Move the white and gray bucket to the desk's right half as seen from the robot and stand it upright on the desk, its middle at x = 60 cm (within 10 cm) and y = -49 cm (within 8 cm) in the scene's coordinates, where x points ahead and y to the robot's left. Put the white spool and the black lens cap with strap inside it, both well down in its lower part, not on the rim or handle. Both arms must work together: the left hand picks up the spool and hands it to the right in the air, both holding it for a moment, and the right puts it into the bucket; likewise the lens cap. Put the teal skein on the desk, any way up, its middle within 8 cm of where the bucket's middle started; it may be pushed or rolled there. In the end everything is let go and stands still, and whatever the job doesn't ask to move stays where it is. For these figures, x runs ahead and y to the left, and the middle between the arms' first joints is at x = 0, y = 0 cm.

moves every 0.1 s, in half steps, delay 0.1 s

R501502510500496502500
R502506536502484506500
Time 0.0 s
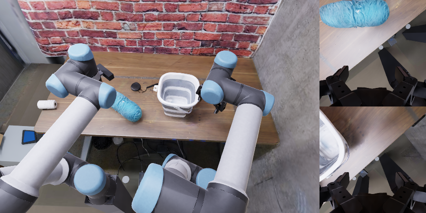C556 R561690375500600498570499429085 L434688379501600499573498432085

R503512574503468510500
R503522616505450516500
R504536654509434521500
R502550682512422525500
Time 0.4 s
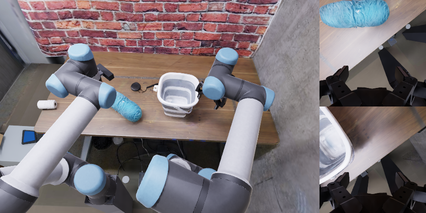C556 R562691383497600499578502437085 L434688379501600499573498432085

R498564694514418527500
R496572689516420525500
R495572667515428523500
R494562629513444517500
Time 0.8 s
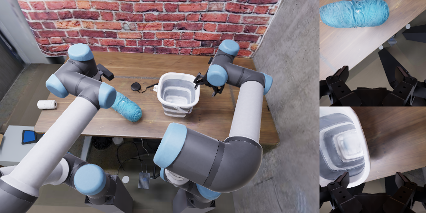C556 R562698405486599502593514465085 L434688379501600499573498432085

R493544587509462511500
R495528550505478508500
R496516526502488504500
R497508512
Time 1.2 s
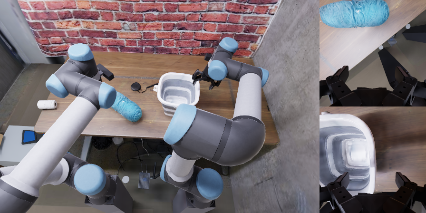C556 R562703417480598503597520484085 L434688379501600499573498432085

R496506506
R496504502
R498502500
R498502500
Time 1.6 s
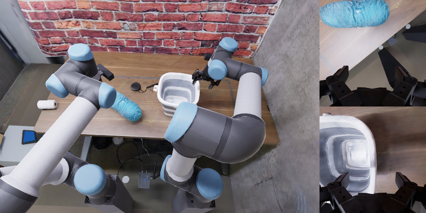C556 R562704418480598503597521486085 L434688379501600499573498432085

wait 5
R496514500500500500471
R494524498500502500471
R492536499500502500471
R492544499
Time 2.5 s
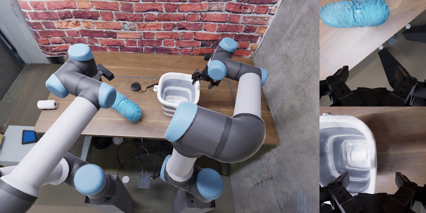C556 R561705418480598503597521486078 L434688379501600499573498432085

R490548499500500500486
R490550499
R490550499
R488550499
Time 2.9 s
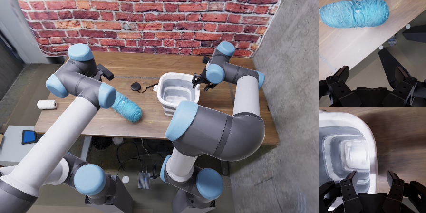C556 R560710418480598503597521486056 L434688379501600499573498432085

R490548499
R490546499
R490542499
R492538499
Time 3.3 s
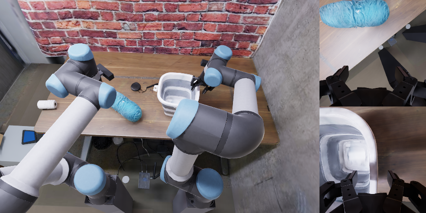C556 R559715419480598503597521486056 L434688379501600499573498432085

R494528496
R496520496
R496512496498502500460
R498508496498502500460
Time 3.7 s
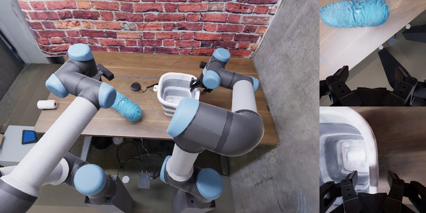C556 R559719419480598503597521486056 L434688379501600499573498432085

R498506498498502500460
R498504498
R500504498500500500460
R500502498500500500473
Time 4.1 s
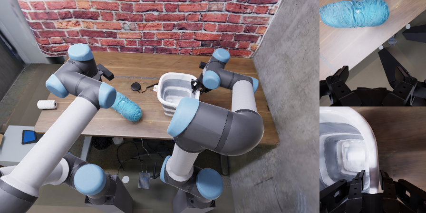C556 R558719419479598503597521485022 L434688379501600499573498432085

R500502498500500500484
R500502496500500500484
R500492496500500500485
R500482496500500500485
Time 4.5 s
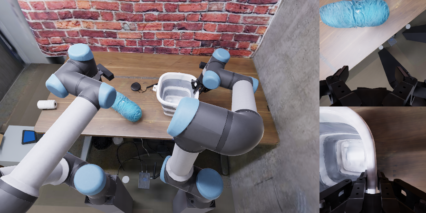C556 R558719419479598503597521486015 L434688379501600499573498432085

R500474496500500500486
R502466498
R502462498
R502458500500502500489
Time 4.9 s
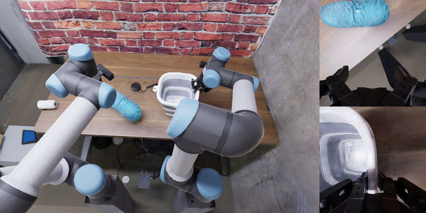C556 R558717418479598503597521486011 L434688379501600499573498432085

R502456500500502498489
R502456500500502498489
R502456500
R502456500
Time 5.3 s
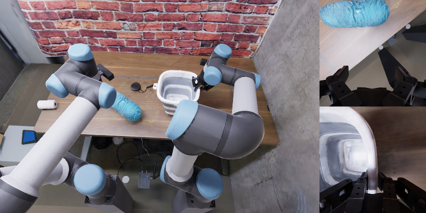C556 R558713418479598502597521485011 L434688379501600499573498432085

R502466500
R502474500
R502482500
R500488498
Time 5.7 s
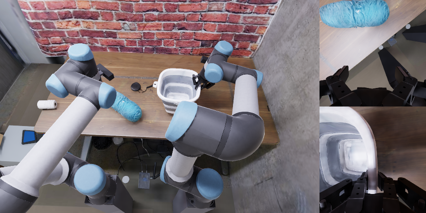C556 R558709419479598502597521485011 L434688379501600499573498432085

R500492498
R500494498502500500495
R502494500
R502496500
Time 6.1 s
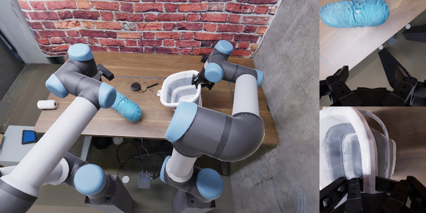C556 R558708418479598503597521485000 L434688379501600499573498432085

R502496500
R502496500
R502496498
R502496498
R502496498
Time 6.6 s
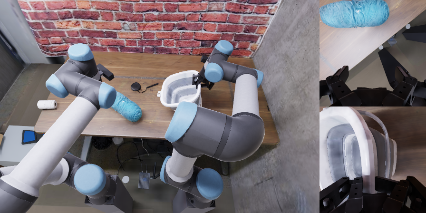C556 R558708419479598503597521486000 L434688379501600499573498432085

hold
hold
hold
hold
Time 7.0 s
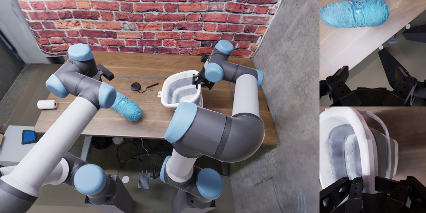C556 R558708418479598503597521486000 L434688379501600499573498432085

hold
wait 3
R506500500
R514500499
R520502499
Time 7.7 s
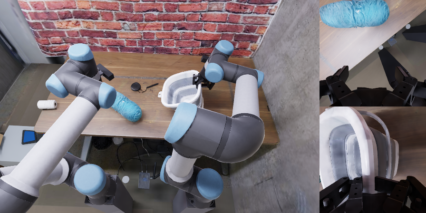C556 R558707418479598503597521485000 L434688379501600499573498432085

R526504496
R528508496
R530510496
R532512494
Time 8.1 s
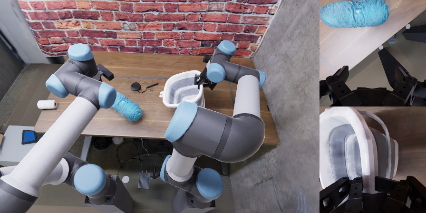C556 R561708418479598504597521485000 L434688379501600499573498432085

R532512496
R532514496
R532516496
R532516496
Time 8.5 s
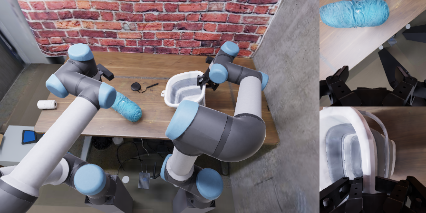C556 R565709417479598504597521485000 L434688379501600499573498432085

R530518494
R530518494
R530520494
R530520494
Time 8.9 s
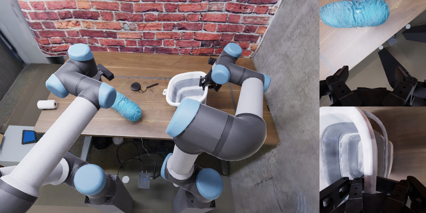C556 R568710417479598504597521485001 L434688379501600499573498432085

R532522494
R532522494
R532522494
R532524494
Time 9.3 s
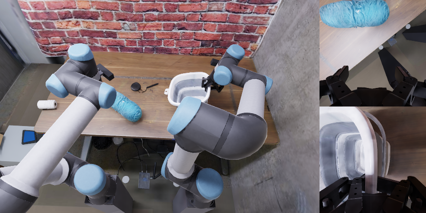C556 R571711416479598504597521485002 L434688379501600499573498432085

R530524494
R530526494
R530526494
R528526494
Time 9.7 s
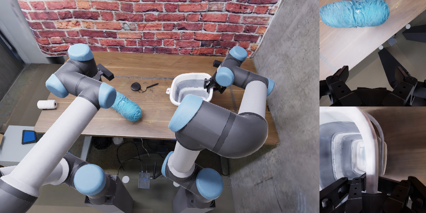C556 R575713416479598504597521485004 L434688379501600499573498432085

R528526494
R528528494
R528528494
R528528494
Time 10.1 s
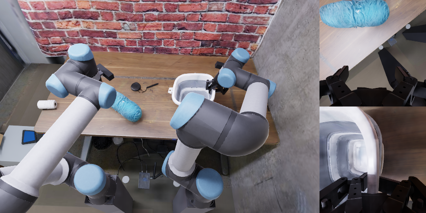C556 R578715416480598504597521485006 L434688379501600499573498432085

R526528494
R520524495
R514518495
R508514497498500500540
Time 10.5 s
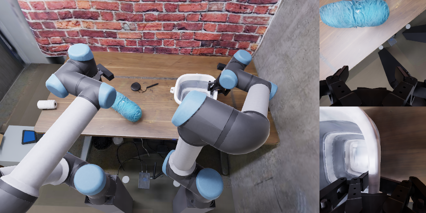C556 R581718415480598504597521485008 L434688379501600499573498432085

R504512498498500500540
R502510498498500500540
R502508498498500500540
R500506498498500500540
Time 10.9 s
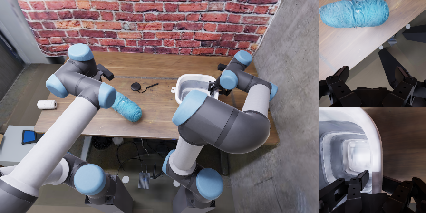C556 R582718415480598504597521485027 L434688379501600499573498432085

R500506498498500500540
R500506498498498500532
R500506498498498500531
R500504498498498500520
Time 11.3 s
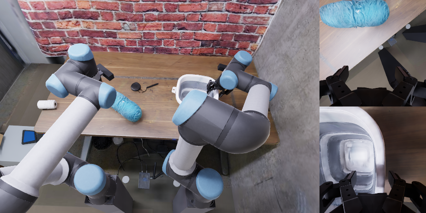C556 R582718415480598504597521485066 L434688379501600499573498432085

R500504498498500500507
R502494498
R504484498
R506474500
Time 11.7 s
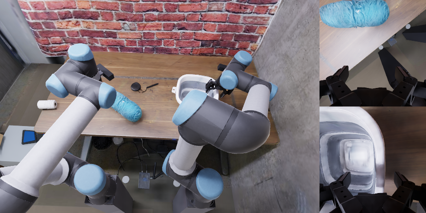C556 R582718415480598504597521485080 L434688379501600499573498432085

R508466499
R510460499
R510458499
R510456499
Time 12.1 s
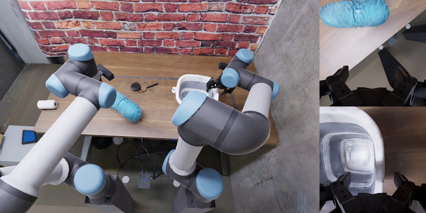C556 R583715414479598503597521485080 L434688379501600499573498432085

R510456499
R508466499
R506476502
R506484502
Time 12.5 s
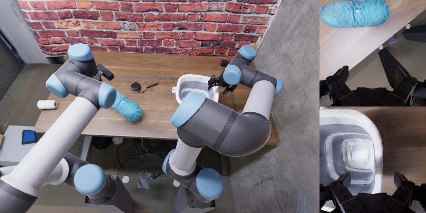C556 R584710414479598503597521485080 L434688379501600499573498432085

R504490502
R504494502
R502496500
R502496500
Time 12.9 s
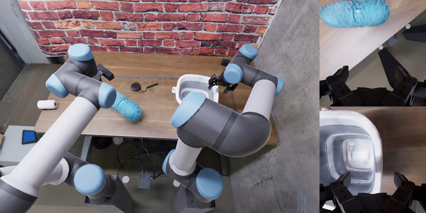C556 R584709414480598503597521485080 L434688379501600499573498432085

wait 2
R504488500
R506478500
R506470500
R508466499
R506472500
R504480500
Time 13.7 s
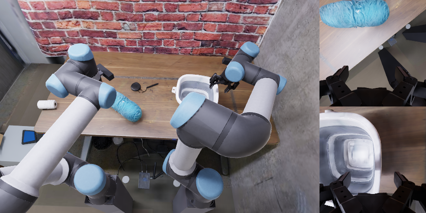C556 R585706414480598503597521485080 L434688379501600499573498432085

R502488500
R502494500
hold
hold
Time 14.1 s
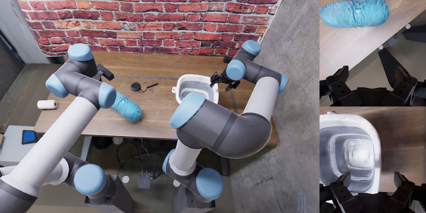C556 R585704414480598503597521485080 L434688379501600499573498432085

hold
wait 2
R502510500500500500476
R506520500500502500476
R508530497500504500476
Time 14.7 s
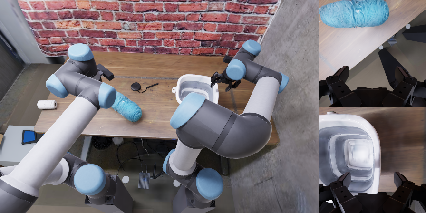C556 R585704414480598503597520485080 L434688379501600499573498432085

R508538497
R504544498498504502490
R500548498
R496548498
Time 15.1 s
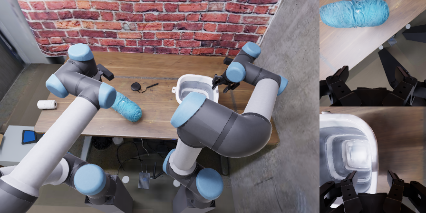C556 R586707414480598504597520484056 L434688379501600499573498432085

R492550499
R490550501
R488550501
R488546501
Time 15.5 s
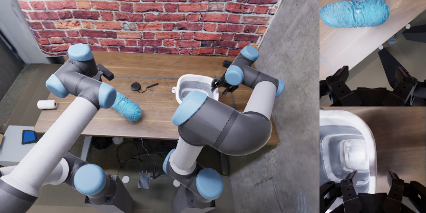C556 R586712414480598504596520483056 L434688379501600499573498432085

R488542501
R488538501
R488536501
R490528501
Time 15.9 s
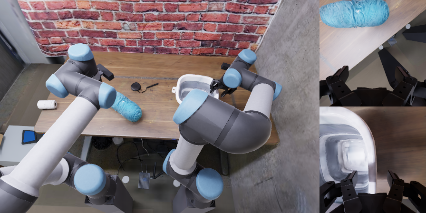C556 R586716414480598504596520483056 L434688379501600499573498432085

R490522501
R492516499
R492512499
R492510499
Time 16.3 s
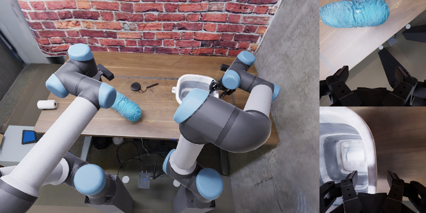C556 R585718414480598504596520483056 L434688379501600498573498432085

R494508498
R494506500
R494506500
R494504500500500500460
R496504500500500500460
R496504500500500500460
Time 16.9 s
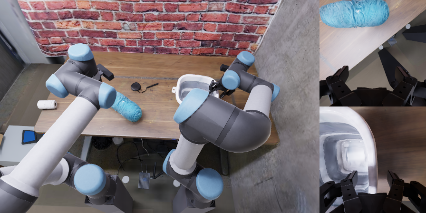C556 R585719414480598504596521483056 L434688379501600498573498432085

R496504498
R496502498500500500460
R496502498500500500473
R496502498500500500484
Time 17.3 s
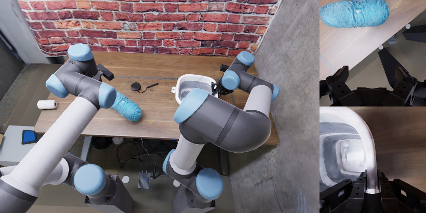C556 R585719414480598504596521483016 L434688379501600498573498432085

R498500500500500500485
R498492500500500500485
R498482500
R498472500
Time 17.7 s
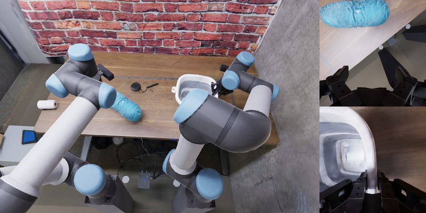C556 R585719414480598504596521483014 L434688379501600498573498432085

R498466500
R498460500
R500458502500500500489
R500456502500500500489
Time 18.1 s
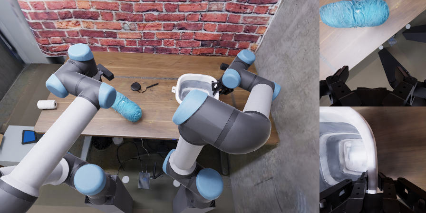C556 R585716414480598503596521483011 L434688379501600498573498432085

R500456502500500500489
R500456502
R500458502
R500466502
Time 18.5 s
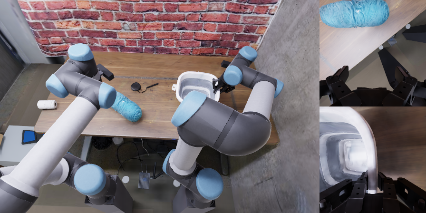C556 R585711414479598503596521483011 L434688379501600498573498432085

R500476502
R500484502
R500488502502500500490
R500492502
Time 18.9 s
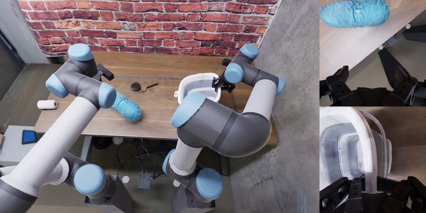C556 R585709414479598503596521483002 L434688379501600498573498432085

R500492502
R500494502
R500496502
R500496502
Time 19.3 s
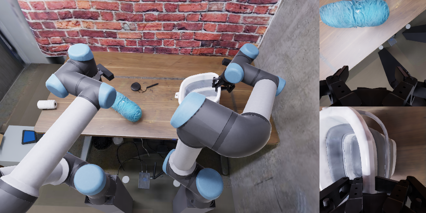C556 R584708414479598503596521483000 L434688379501600498573498432085

R500496502
R500496502
R500496502
R502496502
R502496502
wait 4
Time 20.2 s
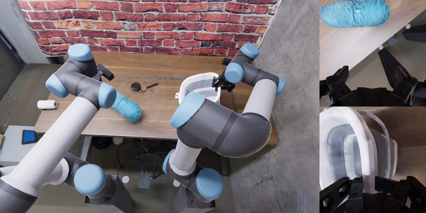C556 R584708414479598504596521483000 L434688379501600499573498432085

hold
hold
hold
hold
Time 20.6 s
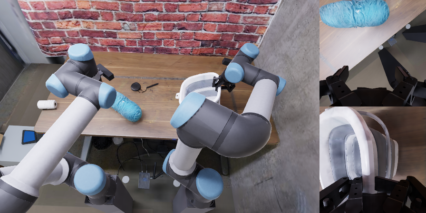C556 R585708414479598504596521483000 L434688379501600499573498432085

R506500498
R512498497
R520502497
R526504494
R528508494
R530510494
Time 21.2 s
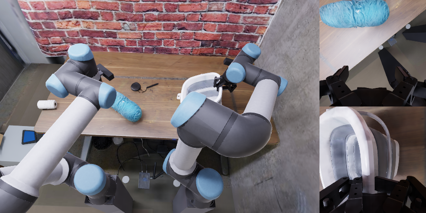C556 R587707414479598504596521483000 L434688379501600499573498432085

R530514494
R532514494
R532516496
R532516496
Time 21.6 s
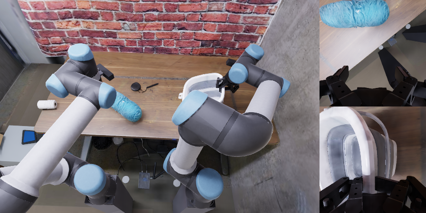C556 R590708413479598504596521483000 L434688379501600499573498432085

R532518496
R530520494
R530520494
R530520494
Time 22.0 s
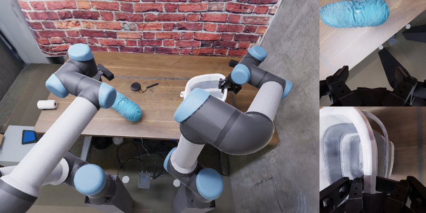C556 R594709413479598504596521483000 L434688379501600499573498432085

R530522494
R530524494
R532524492
R532526492
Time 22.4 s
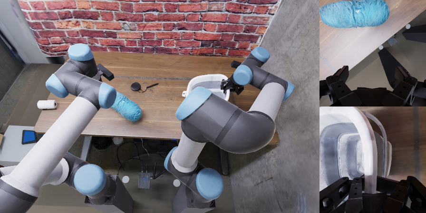C556 R597711412479598505596521483001 L434688379501600499573498432085

R530526492
R530528492
R528528492
R528530492
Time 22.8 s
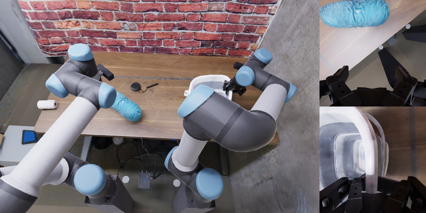C556 R601712412479598505596521483003 L434688379501600499573498432085

R528530492
R528532492
R526532492
R526532492
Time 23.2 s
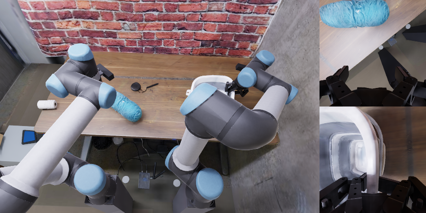C556 R604714411480598505596521483005 L434688379501600499573498432085

R525532490
R523532490
R518528493
R512524493
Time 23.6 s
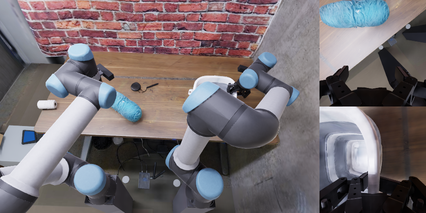C556 R607717411480598505596521483007 L434688379501600499573498432085

R506518494496500500540
R502516494496500500540
R500514496496500500540
R498514496496500500540
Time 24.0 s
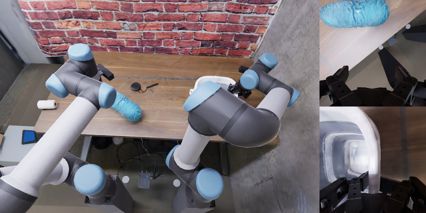C556 R609718411480598505596521483014 L434688379501600499573498432085

R498512496498500500540
R498510496498500502540
R498508498498500502532
R496508498498500502532
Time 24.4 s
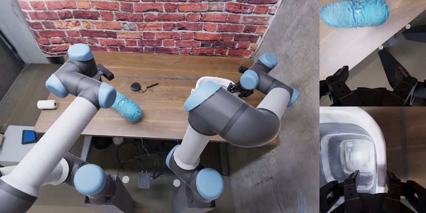C556 R609718410480598504596520483053 L434688379501600499573498432085

R496508498498500502521
R498508498498500500507
R500498498
R502488498
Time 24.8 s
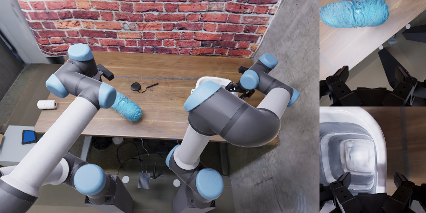C556 R609718410480598504596521483080 L434688379501600499573498432085

R504478498
R506470498
R508464497
R508462497
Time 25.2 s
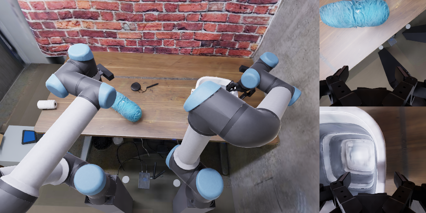C556 R609716410480598504596521483080 L434688379501600499573498432085

R508460497
R510460497
R508470497
R506480498
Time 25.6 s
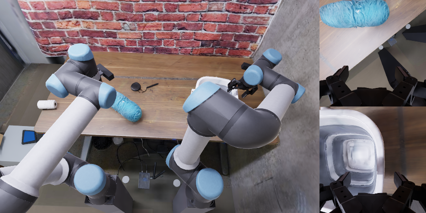C556 R610711410480598504596521483080 L434688379501600499573498432085

R504490498
R502496498
hold
hold
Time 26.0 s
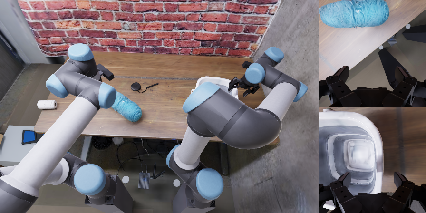C556 R611709410480598504596521483080 L434688379501600499573498432085

hold
R500492500
R502482500
R504474500
R506466500
R506472500
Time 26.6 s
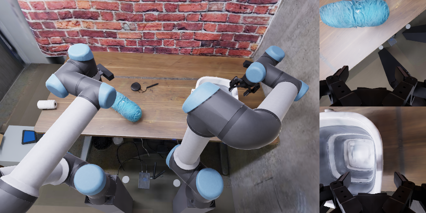C556 R611707410480598503596520483080 L434688379501600499573498432085

R504480500
R502488500
R502494500
hold
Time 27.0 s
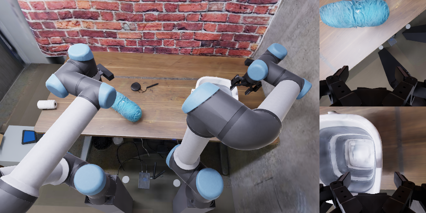C556 R611704410480598503596520483080 L434688379501600499573498432085

hold
hold
hold
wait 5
R502512498500500502476
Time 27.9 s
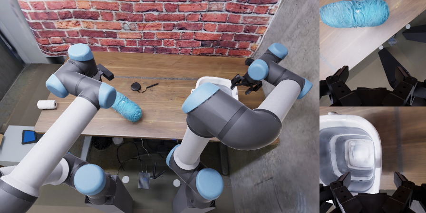C556 R612704410480598504596520483080 L434688379501600499573498432085

R508520497500502502476
R510530495500502502476
R512536495500504500490
R508542497500504500490
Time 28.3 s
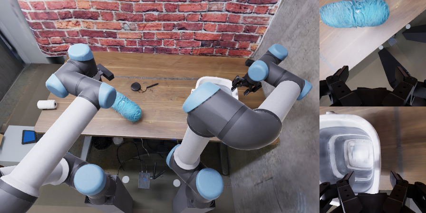C556 R612705409480598504596521482061 L434688379501600499573498432085

R504544498
R500544498
R496546500
R494546500
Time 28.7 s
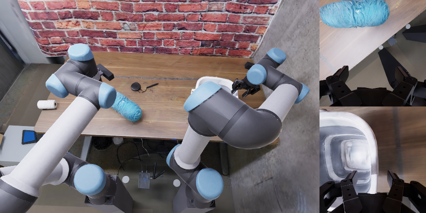C556 R613710409480598504596520481056 L434688379501600499573498432085

R492546501
R492542501
R490540501
R490536503
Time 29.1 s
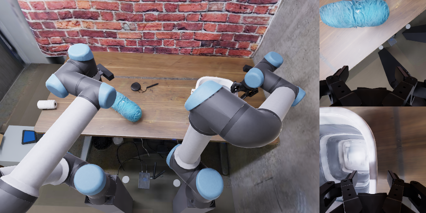C556 R613715409480598504596520481056 L434688379501600499573498432085

R490532503
R492524503
R494516500
R496510500
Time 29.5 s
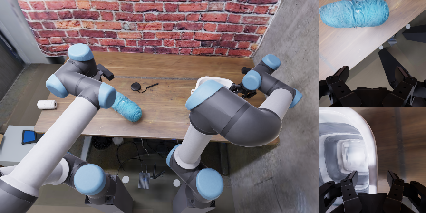C556 R612718409480598504596520481056 L434688379501600499573498432085

R496506500
R496506500
R496504500
R496504500
hold
R498502500498500500460
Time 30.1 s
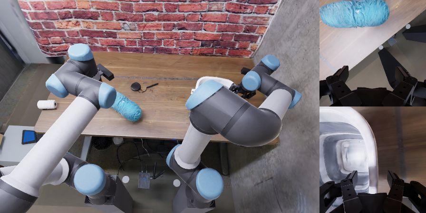C556 R612719409480598504596520481056 L434688379501600499573498432085

R498502500498500500460
R498502500500500500460
R500500500
R500500500500500500460
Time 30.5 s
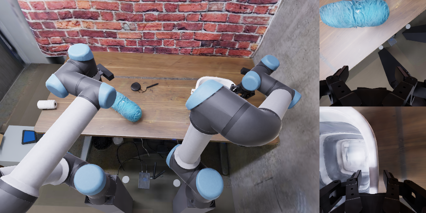C556 R611719409480598504596521481034 L434688379501600499573498432085

R500498500500500500473
R500498500500500500484
R500498500500500500485
R500488500500500500486
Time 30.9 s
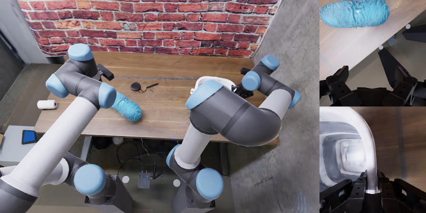C556 R611720409480598504596521481013 L434688379501600499573498432085

R500480500500500500489
R500470500500500500489
R502462502500500500489
R502458502
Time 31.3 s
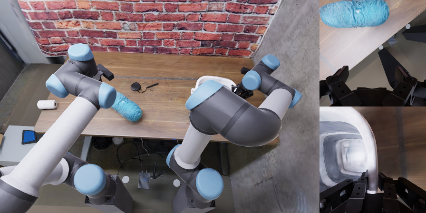C556 R611718409479598504596521481011 L434688379501600499573498432085

R502454502
R502454502
R502452502
R502454502
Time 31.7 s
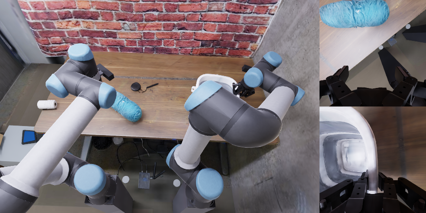C556 R611714409479598504596521481011 L434688379501600499573498432085

R502454502
R502464502
R502472502
R502480502
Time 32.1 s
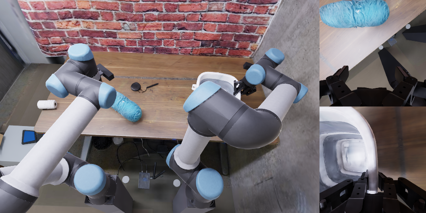C556 R611710409479598504596521481011 L434688379501600499573498432085

R502486502
R502488502
R502490502
R502492502
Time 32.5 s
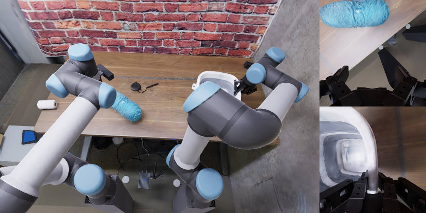C556 R611709409479598504596521481011 L434688379501600499573498432085

R502494500
R500494500
R500496500
R500496500
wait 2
R517496513
R559494544
R614494585
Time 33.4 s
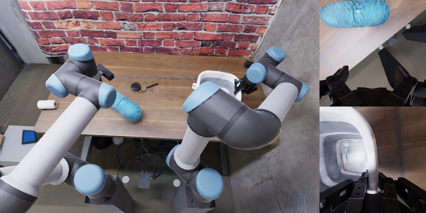C556 R612708410480598504596521481011 L434688379501600499573498432085

R666504624
R702518643
R666520616
R657532606
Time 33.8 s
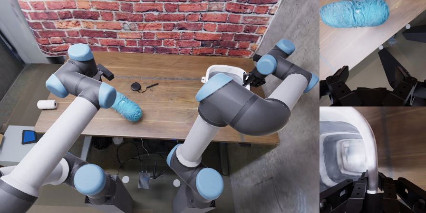C556 R628707423480598504596521481011 L434688379501600499573498432085

R623532580
R588526555
R556520532
R531514516
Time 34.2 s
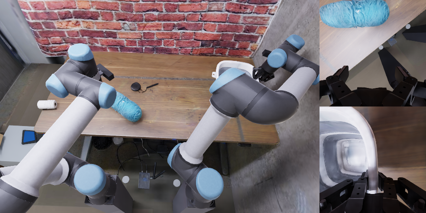C556 R644710433480598504596521481011 L434688379501600499573498432085

R516510507
R510508501
R506508500
R506508498
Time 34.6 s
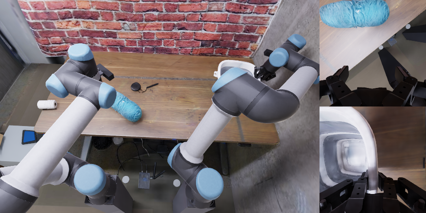C556 R646710435480598504596521481011 L434688379501600499573498432085

R504508498
R504508498
R504508498
R504506498
R504506500
R502504500
hold
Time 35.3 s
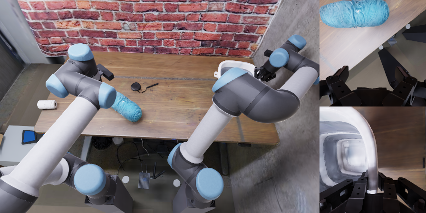C556 R647711435480598504596521481011 L434688379501600499573498432085

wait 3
R500510500
R500520500
R500530500
R500538500
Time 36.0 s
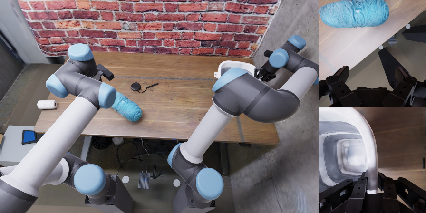C556 R647712435480598504596521481011 L434688379501600499573498432085

R498538498
R498536498
R498532498
R498530498
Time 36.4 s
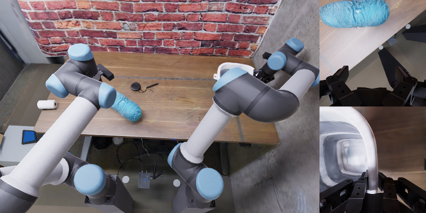C556 R647716435480598504596521481011 L434688379501600499573498432085

R498522498
R498516498
R498510498500500500540
R498506498500500500540
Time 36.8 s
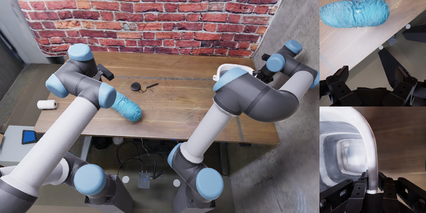C556 R647718435480598504596521481011 L434688379501600499573498432085

R498504498500500500540
R498502498500500500540
R498500498500500500540
R498500498500500500540
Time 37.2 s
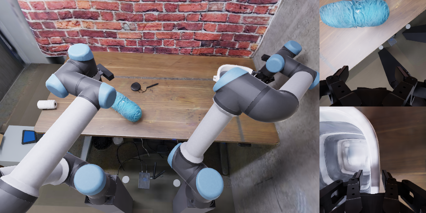C556 R647719435480598504596521481043 L434688379501600499573498432085

R502488498500500500526
R504476500500500500525
R506466500500500500515
R508458499
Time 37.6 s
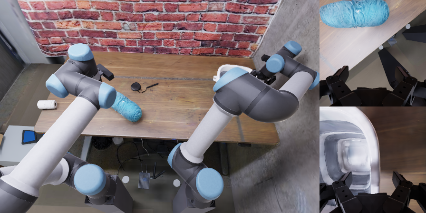C556 R647719435480598504596521481075 L434688379501600499573498432085

R510454499
R510450499
R510450499
R510448499
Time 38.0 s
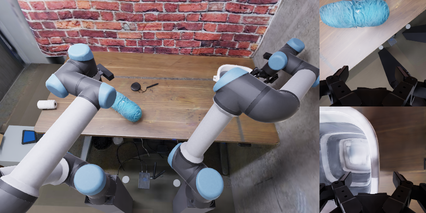C556 R648715435479598504596521481076 L434688379501600499573498432085

R512448499
R512448499
R512448499
R510450499
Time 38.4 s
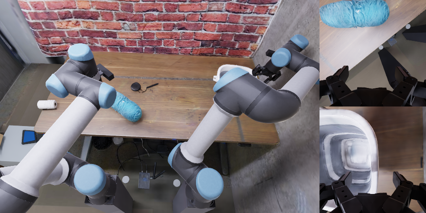C556 R649710434479598504596521481076 L434688379501600499573498432085

R508460499
R506470500
R504478500
R502484500
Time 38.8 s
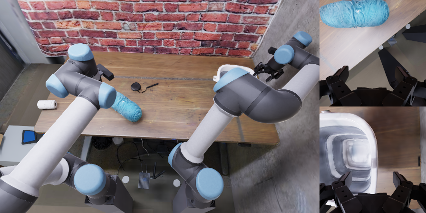C556 R650706434479598504596521481076 L434688379501600499573498432085

R502488500
R502494500
R500498500
hold
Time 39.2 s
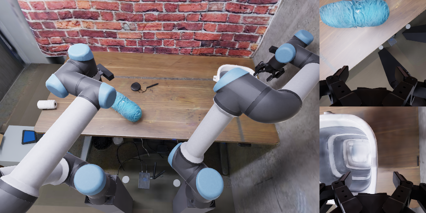C556 R650704434480598504596521481076 L434688379501600499573498432085

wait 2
L498500504
L495502512500504500500
L488504527500506500500
L479506547500512500500
L466510566502516500500
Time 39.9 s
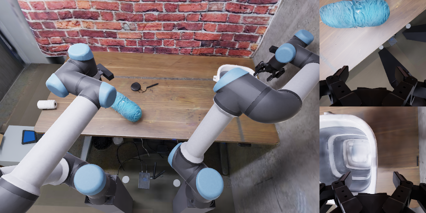C556 R650704434480598504596521481076 L433688380501600498572498431085

L453516587502522500500
L437524604502526500500
L417532618502530500500
L398542629502534500500
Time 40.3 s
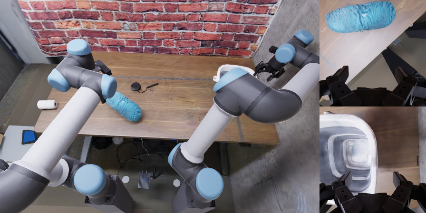C556 R650704434480598504596521481076 L428690389501600498566498425085

L376552636502536500500
L355564640502538500500
L332578637502540500500
L310590630502542500500
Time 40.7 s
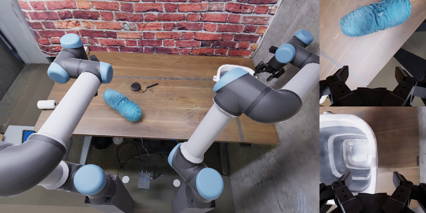C556 R650704434480598504596521481076 L415696405501600499554498416085

L291602620502542500500
L333582587502532500500
L324588573502532500500
L314596562502534502500
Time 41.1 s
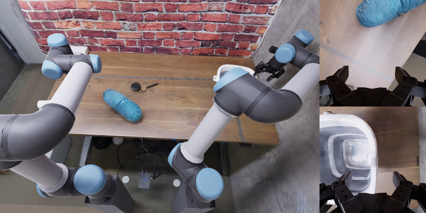C556 R650704434480598504596521481076 L393707419501600499540499408085

L293610553502536502500
L278622542502538502500
L325596527502528502500
L325598515502528500500
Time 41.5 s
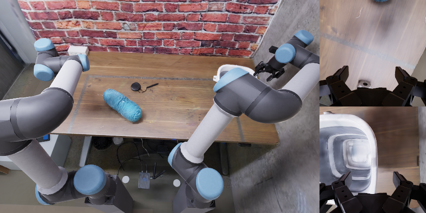C556 R650704434480598504596521481076 L370719426501600500526499403085

L330598505500526500500
L327602495500526500500
L333602489500526500500
L351594483500522502500
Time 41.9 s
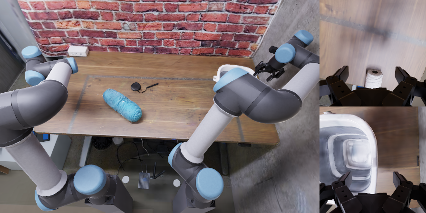C556 R650704434480598504596521481076 L349731427501600500515500401085

L377578482500518502500
L409558484500514502500
L439538490500508500500
L464522494
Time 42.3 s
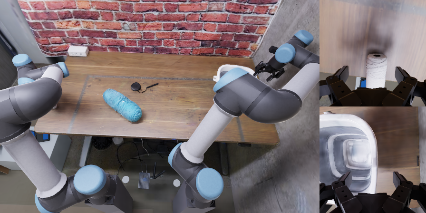C556 R650704434480598504596521481076 L334741425500600500507500400085

L480512497
L490506501
L494504500
L496502502
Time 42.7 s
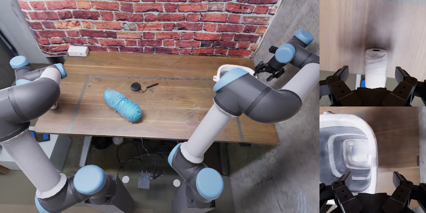C556 R650704434480598504596521481076 L331743424500600499505499400085

L496502502
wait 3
L492508497502502500495
L487514491502502500495
L485522485502504500495
L485530481
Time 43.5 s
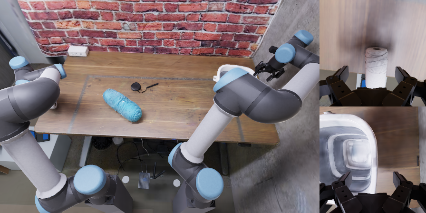C556 R650704434480598504596521481076 L330743424500600500505500400083

L487536483
L491540485
L493544488
L497546490
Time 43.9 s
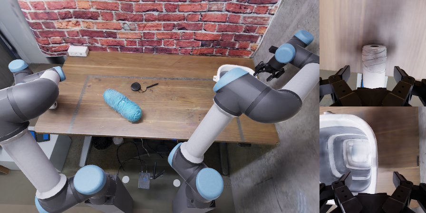C556 R650704434480598504596521481076 L328747423500600501504501400080

L500548494
L502548494
L502546496
L504542496
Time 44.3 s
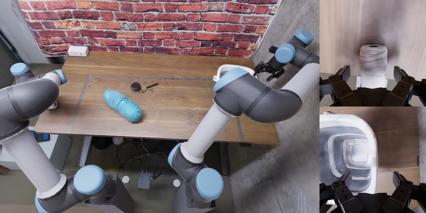C556 R650704434480598504596521481076 L327752422500600501504501400080

L504538496
L504536496
L504526496
L504518496
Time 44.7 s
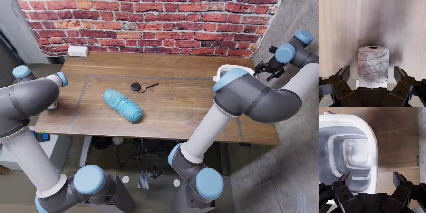C556 R650704434480598504596521481076 L327756422500600501504501400080

L504512496498502500460
L504508496498502500460
L504506496498502500460
L504504496
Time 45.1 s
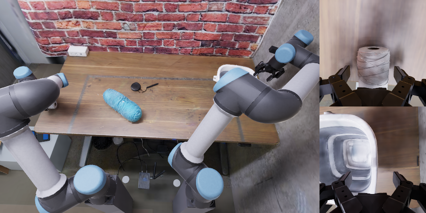C556 R650704434480598504596521481076 L327758422500600501503501400073

L504504496498500500460
L504502496498500500460
L502492496498500500460
L502482496500500500460
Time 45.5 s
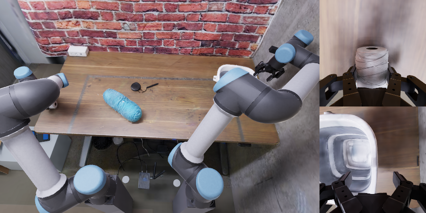C556 R650704434480598504596521481076 L328758422500600500503500400049

L502474498500500500460
L502464498
L500460500
L500454502
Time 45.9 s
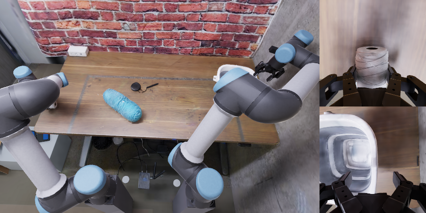C556 R650704434480598504596521481076 L328756421500600500503500400048

L500452502
L498452504
L498460504
L498470504
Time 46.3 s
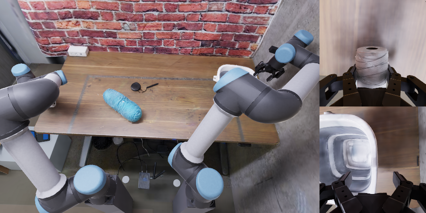C556 R650704434480598504596521481076 L328752421500600499503499400048

L498478504
L498484504
L498486504
L498486504
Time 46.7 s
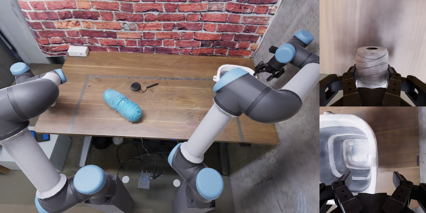C556 R650704434480598504596521481076 L328750421500600499503499400048

L498488504
L500490502
L500494502
L500496502
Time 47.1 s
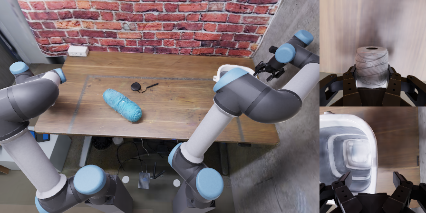C556 R650704434480598504596521481076 L328749421500600500503500400048

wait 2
L502498502
L510496507502496498490
L521492515502492498490
L538488526504488496490
L554482537506484496490
L571478546508480494490
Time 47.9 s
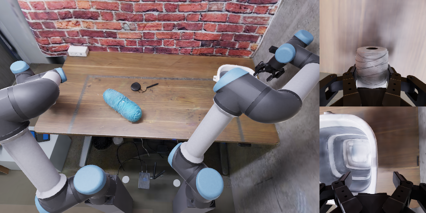C556 R650704434480598504596521481076 L330748423501600501505501400048

L590474554509476491490
L606470561509470489490
L622466566511466485490
L639460569511462483490
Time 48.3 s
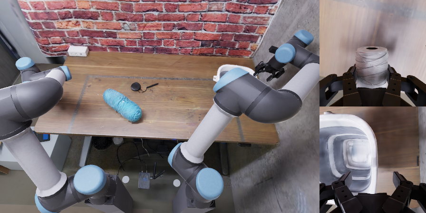C556 R650704434480598504596521481076 L340745430503600505515504401048

L655456572511460479490
L669452571509458477490
L681448569508456475490
L695444566506454472490
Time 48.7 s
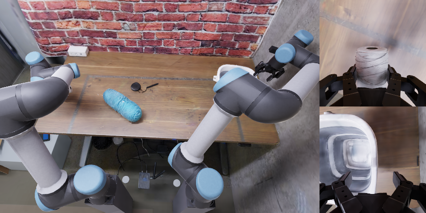C556 R650704434480598504596521481076 L357740438510599510532507405048

L704442559504452470490
L714438552502450466490
L723436544498450464490
L729432536496450462490
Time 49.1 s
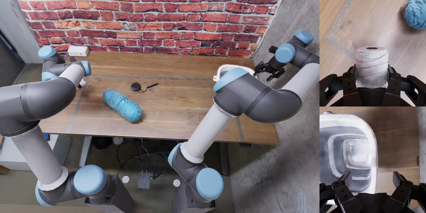C556 R650704434480598504596521481076 L381732446519597516550504414048

L734430523491450460490
L735428513487450459490
L737426501483452457490
L736426489479452457490
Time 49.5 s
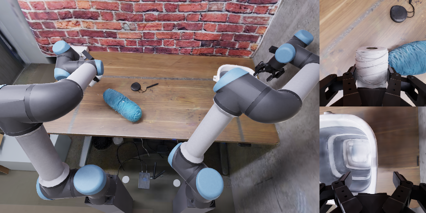C556 R650704434480598504596521481076 L409724450531593518567492426048

L733424477477454457490
L728424465473456458490
L722426456469460458490
L715426446465462460490
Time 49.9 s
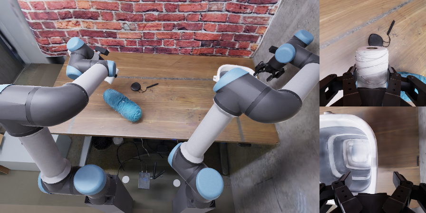C556 R650704434480598504596521481076 L437714449544588518577474442048

L705428439463464460490
L694430432462466462490
L682432426462470466490
L669436421460472468490
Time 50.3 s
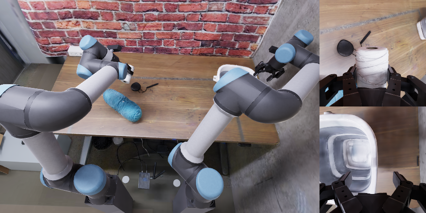C556 R650704434480598504596521481076 L462705442555582513579453460048

L655440420460476472490
L641444419460478474490
L627448422462482476490
L613452425465484480490
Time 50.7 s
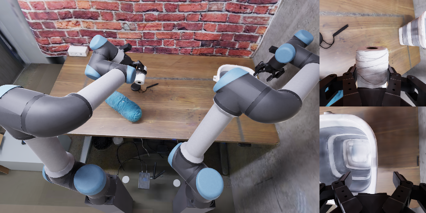C556 R650704434480598504596521481076 L481697433564576507576439477048

L600458432467486482490
L584464439471488486490
L569470446475490490490
L553478457479494491490
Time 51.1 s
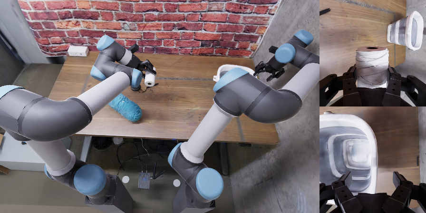C556 R650704434480598504596521481076 L494691425570572501572431490048

L536486468486496495490
L523492479492498497490
L513498485494498498490
L505502492
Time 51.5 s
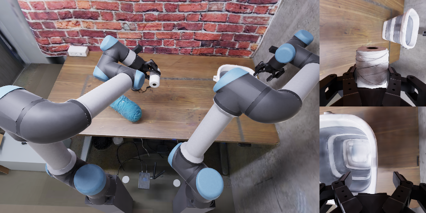C556 R650704434480598504596521481076 L499689421571570498570428497048

L504502494
L502504496
L500504496
L500504498
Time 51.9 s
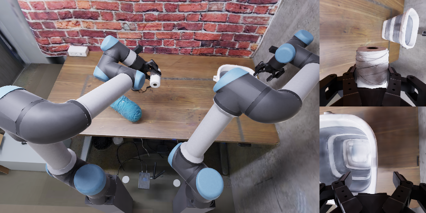C556 R650704434480598504596521481076 L499689420572570497570428498048

L500504498
L500504498
L500504498
L500504498
L500504498
L500504498
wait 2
R465492510502498504500
R370474530507496512500
R227446550514490525500
R242448544512492525500
R292458531509494519500
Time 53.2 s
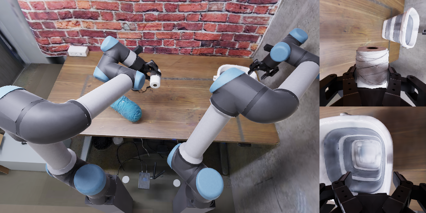C556 R637702437476597506595525483076 L499689420572570497570428498048

R198442517510490531500
R260454507508492524500
R122432482511488539500
R192444478508490534500
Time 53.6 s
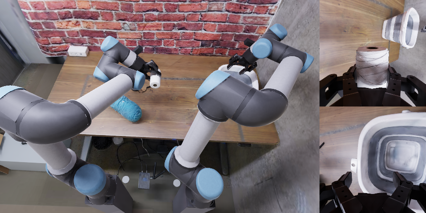C556 R605696441465593509593536488076 L499689420572570497570428498048

R262456475506494526500
R179444434504490538500
R250456440502492530500
R300466449502494524500
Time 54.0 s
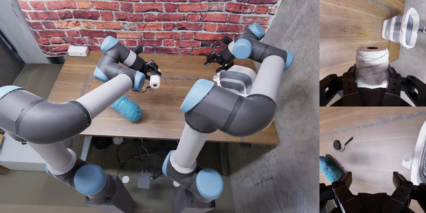C556 R570690438453587511587548492076 L499689420572570497570428498048

R223456403498490534500
R282466418498492526500
R213456368494488538500
R279466390496490530500
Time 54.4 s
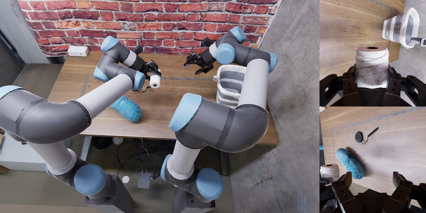C556 R540685429442581509581559495076 L499689420572570497570428498048

R265464367494490532500
R304470378494490528500
R356478405495494520500
R408486436495496514500
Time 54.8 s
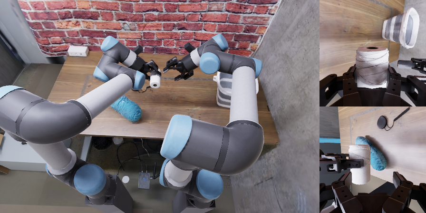C556 R513681415432573505573569497076 L499689420572570497570428498048

R450492463497498508500
R475496480
R487498489
R494498492
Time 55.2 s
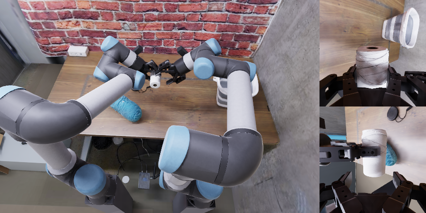C556 R505680409428570503570572497076 L499689420572570497570428498048

R496498494
R496498496
R496498496
R496500496
R498500496
R498500496
R498498498
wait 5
L506492500
L512484499
L518476499
L522470499
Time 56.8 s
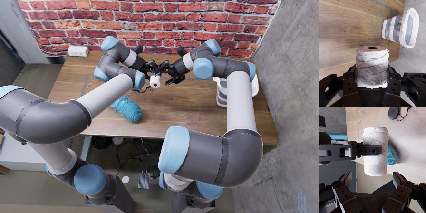C556 R504679409428569502569572497076 L500689420572570497570428498048

L524464498
L526462498
L526462498
L526460498
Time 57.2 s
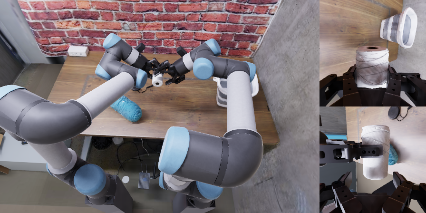C556 R504679409428569502569572497076 L503685420572570497570428498048

L526462498
L524462498
L518470499
L512476499
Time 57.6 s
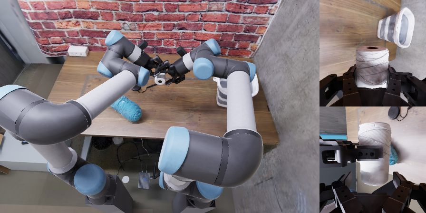C556 R504679409428569502569572497076 L506681420572570497570428498048

L506484500
L504488498
L502492498
L500494498
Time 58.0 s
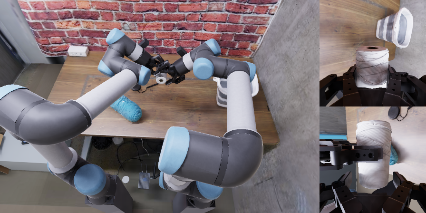C556 R504679409428569502569572497076 L507680420572570497570428498048

L500494498
L500494500
L500494500
L500494500
L500494500
L500494498
L500496498
L500496498
hold
R500502500500500500460
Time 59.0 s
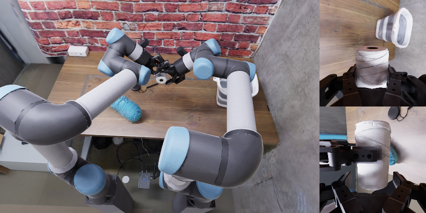C556 R504679409428569502569572497076 L507679420572570497570428498048

R500500500500500500460
R500500500500500500460
hold
R500500500500500500460
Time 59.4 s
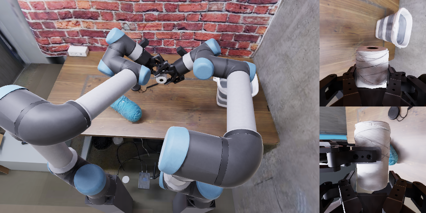C556 R504679409428569502569572497055 L507679420572570497570428498048

R498500500500500500460
R498500498500500500460
R498500498500500500460
hold
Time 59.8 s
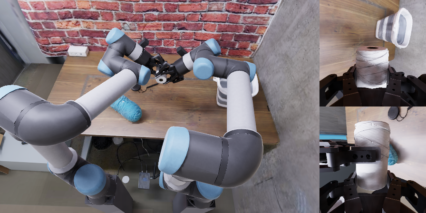C556 R504679409428569502569572497048 L507679420572570497570428498048

hold
L500500500500500500537
L500500500500500500537
L500500500500500500537
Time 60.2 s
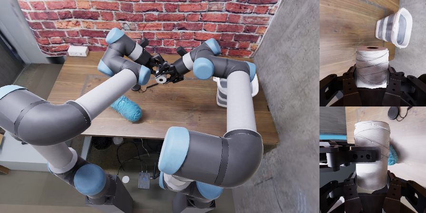C556 R504679409428570503569572497048 L507679420572570497570428498048

L500500500500500500537
L492492501500500500532
L484484501500500500517
L476476502
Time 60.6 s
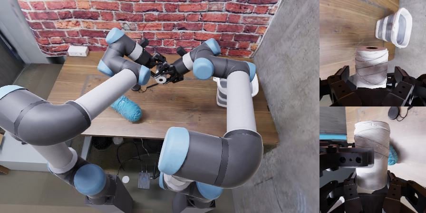C556 R504679409428570502570572497048 L507679420572570497570428498084

L470470502
L468466502
L466464504
L466464504
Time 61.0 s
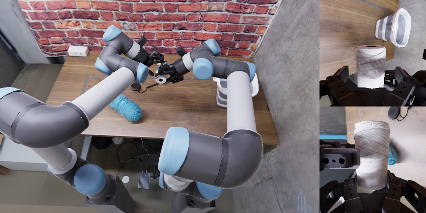C556 R504679408428570502569572497048 L504676420572570497570428498085

L466464504
L472472504
L480480503
L488488503
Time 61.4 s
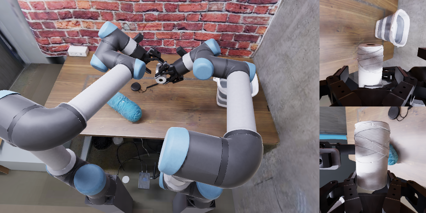C556 R504679408428569502569572497048 L501672420572570497570428498085

L492494503
L494496502
L496498502
L496498502
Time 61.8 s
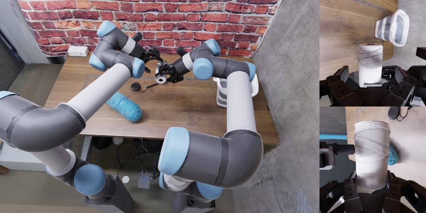C556 R504679408428569502569572497048 L500671420572570497570428498085

L496498502
L496498502
L496498502
L498498502
L498500502
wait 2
R515504509498502496490
R554518533493512486490
R616536563484524473490
R692558596475542455490
R770574623466560440490
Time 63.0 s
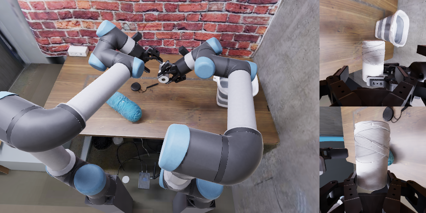C556 R510681412432573503573568492048 L499670420572570497570428498085

R733562601471552450490
R785568606466564442490
R715548574475548457490
R771554577473562448490
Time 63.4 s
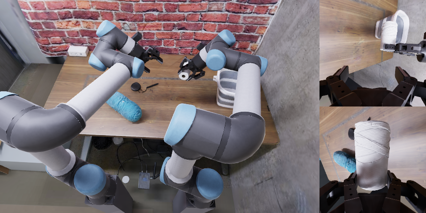C556 R539689425451587506581548467048 L499670420572570497570428498085

R710540555479548461490
R768546555477562451490
R707534539484548463490
R755536536481560453490
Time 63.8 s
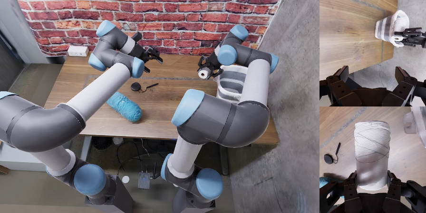C556 R568695432469595506578529445048 L499670420572570498570428498085

R776534526479564451490
R724526518483552459490
R717522510485552461490
R669516503488540471490
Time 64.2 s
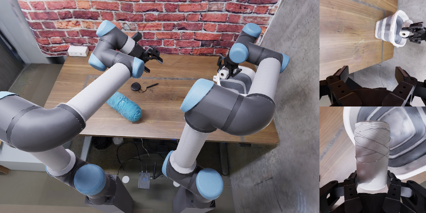C556 R597699435488599503566510426048 L499670420572570498570428498085

R618512502493528478490
R576508501495518486490
R542504501497510492490
R522502503500506496490
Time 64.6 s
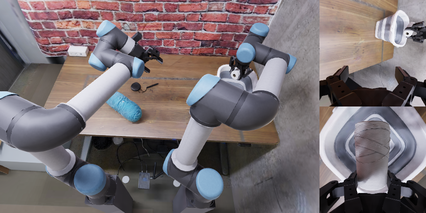C556 R613701436499600500556501417048 L499671420572570497570428498085

R512500503
R506500504
R504500504
R504500502
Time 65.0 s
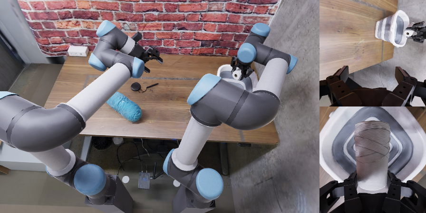C556 R615701436500600500555500416048 L499671420572570497570428498085

R504500502
R504500502
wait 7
R500516504
R505558510
R509616515
R509680517
R507730512
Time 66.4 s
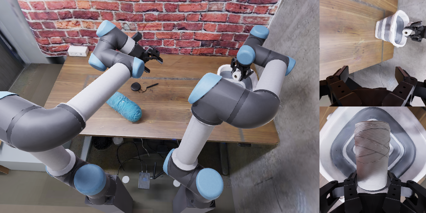C556 R616706437500600500555500416048 L499671420572570497570428498085

R498760502
R496708496
R487702485
R483678477
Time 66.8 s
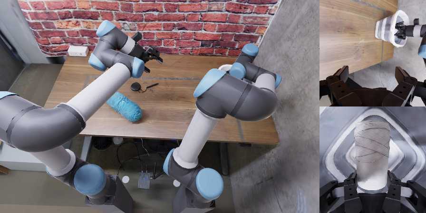C556 R617733439500600501555500416048 L499671420572570497570428498085

R483646477
R485604481
R487564485
R491536491
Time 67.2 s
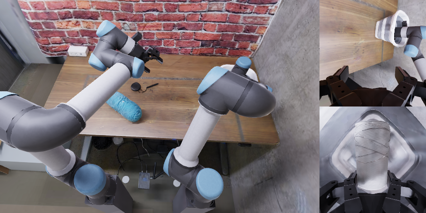C556 R616751437500600501555500416048 L499671420572570497570428498085

R494520492
R494512494
R494508496
R496506496
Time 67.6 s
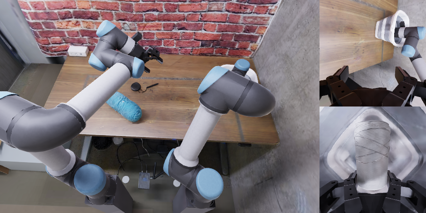C556 R615754436500600501555500416048 L499671420572570497570428498085

R496504496
R496504496
R496504496
R496504496
R496504496
R496502496
R496502498
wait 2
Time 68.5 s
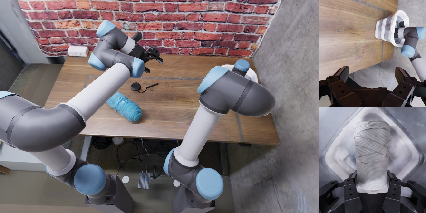C556 R615754436500600500555500416048 L499671420572570497570428498085

hold
R498498500500498500516
R498498500500498500516
R498498500500498500516
R500498500500498500516
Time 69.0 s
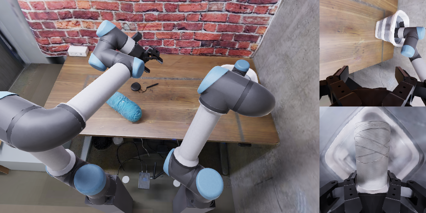C556 R615755436500600500555500416050 L499671420572570497570428498085

R500498500500500500513
hold
hold
hold
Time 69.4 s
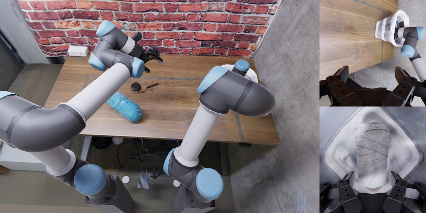C556 R615755435500600500555500417064 L499671420572570497570428498085

R502478504
R507424512
R511348517
R511270517
R509296515
R502264504
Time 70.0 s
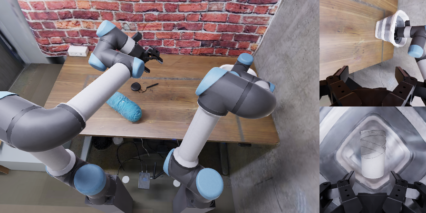C556 R616741437499600499555500416064 L499671420572570497570428498085

R494264492
R489292487
R491344487
R493398490
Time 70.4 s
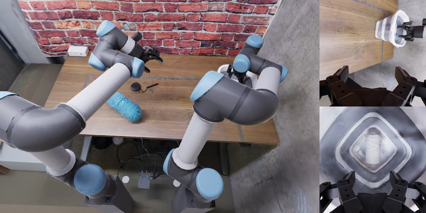C556 R615715437499600499555500416064 L499671420572570497570428498085

R496442494
R498468498
R500482500
R500488502
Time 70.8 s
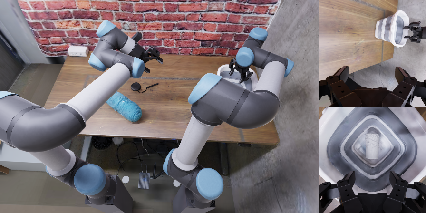C556 R615706435499600499555500416064 L499671420572570497570428498085

R500490502
R502492502
R500494502
R500496502
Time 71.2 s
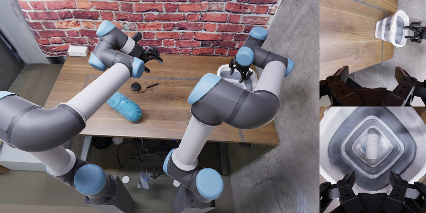C556 R615705436500600500555500416064 L499671420572570497570428498085

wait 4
L497512510502500502500
L488546537507502512500
L475598576512504527500
L453658617517508545500
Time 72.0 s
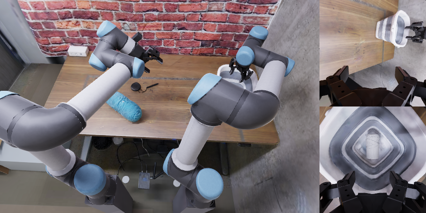C556 R615705436500600500555500416064 L499673421571571498571429497085

L428714653520514561500
L436680628517512551500
L415710638518518561500
L395732641516524569500
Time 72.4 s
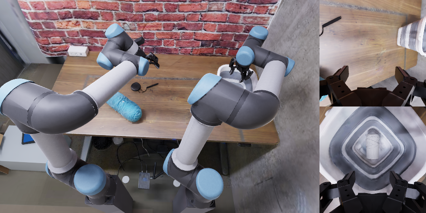C556 R615705436500600500555500416064 L493694436555584501583446489085

L411688612512520557500
L391708615510526563500
L379712610506530566500
L401668584503526552500
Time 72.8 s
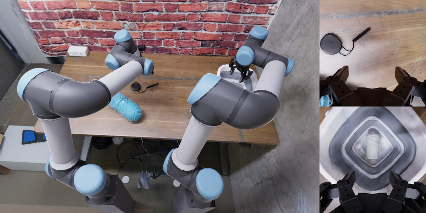C556 R615705436500600500555500416064 L482718451532595502593469479085

L395666579501528554500
L402648566499526548500
L417620553499522540500
L440584538500516528500
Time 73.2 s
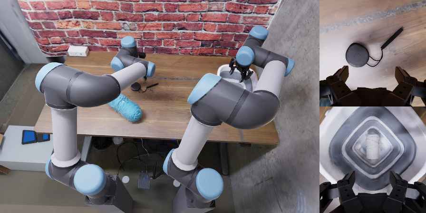C556 R615705436500600500555500416064 L470739460510600500594491468085

L461552525499510518500
L479528513501504510500
L489514509
L492506506
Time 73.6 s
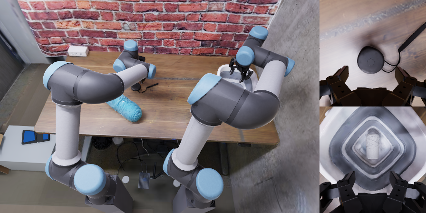C556 R615705436500600500555500416064 L464747463500600500593499463085

L496502506
L496502504
L496500504
L498500504
L498500504
L498500504
L498500504
L498500504
L498500504
L498500504
L498500504
hold
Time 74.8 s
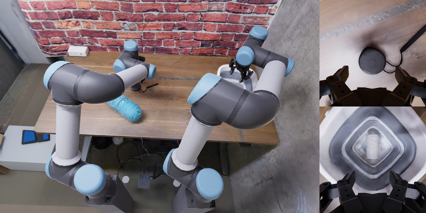C556 R615705436500600500555500416064 L464748464499600500593500463085

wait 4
L500512496
L500522494
L500532494
L500540494
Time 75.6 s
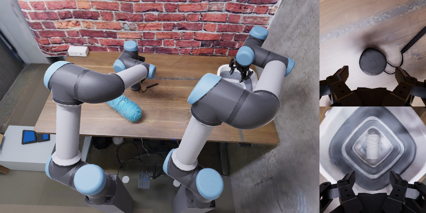C556 R615705436500600500555500416064 L463748464500600500593501463085

L502544494
L502546494
L502546494
L502548494
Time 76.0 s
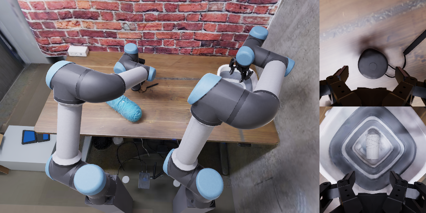C556 R615705436500600500555500416064 L463753464500600501593501463085

L502544494
L502542494
L502538494
L502536496
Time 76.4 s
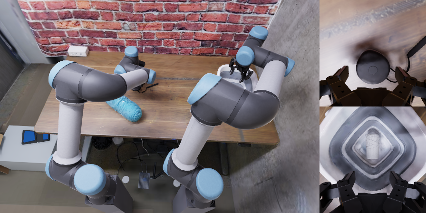C556 R615705436500600500555500416064 L463758464500600501593501463085

L502526496
L502518496
L502512494498502500460
L500508494498502500460
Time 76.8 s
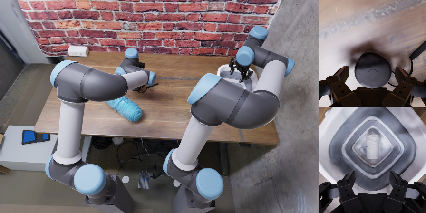C556 R615705436500600500555500416064 L463761464500600501593501463085

L500506494498502500460
L500504494
L502504494498500500460
L500502494498500500460
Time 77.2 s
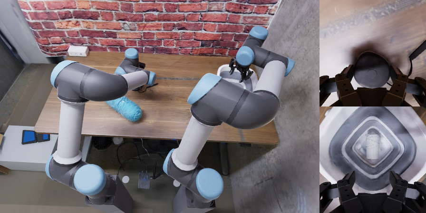C556 R615705436500600500555500416064 L463761464500600500593501463066

L500492494498500500460
L500484494498500500460
L500474494
L502466496
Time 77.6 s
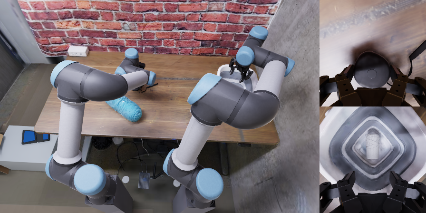C556 R615705436500600500555500416064 L463761464499600500593501463066

L502458498
L502456498
L502454498
L502454498
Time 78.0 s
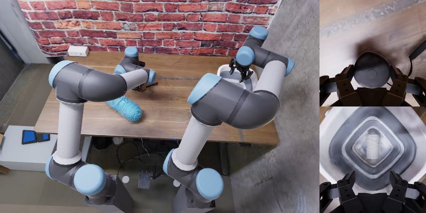C556 R615705436500600500555500416064 L463757464499600499593501463066

L502462500
L502472500
L502480500
L502486500
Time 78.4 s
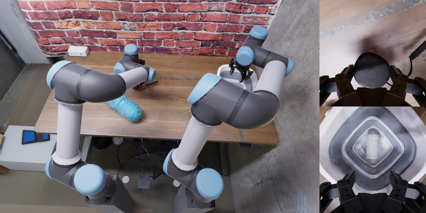C556 R615705436500600500555500416064 L463754463499600499593501463066

L502488500
L502490500
L502490500
L502494500
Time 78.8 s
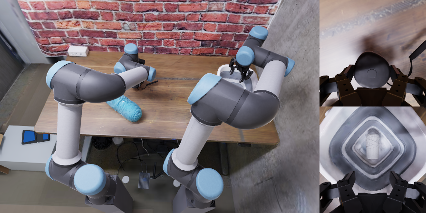C556 R615705436500600500555500416064 L463753463499600499593500463066

L502496500
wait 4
L506496496502502498490
L517480489501510492490
L535458476503524482490
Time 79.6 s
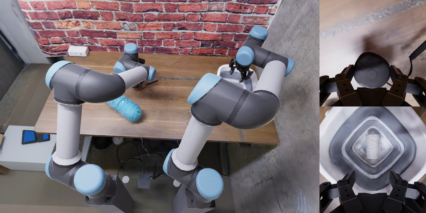C556 R615705436500600500555500416064 L464752463500600500593500462066

L556432460504538472490
L577404443508554461490
L593376426513568453490
L606352407521580447490
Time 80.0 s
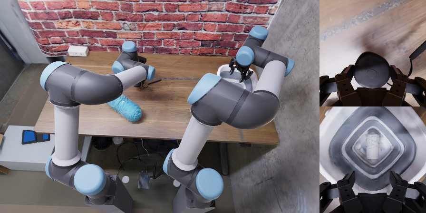C556 R615705436500600500555500416064 L469744460510599501586491450066

L611334391526590440490
L612320377534596438490
L610312365540598435490
L601312359544596437490
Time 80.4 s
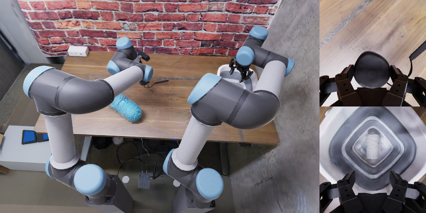C556 R615705436500600500555500416064 L483724448535594502560480422066

L589318356546592439490
L575332361546584443490
L560352372545574449490
L545380391539560457490
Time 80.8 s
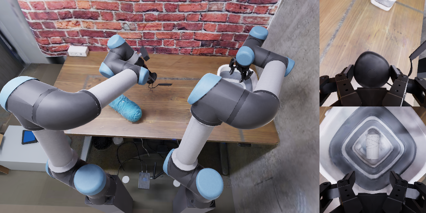C556 R615705436500600500555500416064 L494702432558581501521486403066

L531412416530544468490
L519446445519528481490
L512472467511516489490
L507488482506508496490
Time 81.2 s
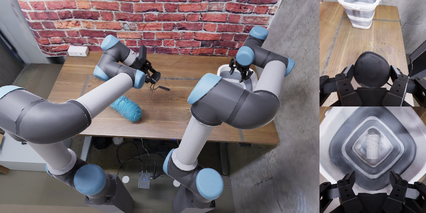C556 R615705436500600500555500416064 L498689421570572498499498400066

L503498490
L502502494
L500504496
L500506498
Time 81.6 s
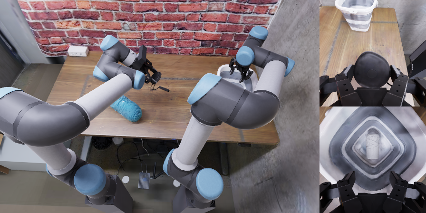C556 R615705436500600500555500416064 L499688419570571498497500400066

L500506498
L500504498
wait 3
R482498501500494504500
R430492506505482512500
R354480511510462525500
R266464511517442541500
R292466509516448537500
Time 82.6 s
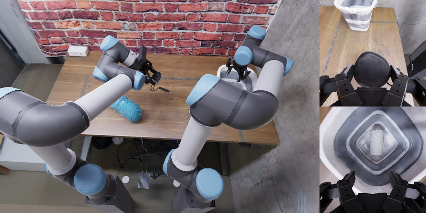C556 R607704436495600501560504420064 L499688419570571498497500400066

R233452499521436549500
R295460495518452537500
R238444479523438547500
R298454481518452537500
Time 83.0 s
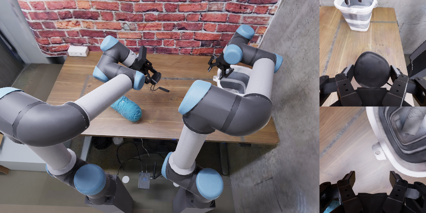C556 R579700437477597505575522438064 L499688419570571498497500400066

R241434460525440548500
R301446467520454537500
R254428446527444548500
R231414427532438554500
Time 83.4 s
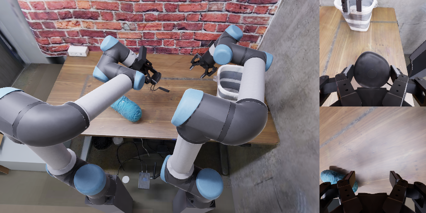C556 R552693434458591506581540458064 L499688419570571498497500400066

R279428436527450544500
R279420424529450546500
R305424424527456542500
R341436434522464537500
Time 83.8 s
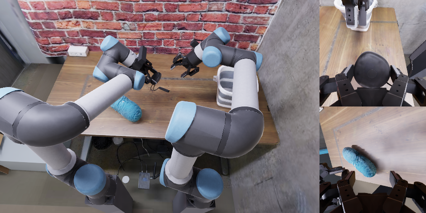C556 R523685426440580505578560482064 L499688419570571498497500400066

R389452451516476525500
R432470468509486515500
R463482482505492508500
R481490491502496504500
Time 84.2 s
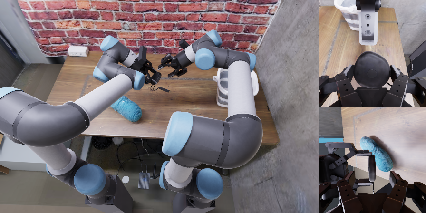C556 R508679420430572503572570496064 L499688419570571498497500400066

R490494495
R496496496
R496496498
R498496498
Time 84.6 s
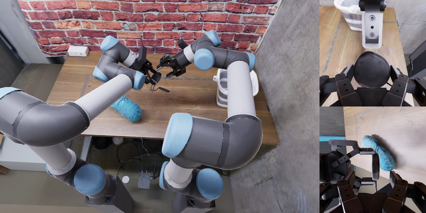C556 R507678419430571502571570497064 L499689419570571498497500400066

R498496498
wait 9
L506490502
L512480501
L518472501
L522464501
L524458498
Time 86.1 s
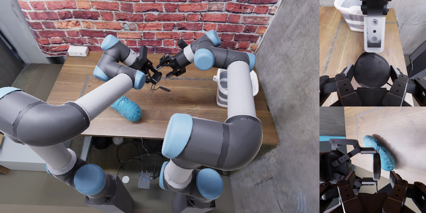C556 R506678419429571502571571497064 L500687419570571497497500400066

L526456498
L526454498
L524454498
L518464499
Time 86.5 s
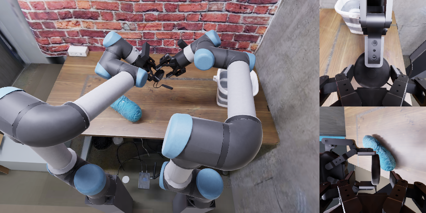C556 R506678419429571502571571497064 L503683419570571497497500400066

L512472499
L508482499
L504486500
L502490500
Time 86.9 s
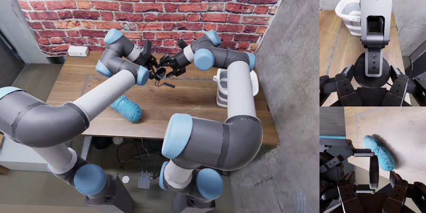C556 R506678419429571502571571497064 L504680419570571497497499400066

L502492500
L500492500
L500492498
L500492498
L500492498
L500494500
L500494500
L500494500
L500494500
L500494500
L500496500
hold
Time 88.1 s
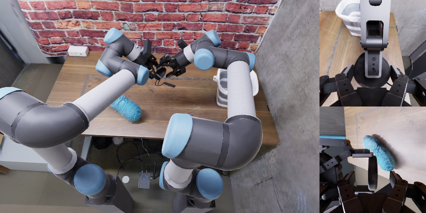C556 R506678419429571502571571497064 L505679419570571497497500400066

hold
hold
R500500500500500500460
R500500500500500500460
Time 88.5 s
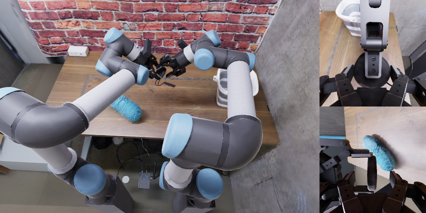C556 R506678419429571502571571497064 L505679419570571498497500400066

R500500500500500500460
hold
R500500500500500500460
R500500500500500500464
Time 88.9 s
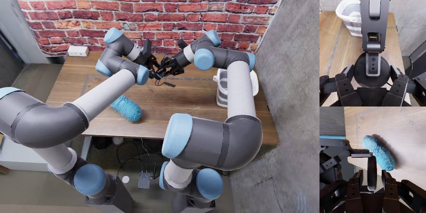C556 R506678419429571502571571497030 L505679419570571498497500400066

R500500500500500500476
R500500500500500500476
R500500500500500500484
R500500500500500500484
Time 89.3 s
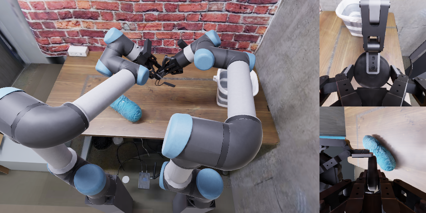C556 R506678419429571502571571497016 L505679419570571498497500400065

R500500500500500500484
hold
L500500500500500500519
L500500500500500500519
L500500500500500500519
L500500500500500500519
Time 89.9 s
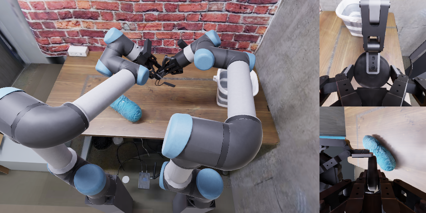C556 R506678419429571502571571497016 L505679419570571498497500400067

L494492500500500500516
L486484499
L480476499
L474470500
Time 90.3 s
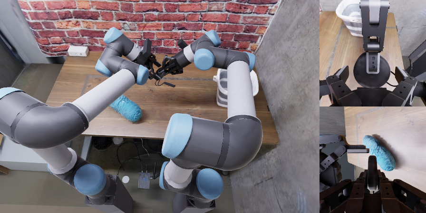C556 R506678419429571502571571497016 L504678419570571498497500400084

L470468502
L470468502
L476474502
L482482501
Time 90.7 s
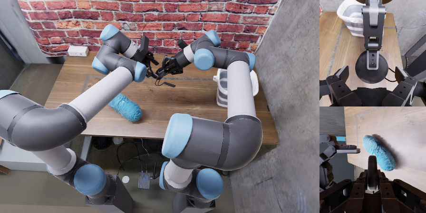C556 R506678419429571502571571497016 L501675419570571498497500400084

L490488501
L494492500
L496496500
L496496500
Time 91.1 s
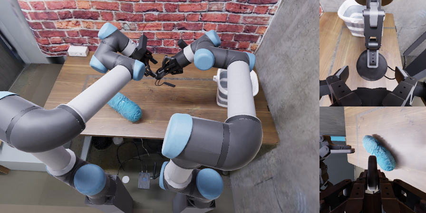C556 R506678419429571502571571497016 L500673419570571498497500400084

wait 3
R527506514498506496490
R599522552493522484490
R709542597484548467490
R696540590486544469490
R800554613477568455490
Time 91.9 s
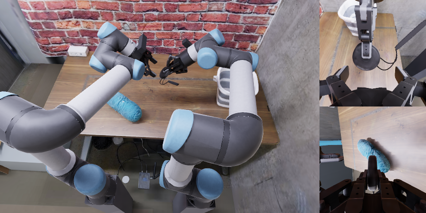C556 R516680424434575505574566489016 L499673419570571498497500400084

R740542583482554465490
R840552589475578453490
R771540563482562463490
R707528543486546473490
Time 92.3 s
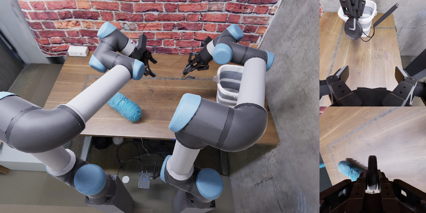C556 R549686436450585513578551464016 L499673419570571498497500400084

R781534534484564465490
R720526522486550473490
R809532512482572463490
R745524504486556471490
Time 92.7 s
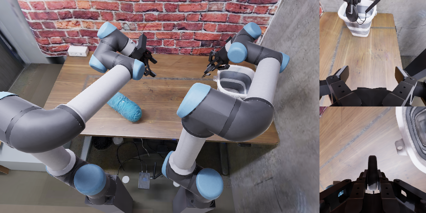C556 R578690441465592517573538443016 L499673419570571498497500400084

R776524490484564467490
R704516489488548477490
R679512485491542479490
R620508488493528486490
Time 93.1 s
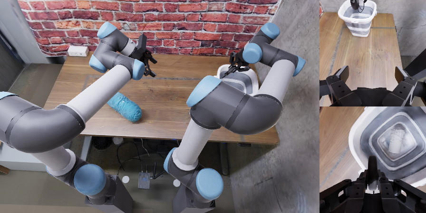C556 R609693440482597518561525425016 L499673419570571498497500400084

R578504491497518490490
R544502495498510494490
R524500496
R512498499
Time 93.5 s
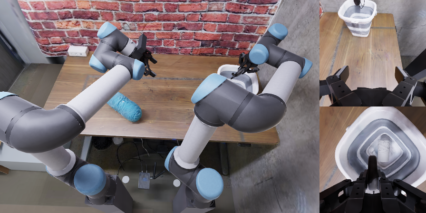C556 R620694439488598517555521419016 L499673419570571498497500400084

R508498499
R506498500
R504498500
hold
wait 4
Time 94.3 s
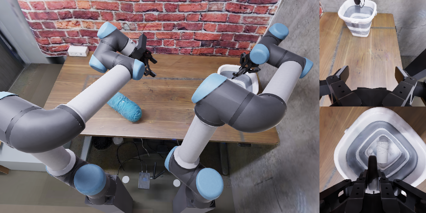C556 R621694439489598517554520418016 L499673419570571498497500400084

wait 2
R501524508
R500586526
R495668546
R482748557
R479718547
R464746540
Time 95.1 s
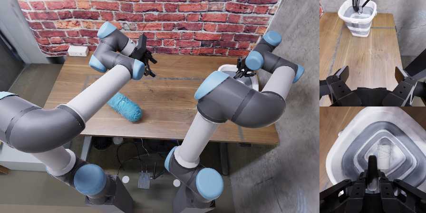C556 R621710444489598517554520418016 L499673419570571498497500400084

R454740529
R453710519
R461654511
R472598502
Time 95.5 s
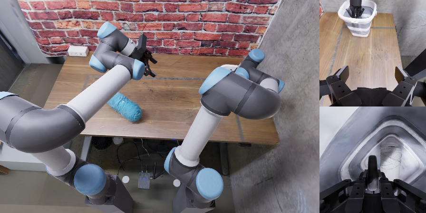C556 R618737448489598517554520418016 L499673419570571498497500400084

R480554499
R488528499
R490514499
R492508499
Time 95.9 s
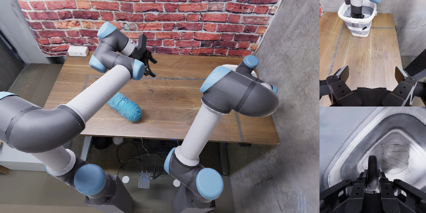C556 R616746449489598517554520418016 L499673419570571498497500400084

R492506499
R492506499
R492504499
R494504498
R494502498
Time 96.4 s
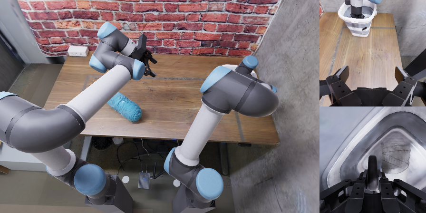C556 R615747449489598517554520418016 L499673419570571498497500400084

R496502498
hold
R498500500500500500514
R500500500500500500514
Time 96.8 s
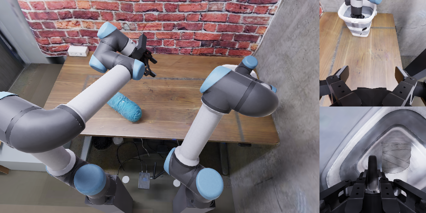C556 R615747448489598517554520418016 L499673419570571498497500400084

R500500500500500500514
R500500500500500500514
R500500500500500500508
hold
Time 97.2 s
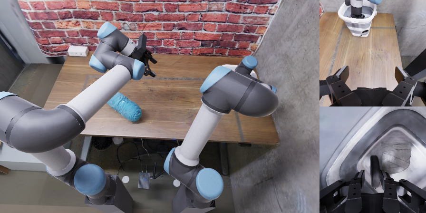C556 R615747448489598517554520418030 L499673419570571498497500400084

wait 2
R504474498
R518414493
R529332482
R536258466
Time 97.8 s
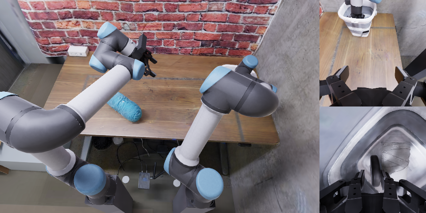C556 R615744448488598517554520418030 L499673419570571498497500400084

R530288468
R523276456
R515312459
R510362467
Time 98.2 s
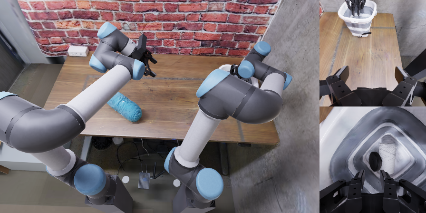C556 R619719444488598516554520418030 L499673419570571498497500400084

R507406478
R503444488
R504468494
R502480496
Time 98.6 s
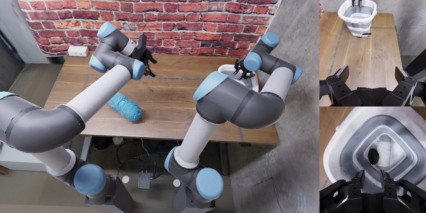C556 R619707441488598516554520418030 L499673419570571498497500400084

R504486498
R502488500
R502492500
R502492500
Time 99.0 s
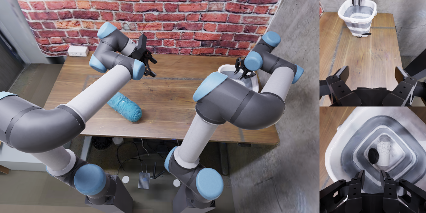C556 R619706441489598516554520418030 L499673419570571498497500400084

R502494500
R502494500
R502494500
R502494500
R502494502
R502496502
R500496502
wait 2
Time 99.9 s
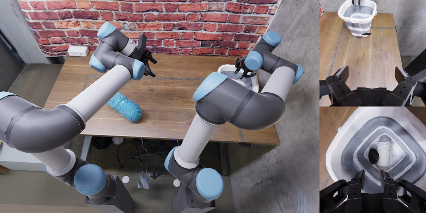C556 R620705441489598517554520418030 L499673419570571498497500400084

hold
L488516501498494502500
L450560501493480512500
L394620499486458527500
L325682487479434541500
L345658488482440537500
L298692469479424545500
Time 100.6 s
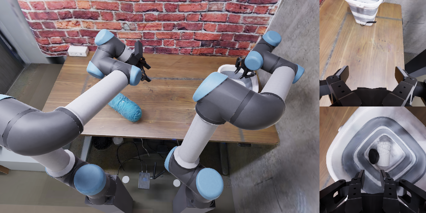C556 R620705441489598517554520418030 L489686419563577503511495401084

L344642472484442533500
L302670450483426541500
L347628458488444531500
L308652436486430537500
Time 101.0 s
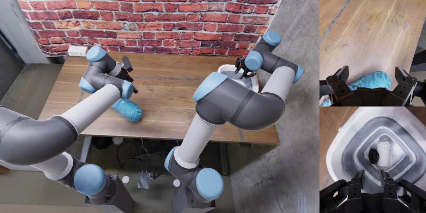C556 R620705441489598517554520418030 L468706416547587512539491408084

L288658417489422541500
L327626429490436533500
L333616422492438533500
L368588434496452524500
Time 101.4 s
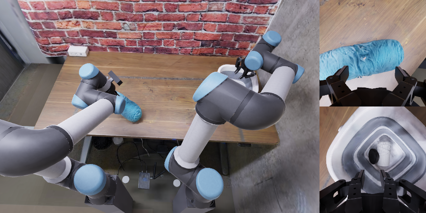C556 R620705441489598517554520418030 L445724407529594517565495424084

L407560452497466518500
L440536468499478510500
L467516482500488506500
L483506491500494502500
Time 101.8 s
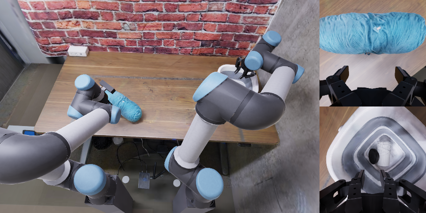C556 R620705441489598517554520418030 L433733401517597519576499435084

L492500497
L496498500
hold
hold
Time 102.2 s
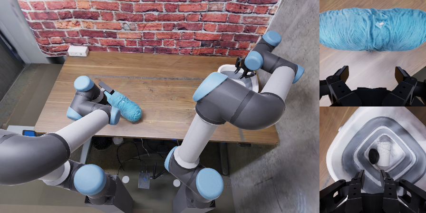C556 R620705441489598517554520418030 L431734400516597519577499437084

hold
L502508502
L506520504
L510532505502498500500
L512538505
L512544505
L512546505
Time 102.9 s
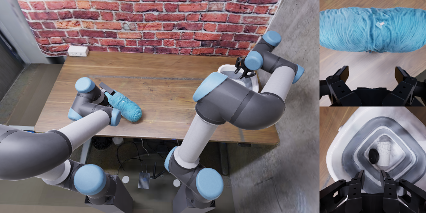C556 R620705441489598517554520418030 L432737401516597520578500437084

L512548505
L510548505
L508548505
L508550505
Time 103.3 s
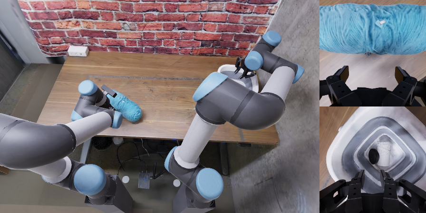C556 R620705441489598517554520418030 L433742402516597520578500437084

L506550506
L506550504
L508546507
L513544511
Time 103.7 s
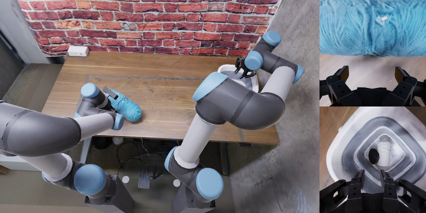C556 R620705441489598517554520418030 L434748402516597520578500437084

L517532521500504500500
L520522529500508500500
L522514537500514500500
L525506541500516500500
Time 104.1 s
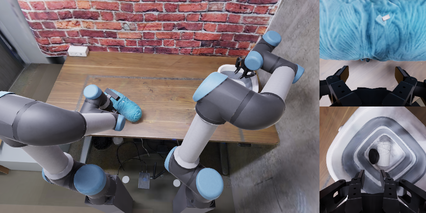C556 R620705441489598517554520418030 L436752404516597520577500437084

L525502543500522500500
L525500545500526500500
L527500544500528500500
L525500545500530500500
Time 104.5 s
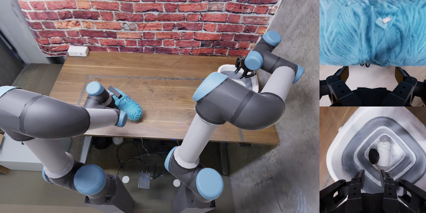C556 R620705441489598517554520418030 L438753409518597519572500430084

L527500542500530500500
L527500542500530500500
L529500542500532500500
L527500542500530500500
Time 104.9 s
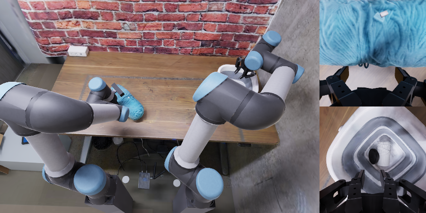C556 R620705441489598517554520418030 L441753414520597516563500422084

L529500540500532500500
L531500540500532500500
L533500540500532500500
L532500538500530498500
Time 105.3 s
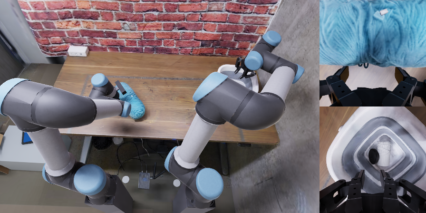C556 R620705441489598517554520418030 L444753419522597513552500415084

L536500536500530498500
L538500536500532498500
L540500536500532500500
L540500534500532500500
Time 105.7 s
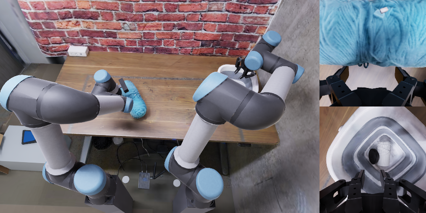C556 R620705441489598517554520418030 L448753423524597511541500409084

L540500532500532500500
L542500529500532500500
L544500529500532500500
L544500527500530500500
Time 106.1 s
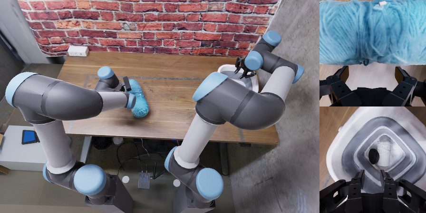C556 R620705441489598517554520418030 L452753427525597508529500404084

L546500527500532500500
L546500525500532500500
L548500525500532500500
L548500523500532500500
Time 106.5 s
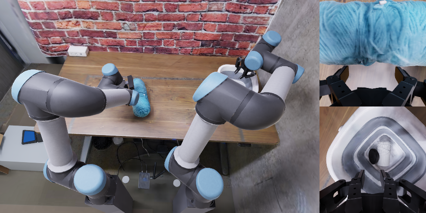C556 R620705441489598517554520418030 L457753430525597504516500401084

L547500521500532498500
L549500519500532498500
L549500517500532498500
L549500517500530500500
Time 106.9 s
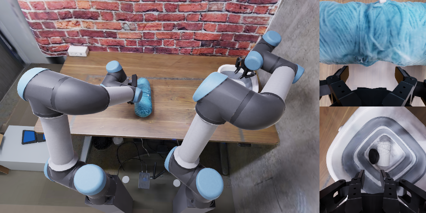C556 R620705441489598517554520418030 L462753433526597501503500400084

L551500513500530500500
L551500511500528500500
L553500509500526500500
L553500507500524500500
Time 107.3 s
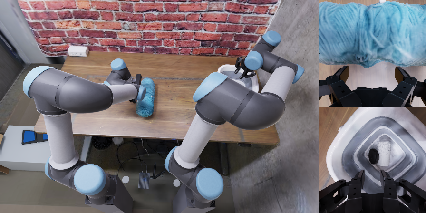C556 R620705441489598517554520418030 L468753434526597498491500400084

L552500505500520500500
L552500501500516500500
L554500499500512500500
L552500497498510500500
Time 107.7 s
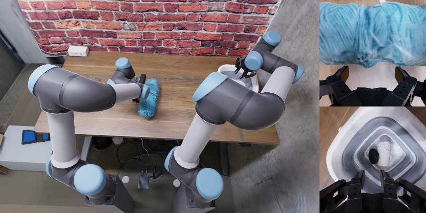C556 R620705441489598517554520418030 L474753435525597496483500401084

L552500495498506500500
L552500493
L554502493
L552502491
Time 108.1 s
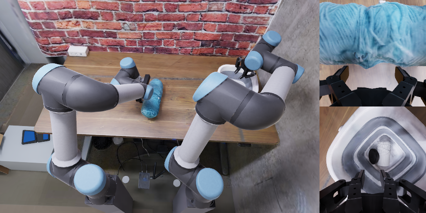C556 R620705441489598517554520418030 L479753434525597495480500402084

L552502491
L552500491
L554500491
L552500493
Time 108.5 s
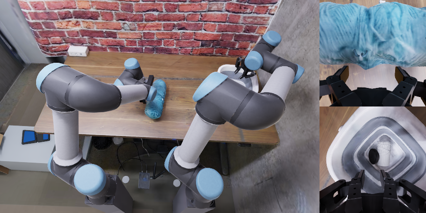C556 R620705441489598517554520418030 L485753433525597494480499402084

L552500493
L552500493
L552500493
L552500493
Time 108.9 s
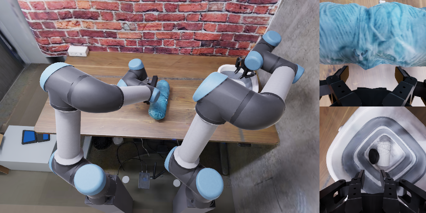C556 R620705441489598517554520418030 L491753432525597494480499402084

L552500493
L552500491
L554500491
L552500491
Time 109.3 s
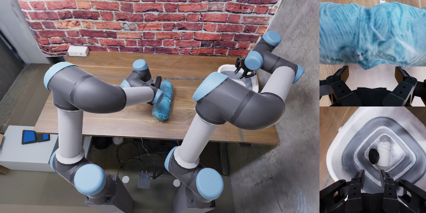C556 R620705441489598517554520418030 L497753430525597494480499402084

L552500493
L552500493
L552500493
L552500493
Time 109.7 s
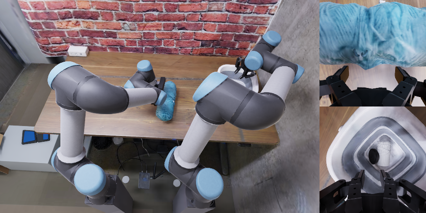C556 R620705441489598517554520418030 L502753429525597494480499402084

L552500491
L552500491
L554500491
L552500491
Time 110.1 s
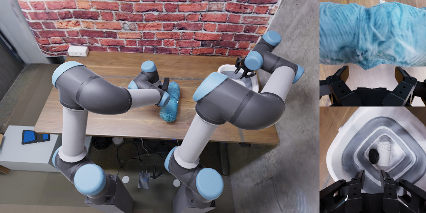C556 R620705441489598517554520418030 L508753428525597494480499402084

L552500493
L552500493
L554500491
L552498491
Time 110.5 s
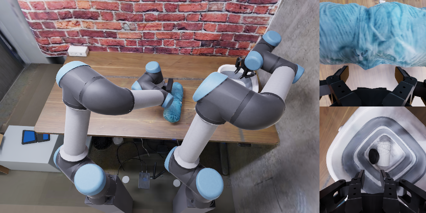C556 R620705441489598517554520418030 L514753427525597494480499402084

L534488496
L516478499
L500470502
L492470503
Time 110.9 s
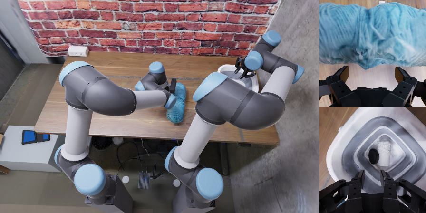C556 R620705441489598517554520418030 L518752426525597494480499402084

L486464505
L482460507
L480456507
L482460507
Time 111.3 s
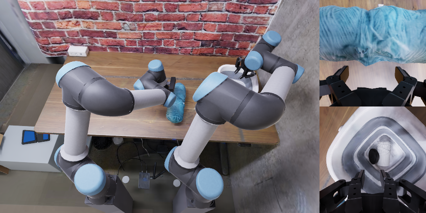C556 R620705441489598517554520418030 L516749426524597494480499402084

L484460507
L484462507
L488470505
L492476505
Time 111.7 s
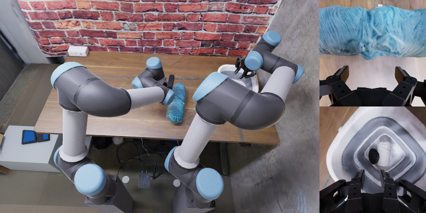C556 R620705441489598517554520418030 L514745427524597494480499402084

L496484502
L500488502
L502490502
L502492502
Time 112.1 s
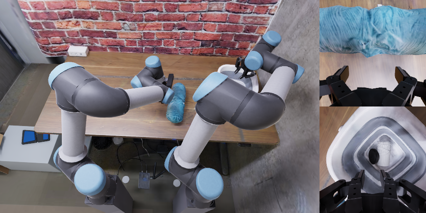C556 R620705441489598517554520418030 L513743427524597494480499402084

L502492502
L502492502
L502494502
hold
hold
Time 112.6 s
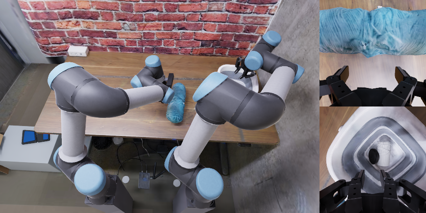C556 R620705441489598517554520418030 L513742427525597494480499402084

hold
hold
hold
R500492500500500500540
R500482500500500500540
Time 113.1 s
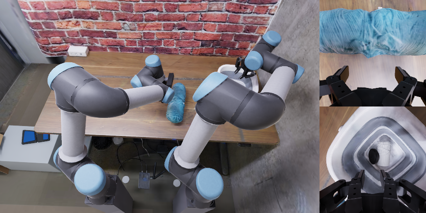C556 R620705441489598517554520418030 L513742427525597494480500402084

R500474500500500500540
R502466500502500500540
R502460500502500500540
R502458500502500500527
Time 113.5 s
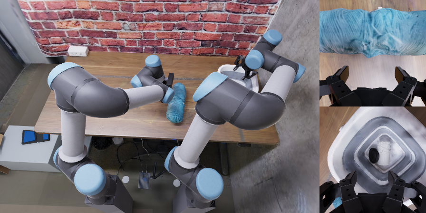C556 R620703441488598517554520418064 L513742427525597494480500402084

R502456500502500500515
R502456500502500500515
R502464500
R502472502
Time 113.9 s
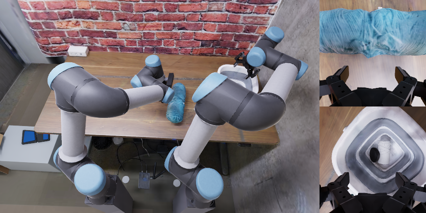C556 R619699441488598517554521418085 L513742427525597494480500402084

R502480502
R502486502
R502488502
R502490500
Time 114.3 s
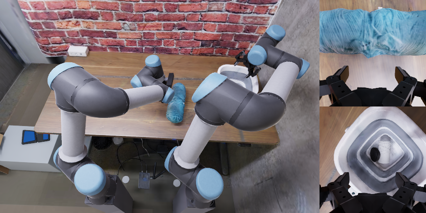C556 R619697441488598517554521418085 L513742427525597494480500402084

R502492500
R502494500
R502494500
R502494500
R502496500
R502496500
R502496500
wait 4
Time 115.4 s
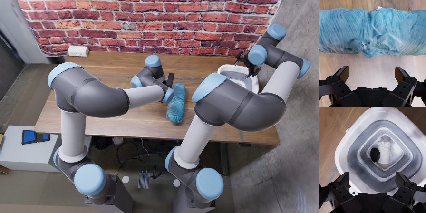C556 R620696441488598517554521418085 L513742427525597494480500402084

hold
hold
hold
hold
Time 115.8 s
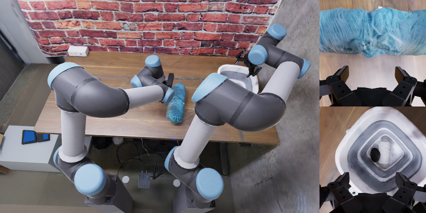C556 R620696441488598518554521418085 L513742427525597494480500402084

hold
hold
hold
hold
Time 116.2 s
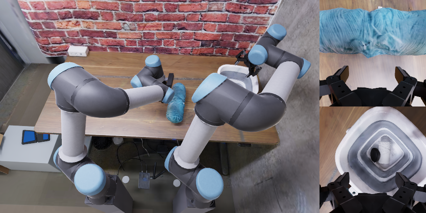C556 R620696441488598518554521418085 L513742427525597494480500402084

hold
hold
hold
hold
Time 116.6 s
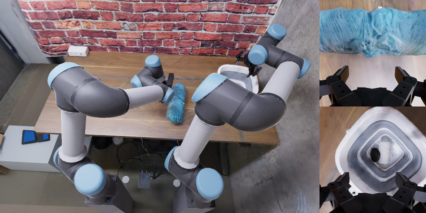C556 R620696441488598518554521418085 L513742427525597494480500402084

done
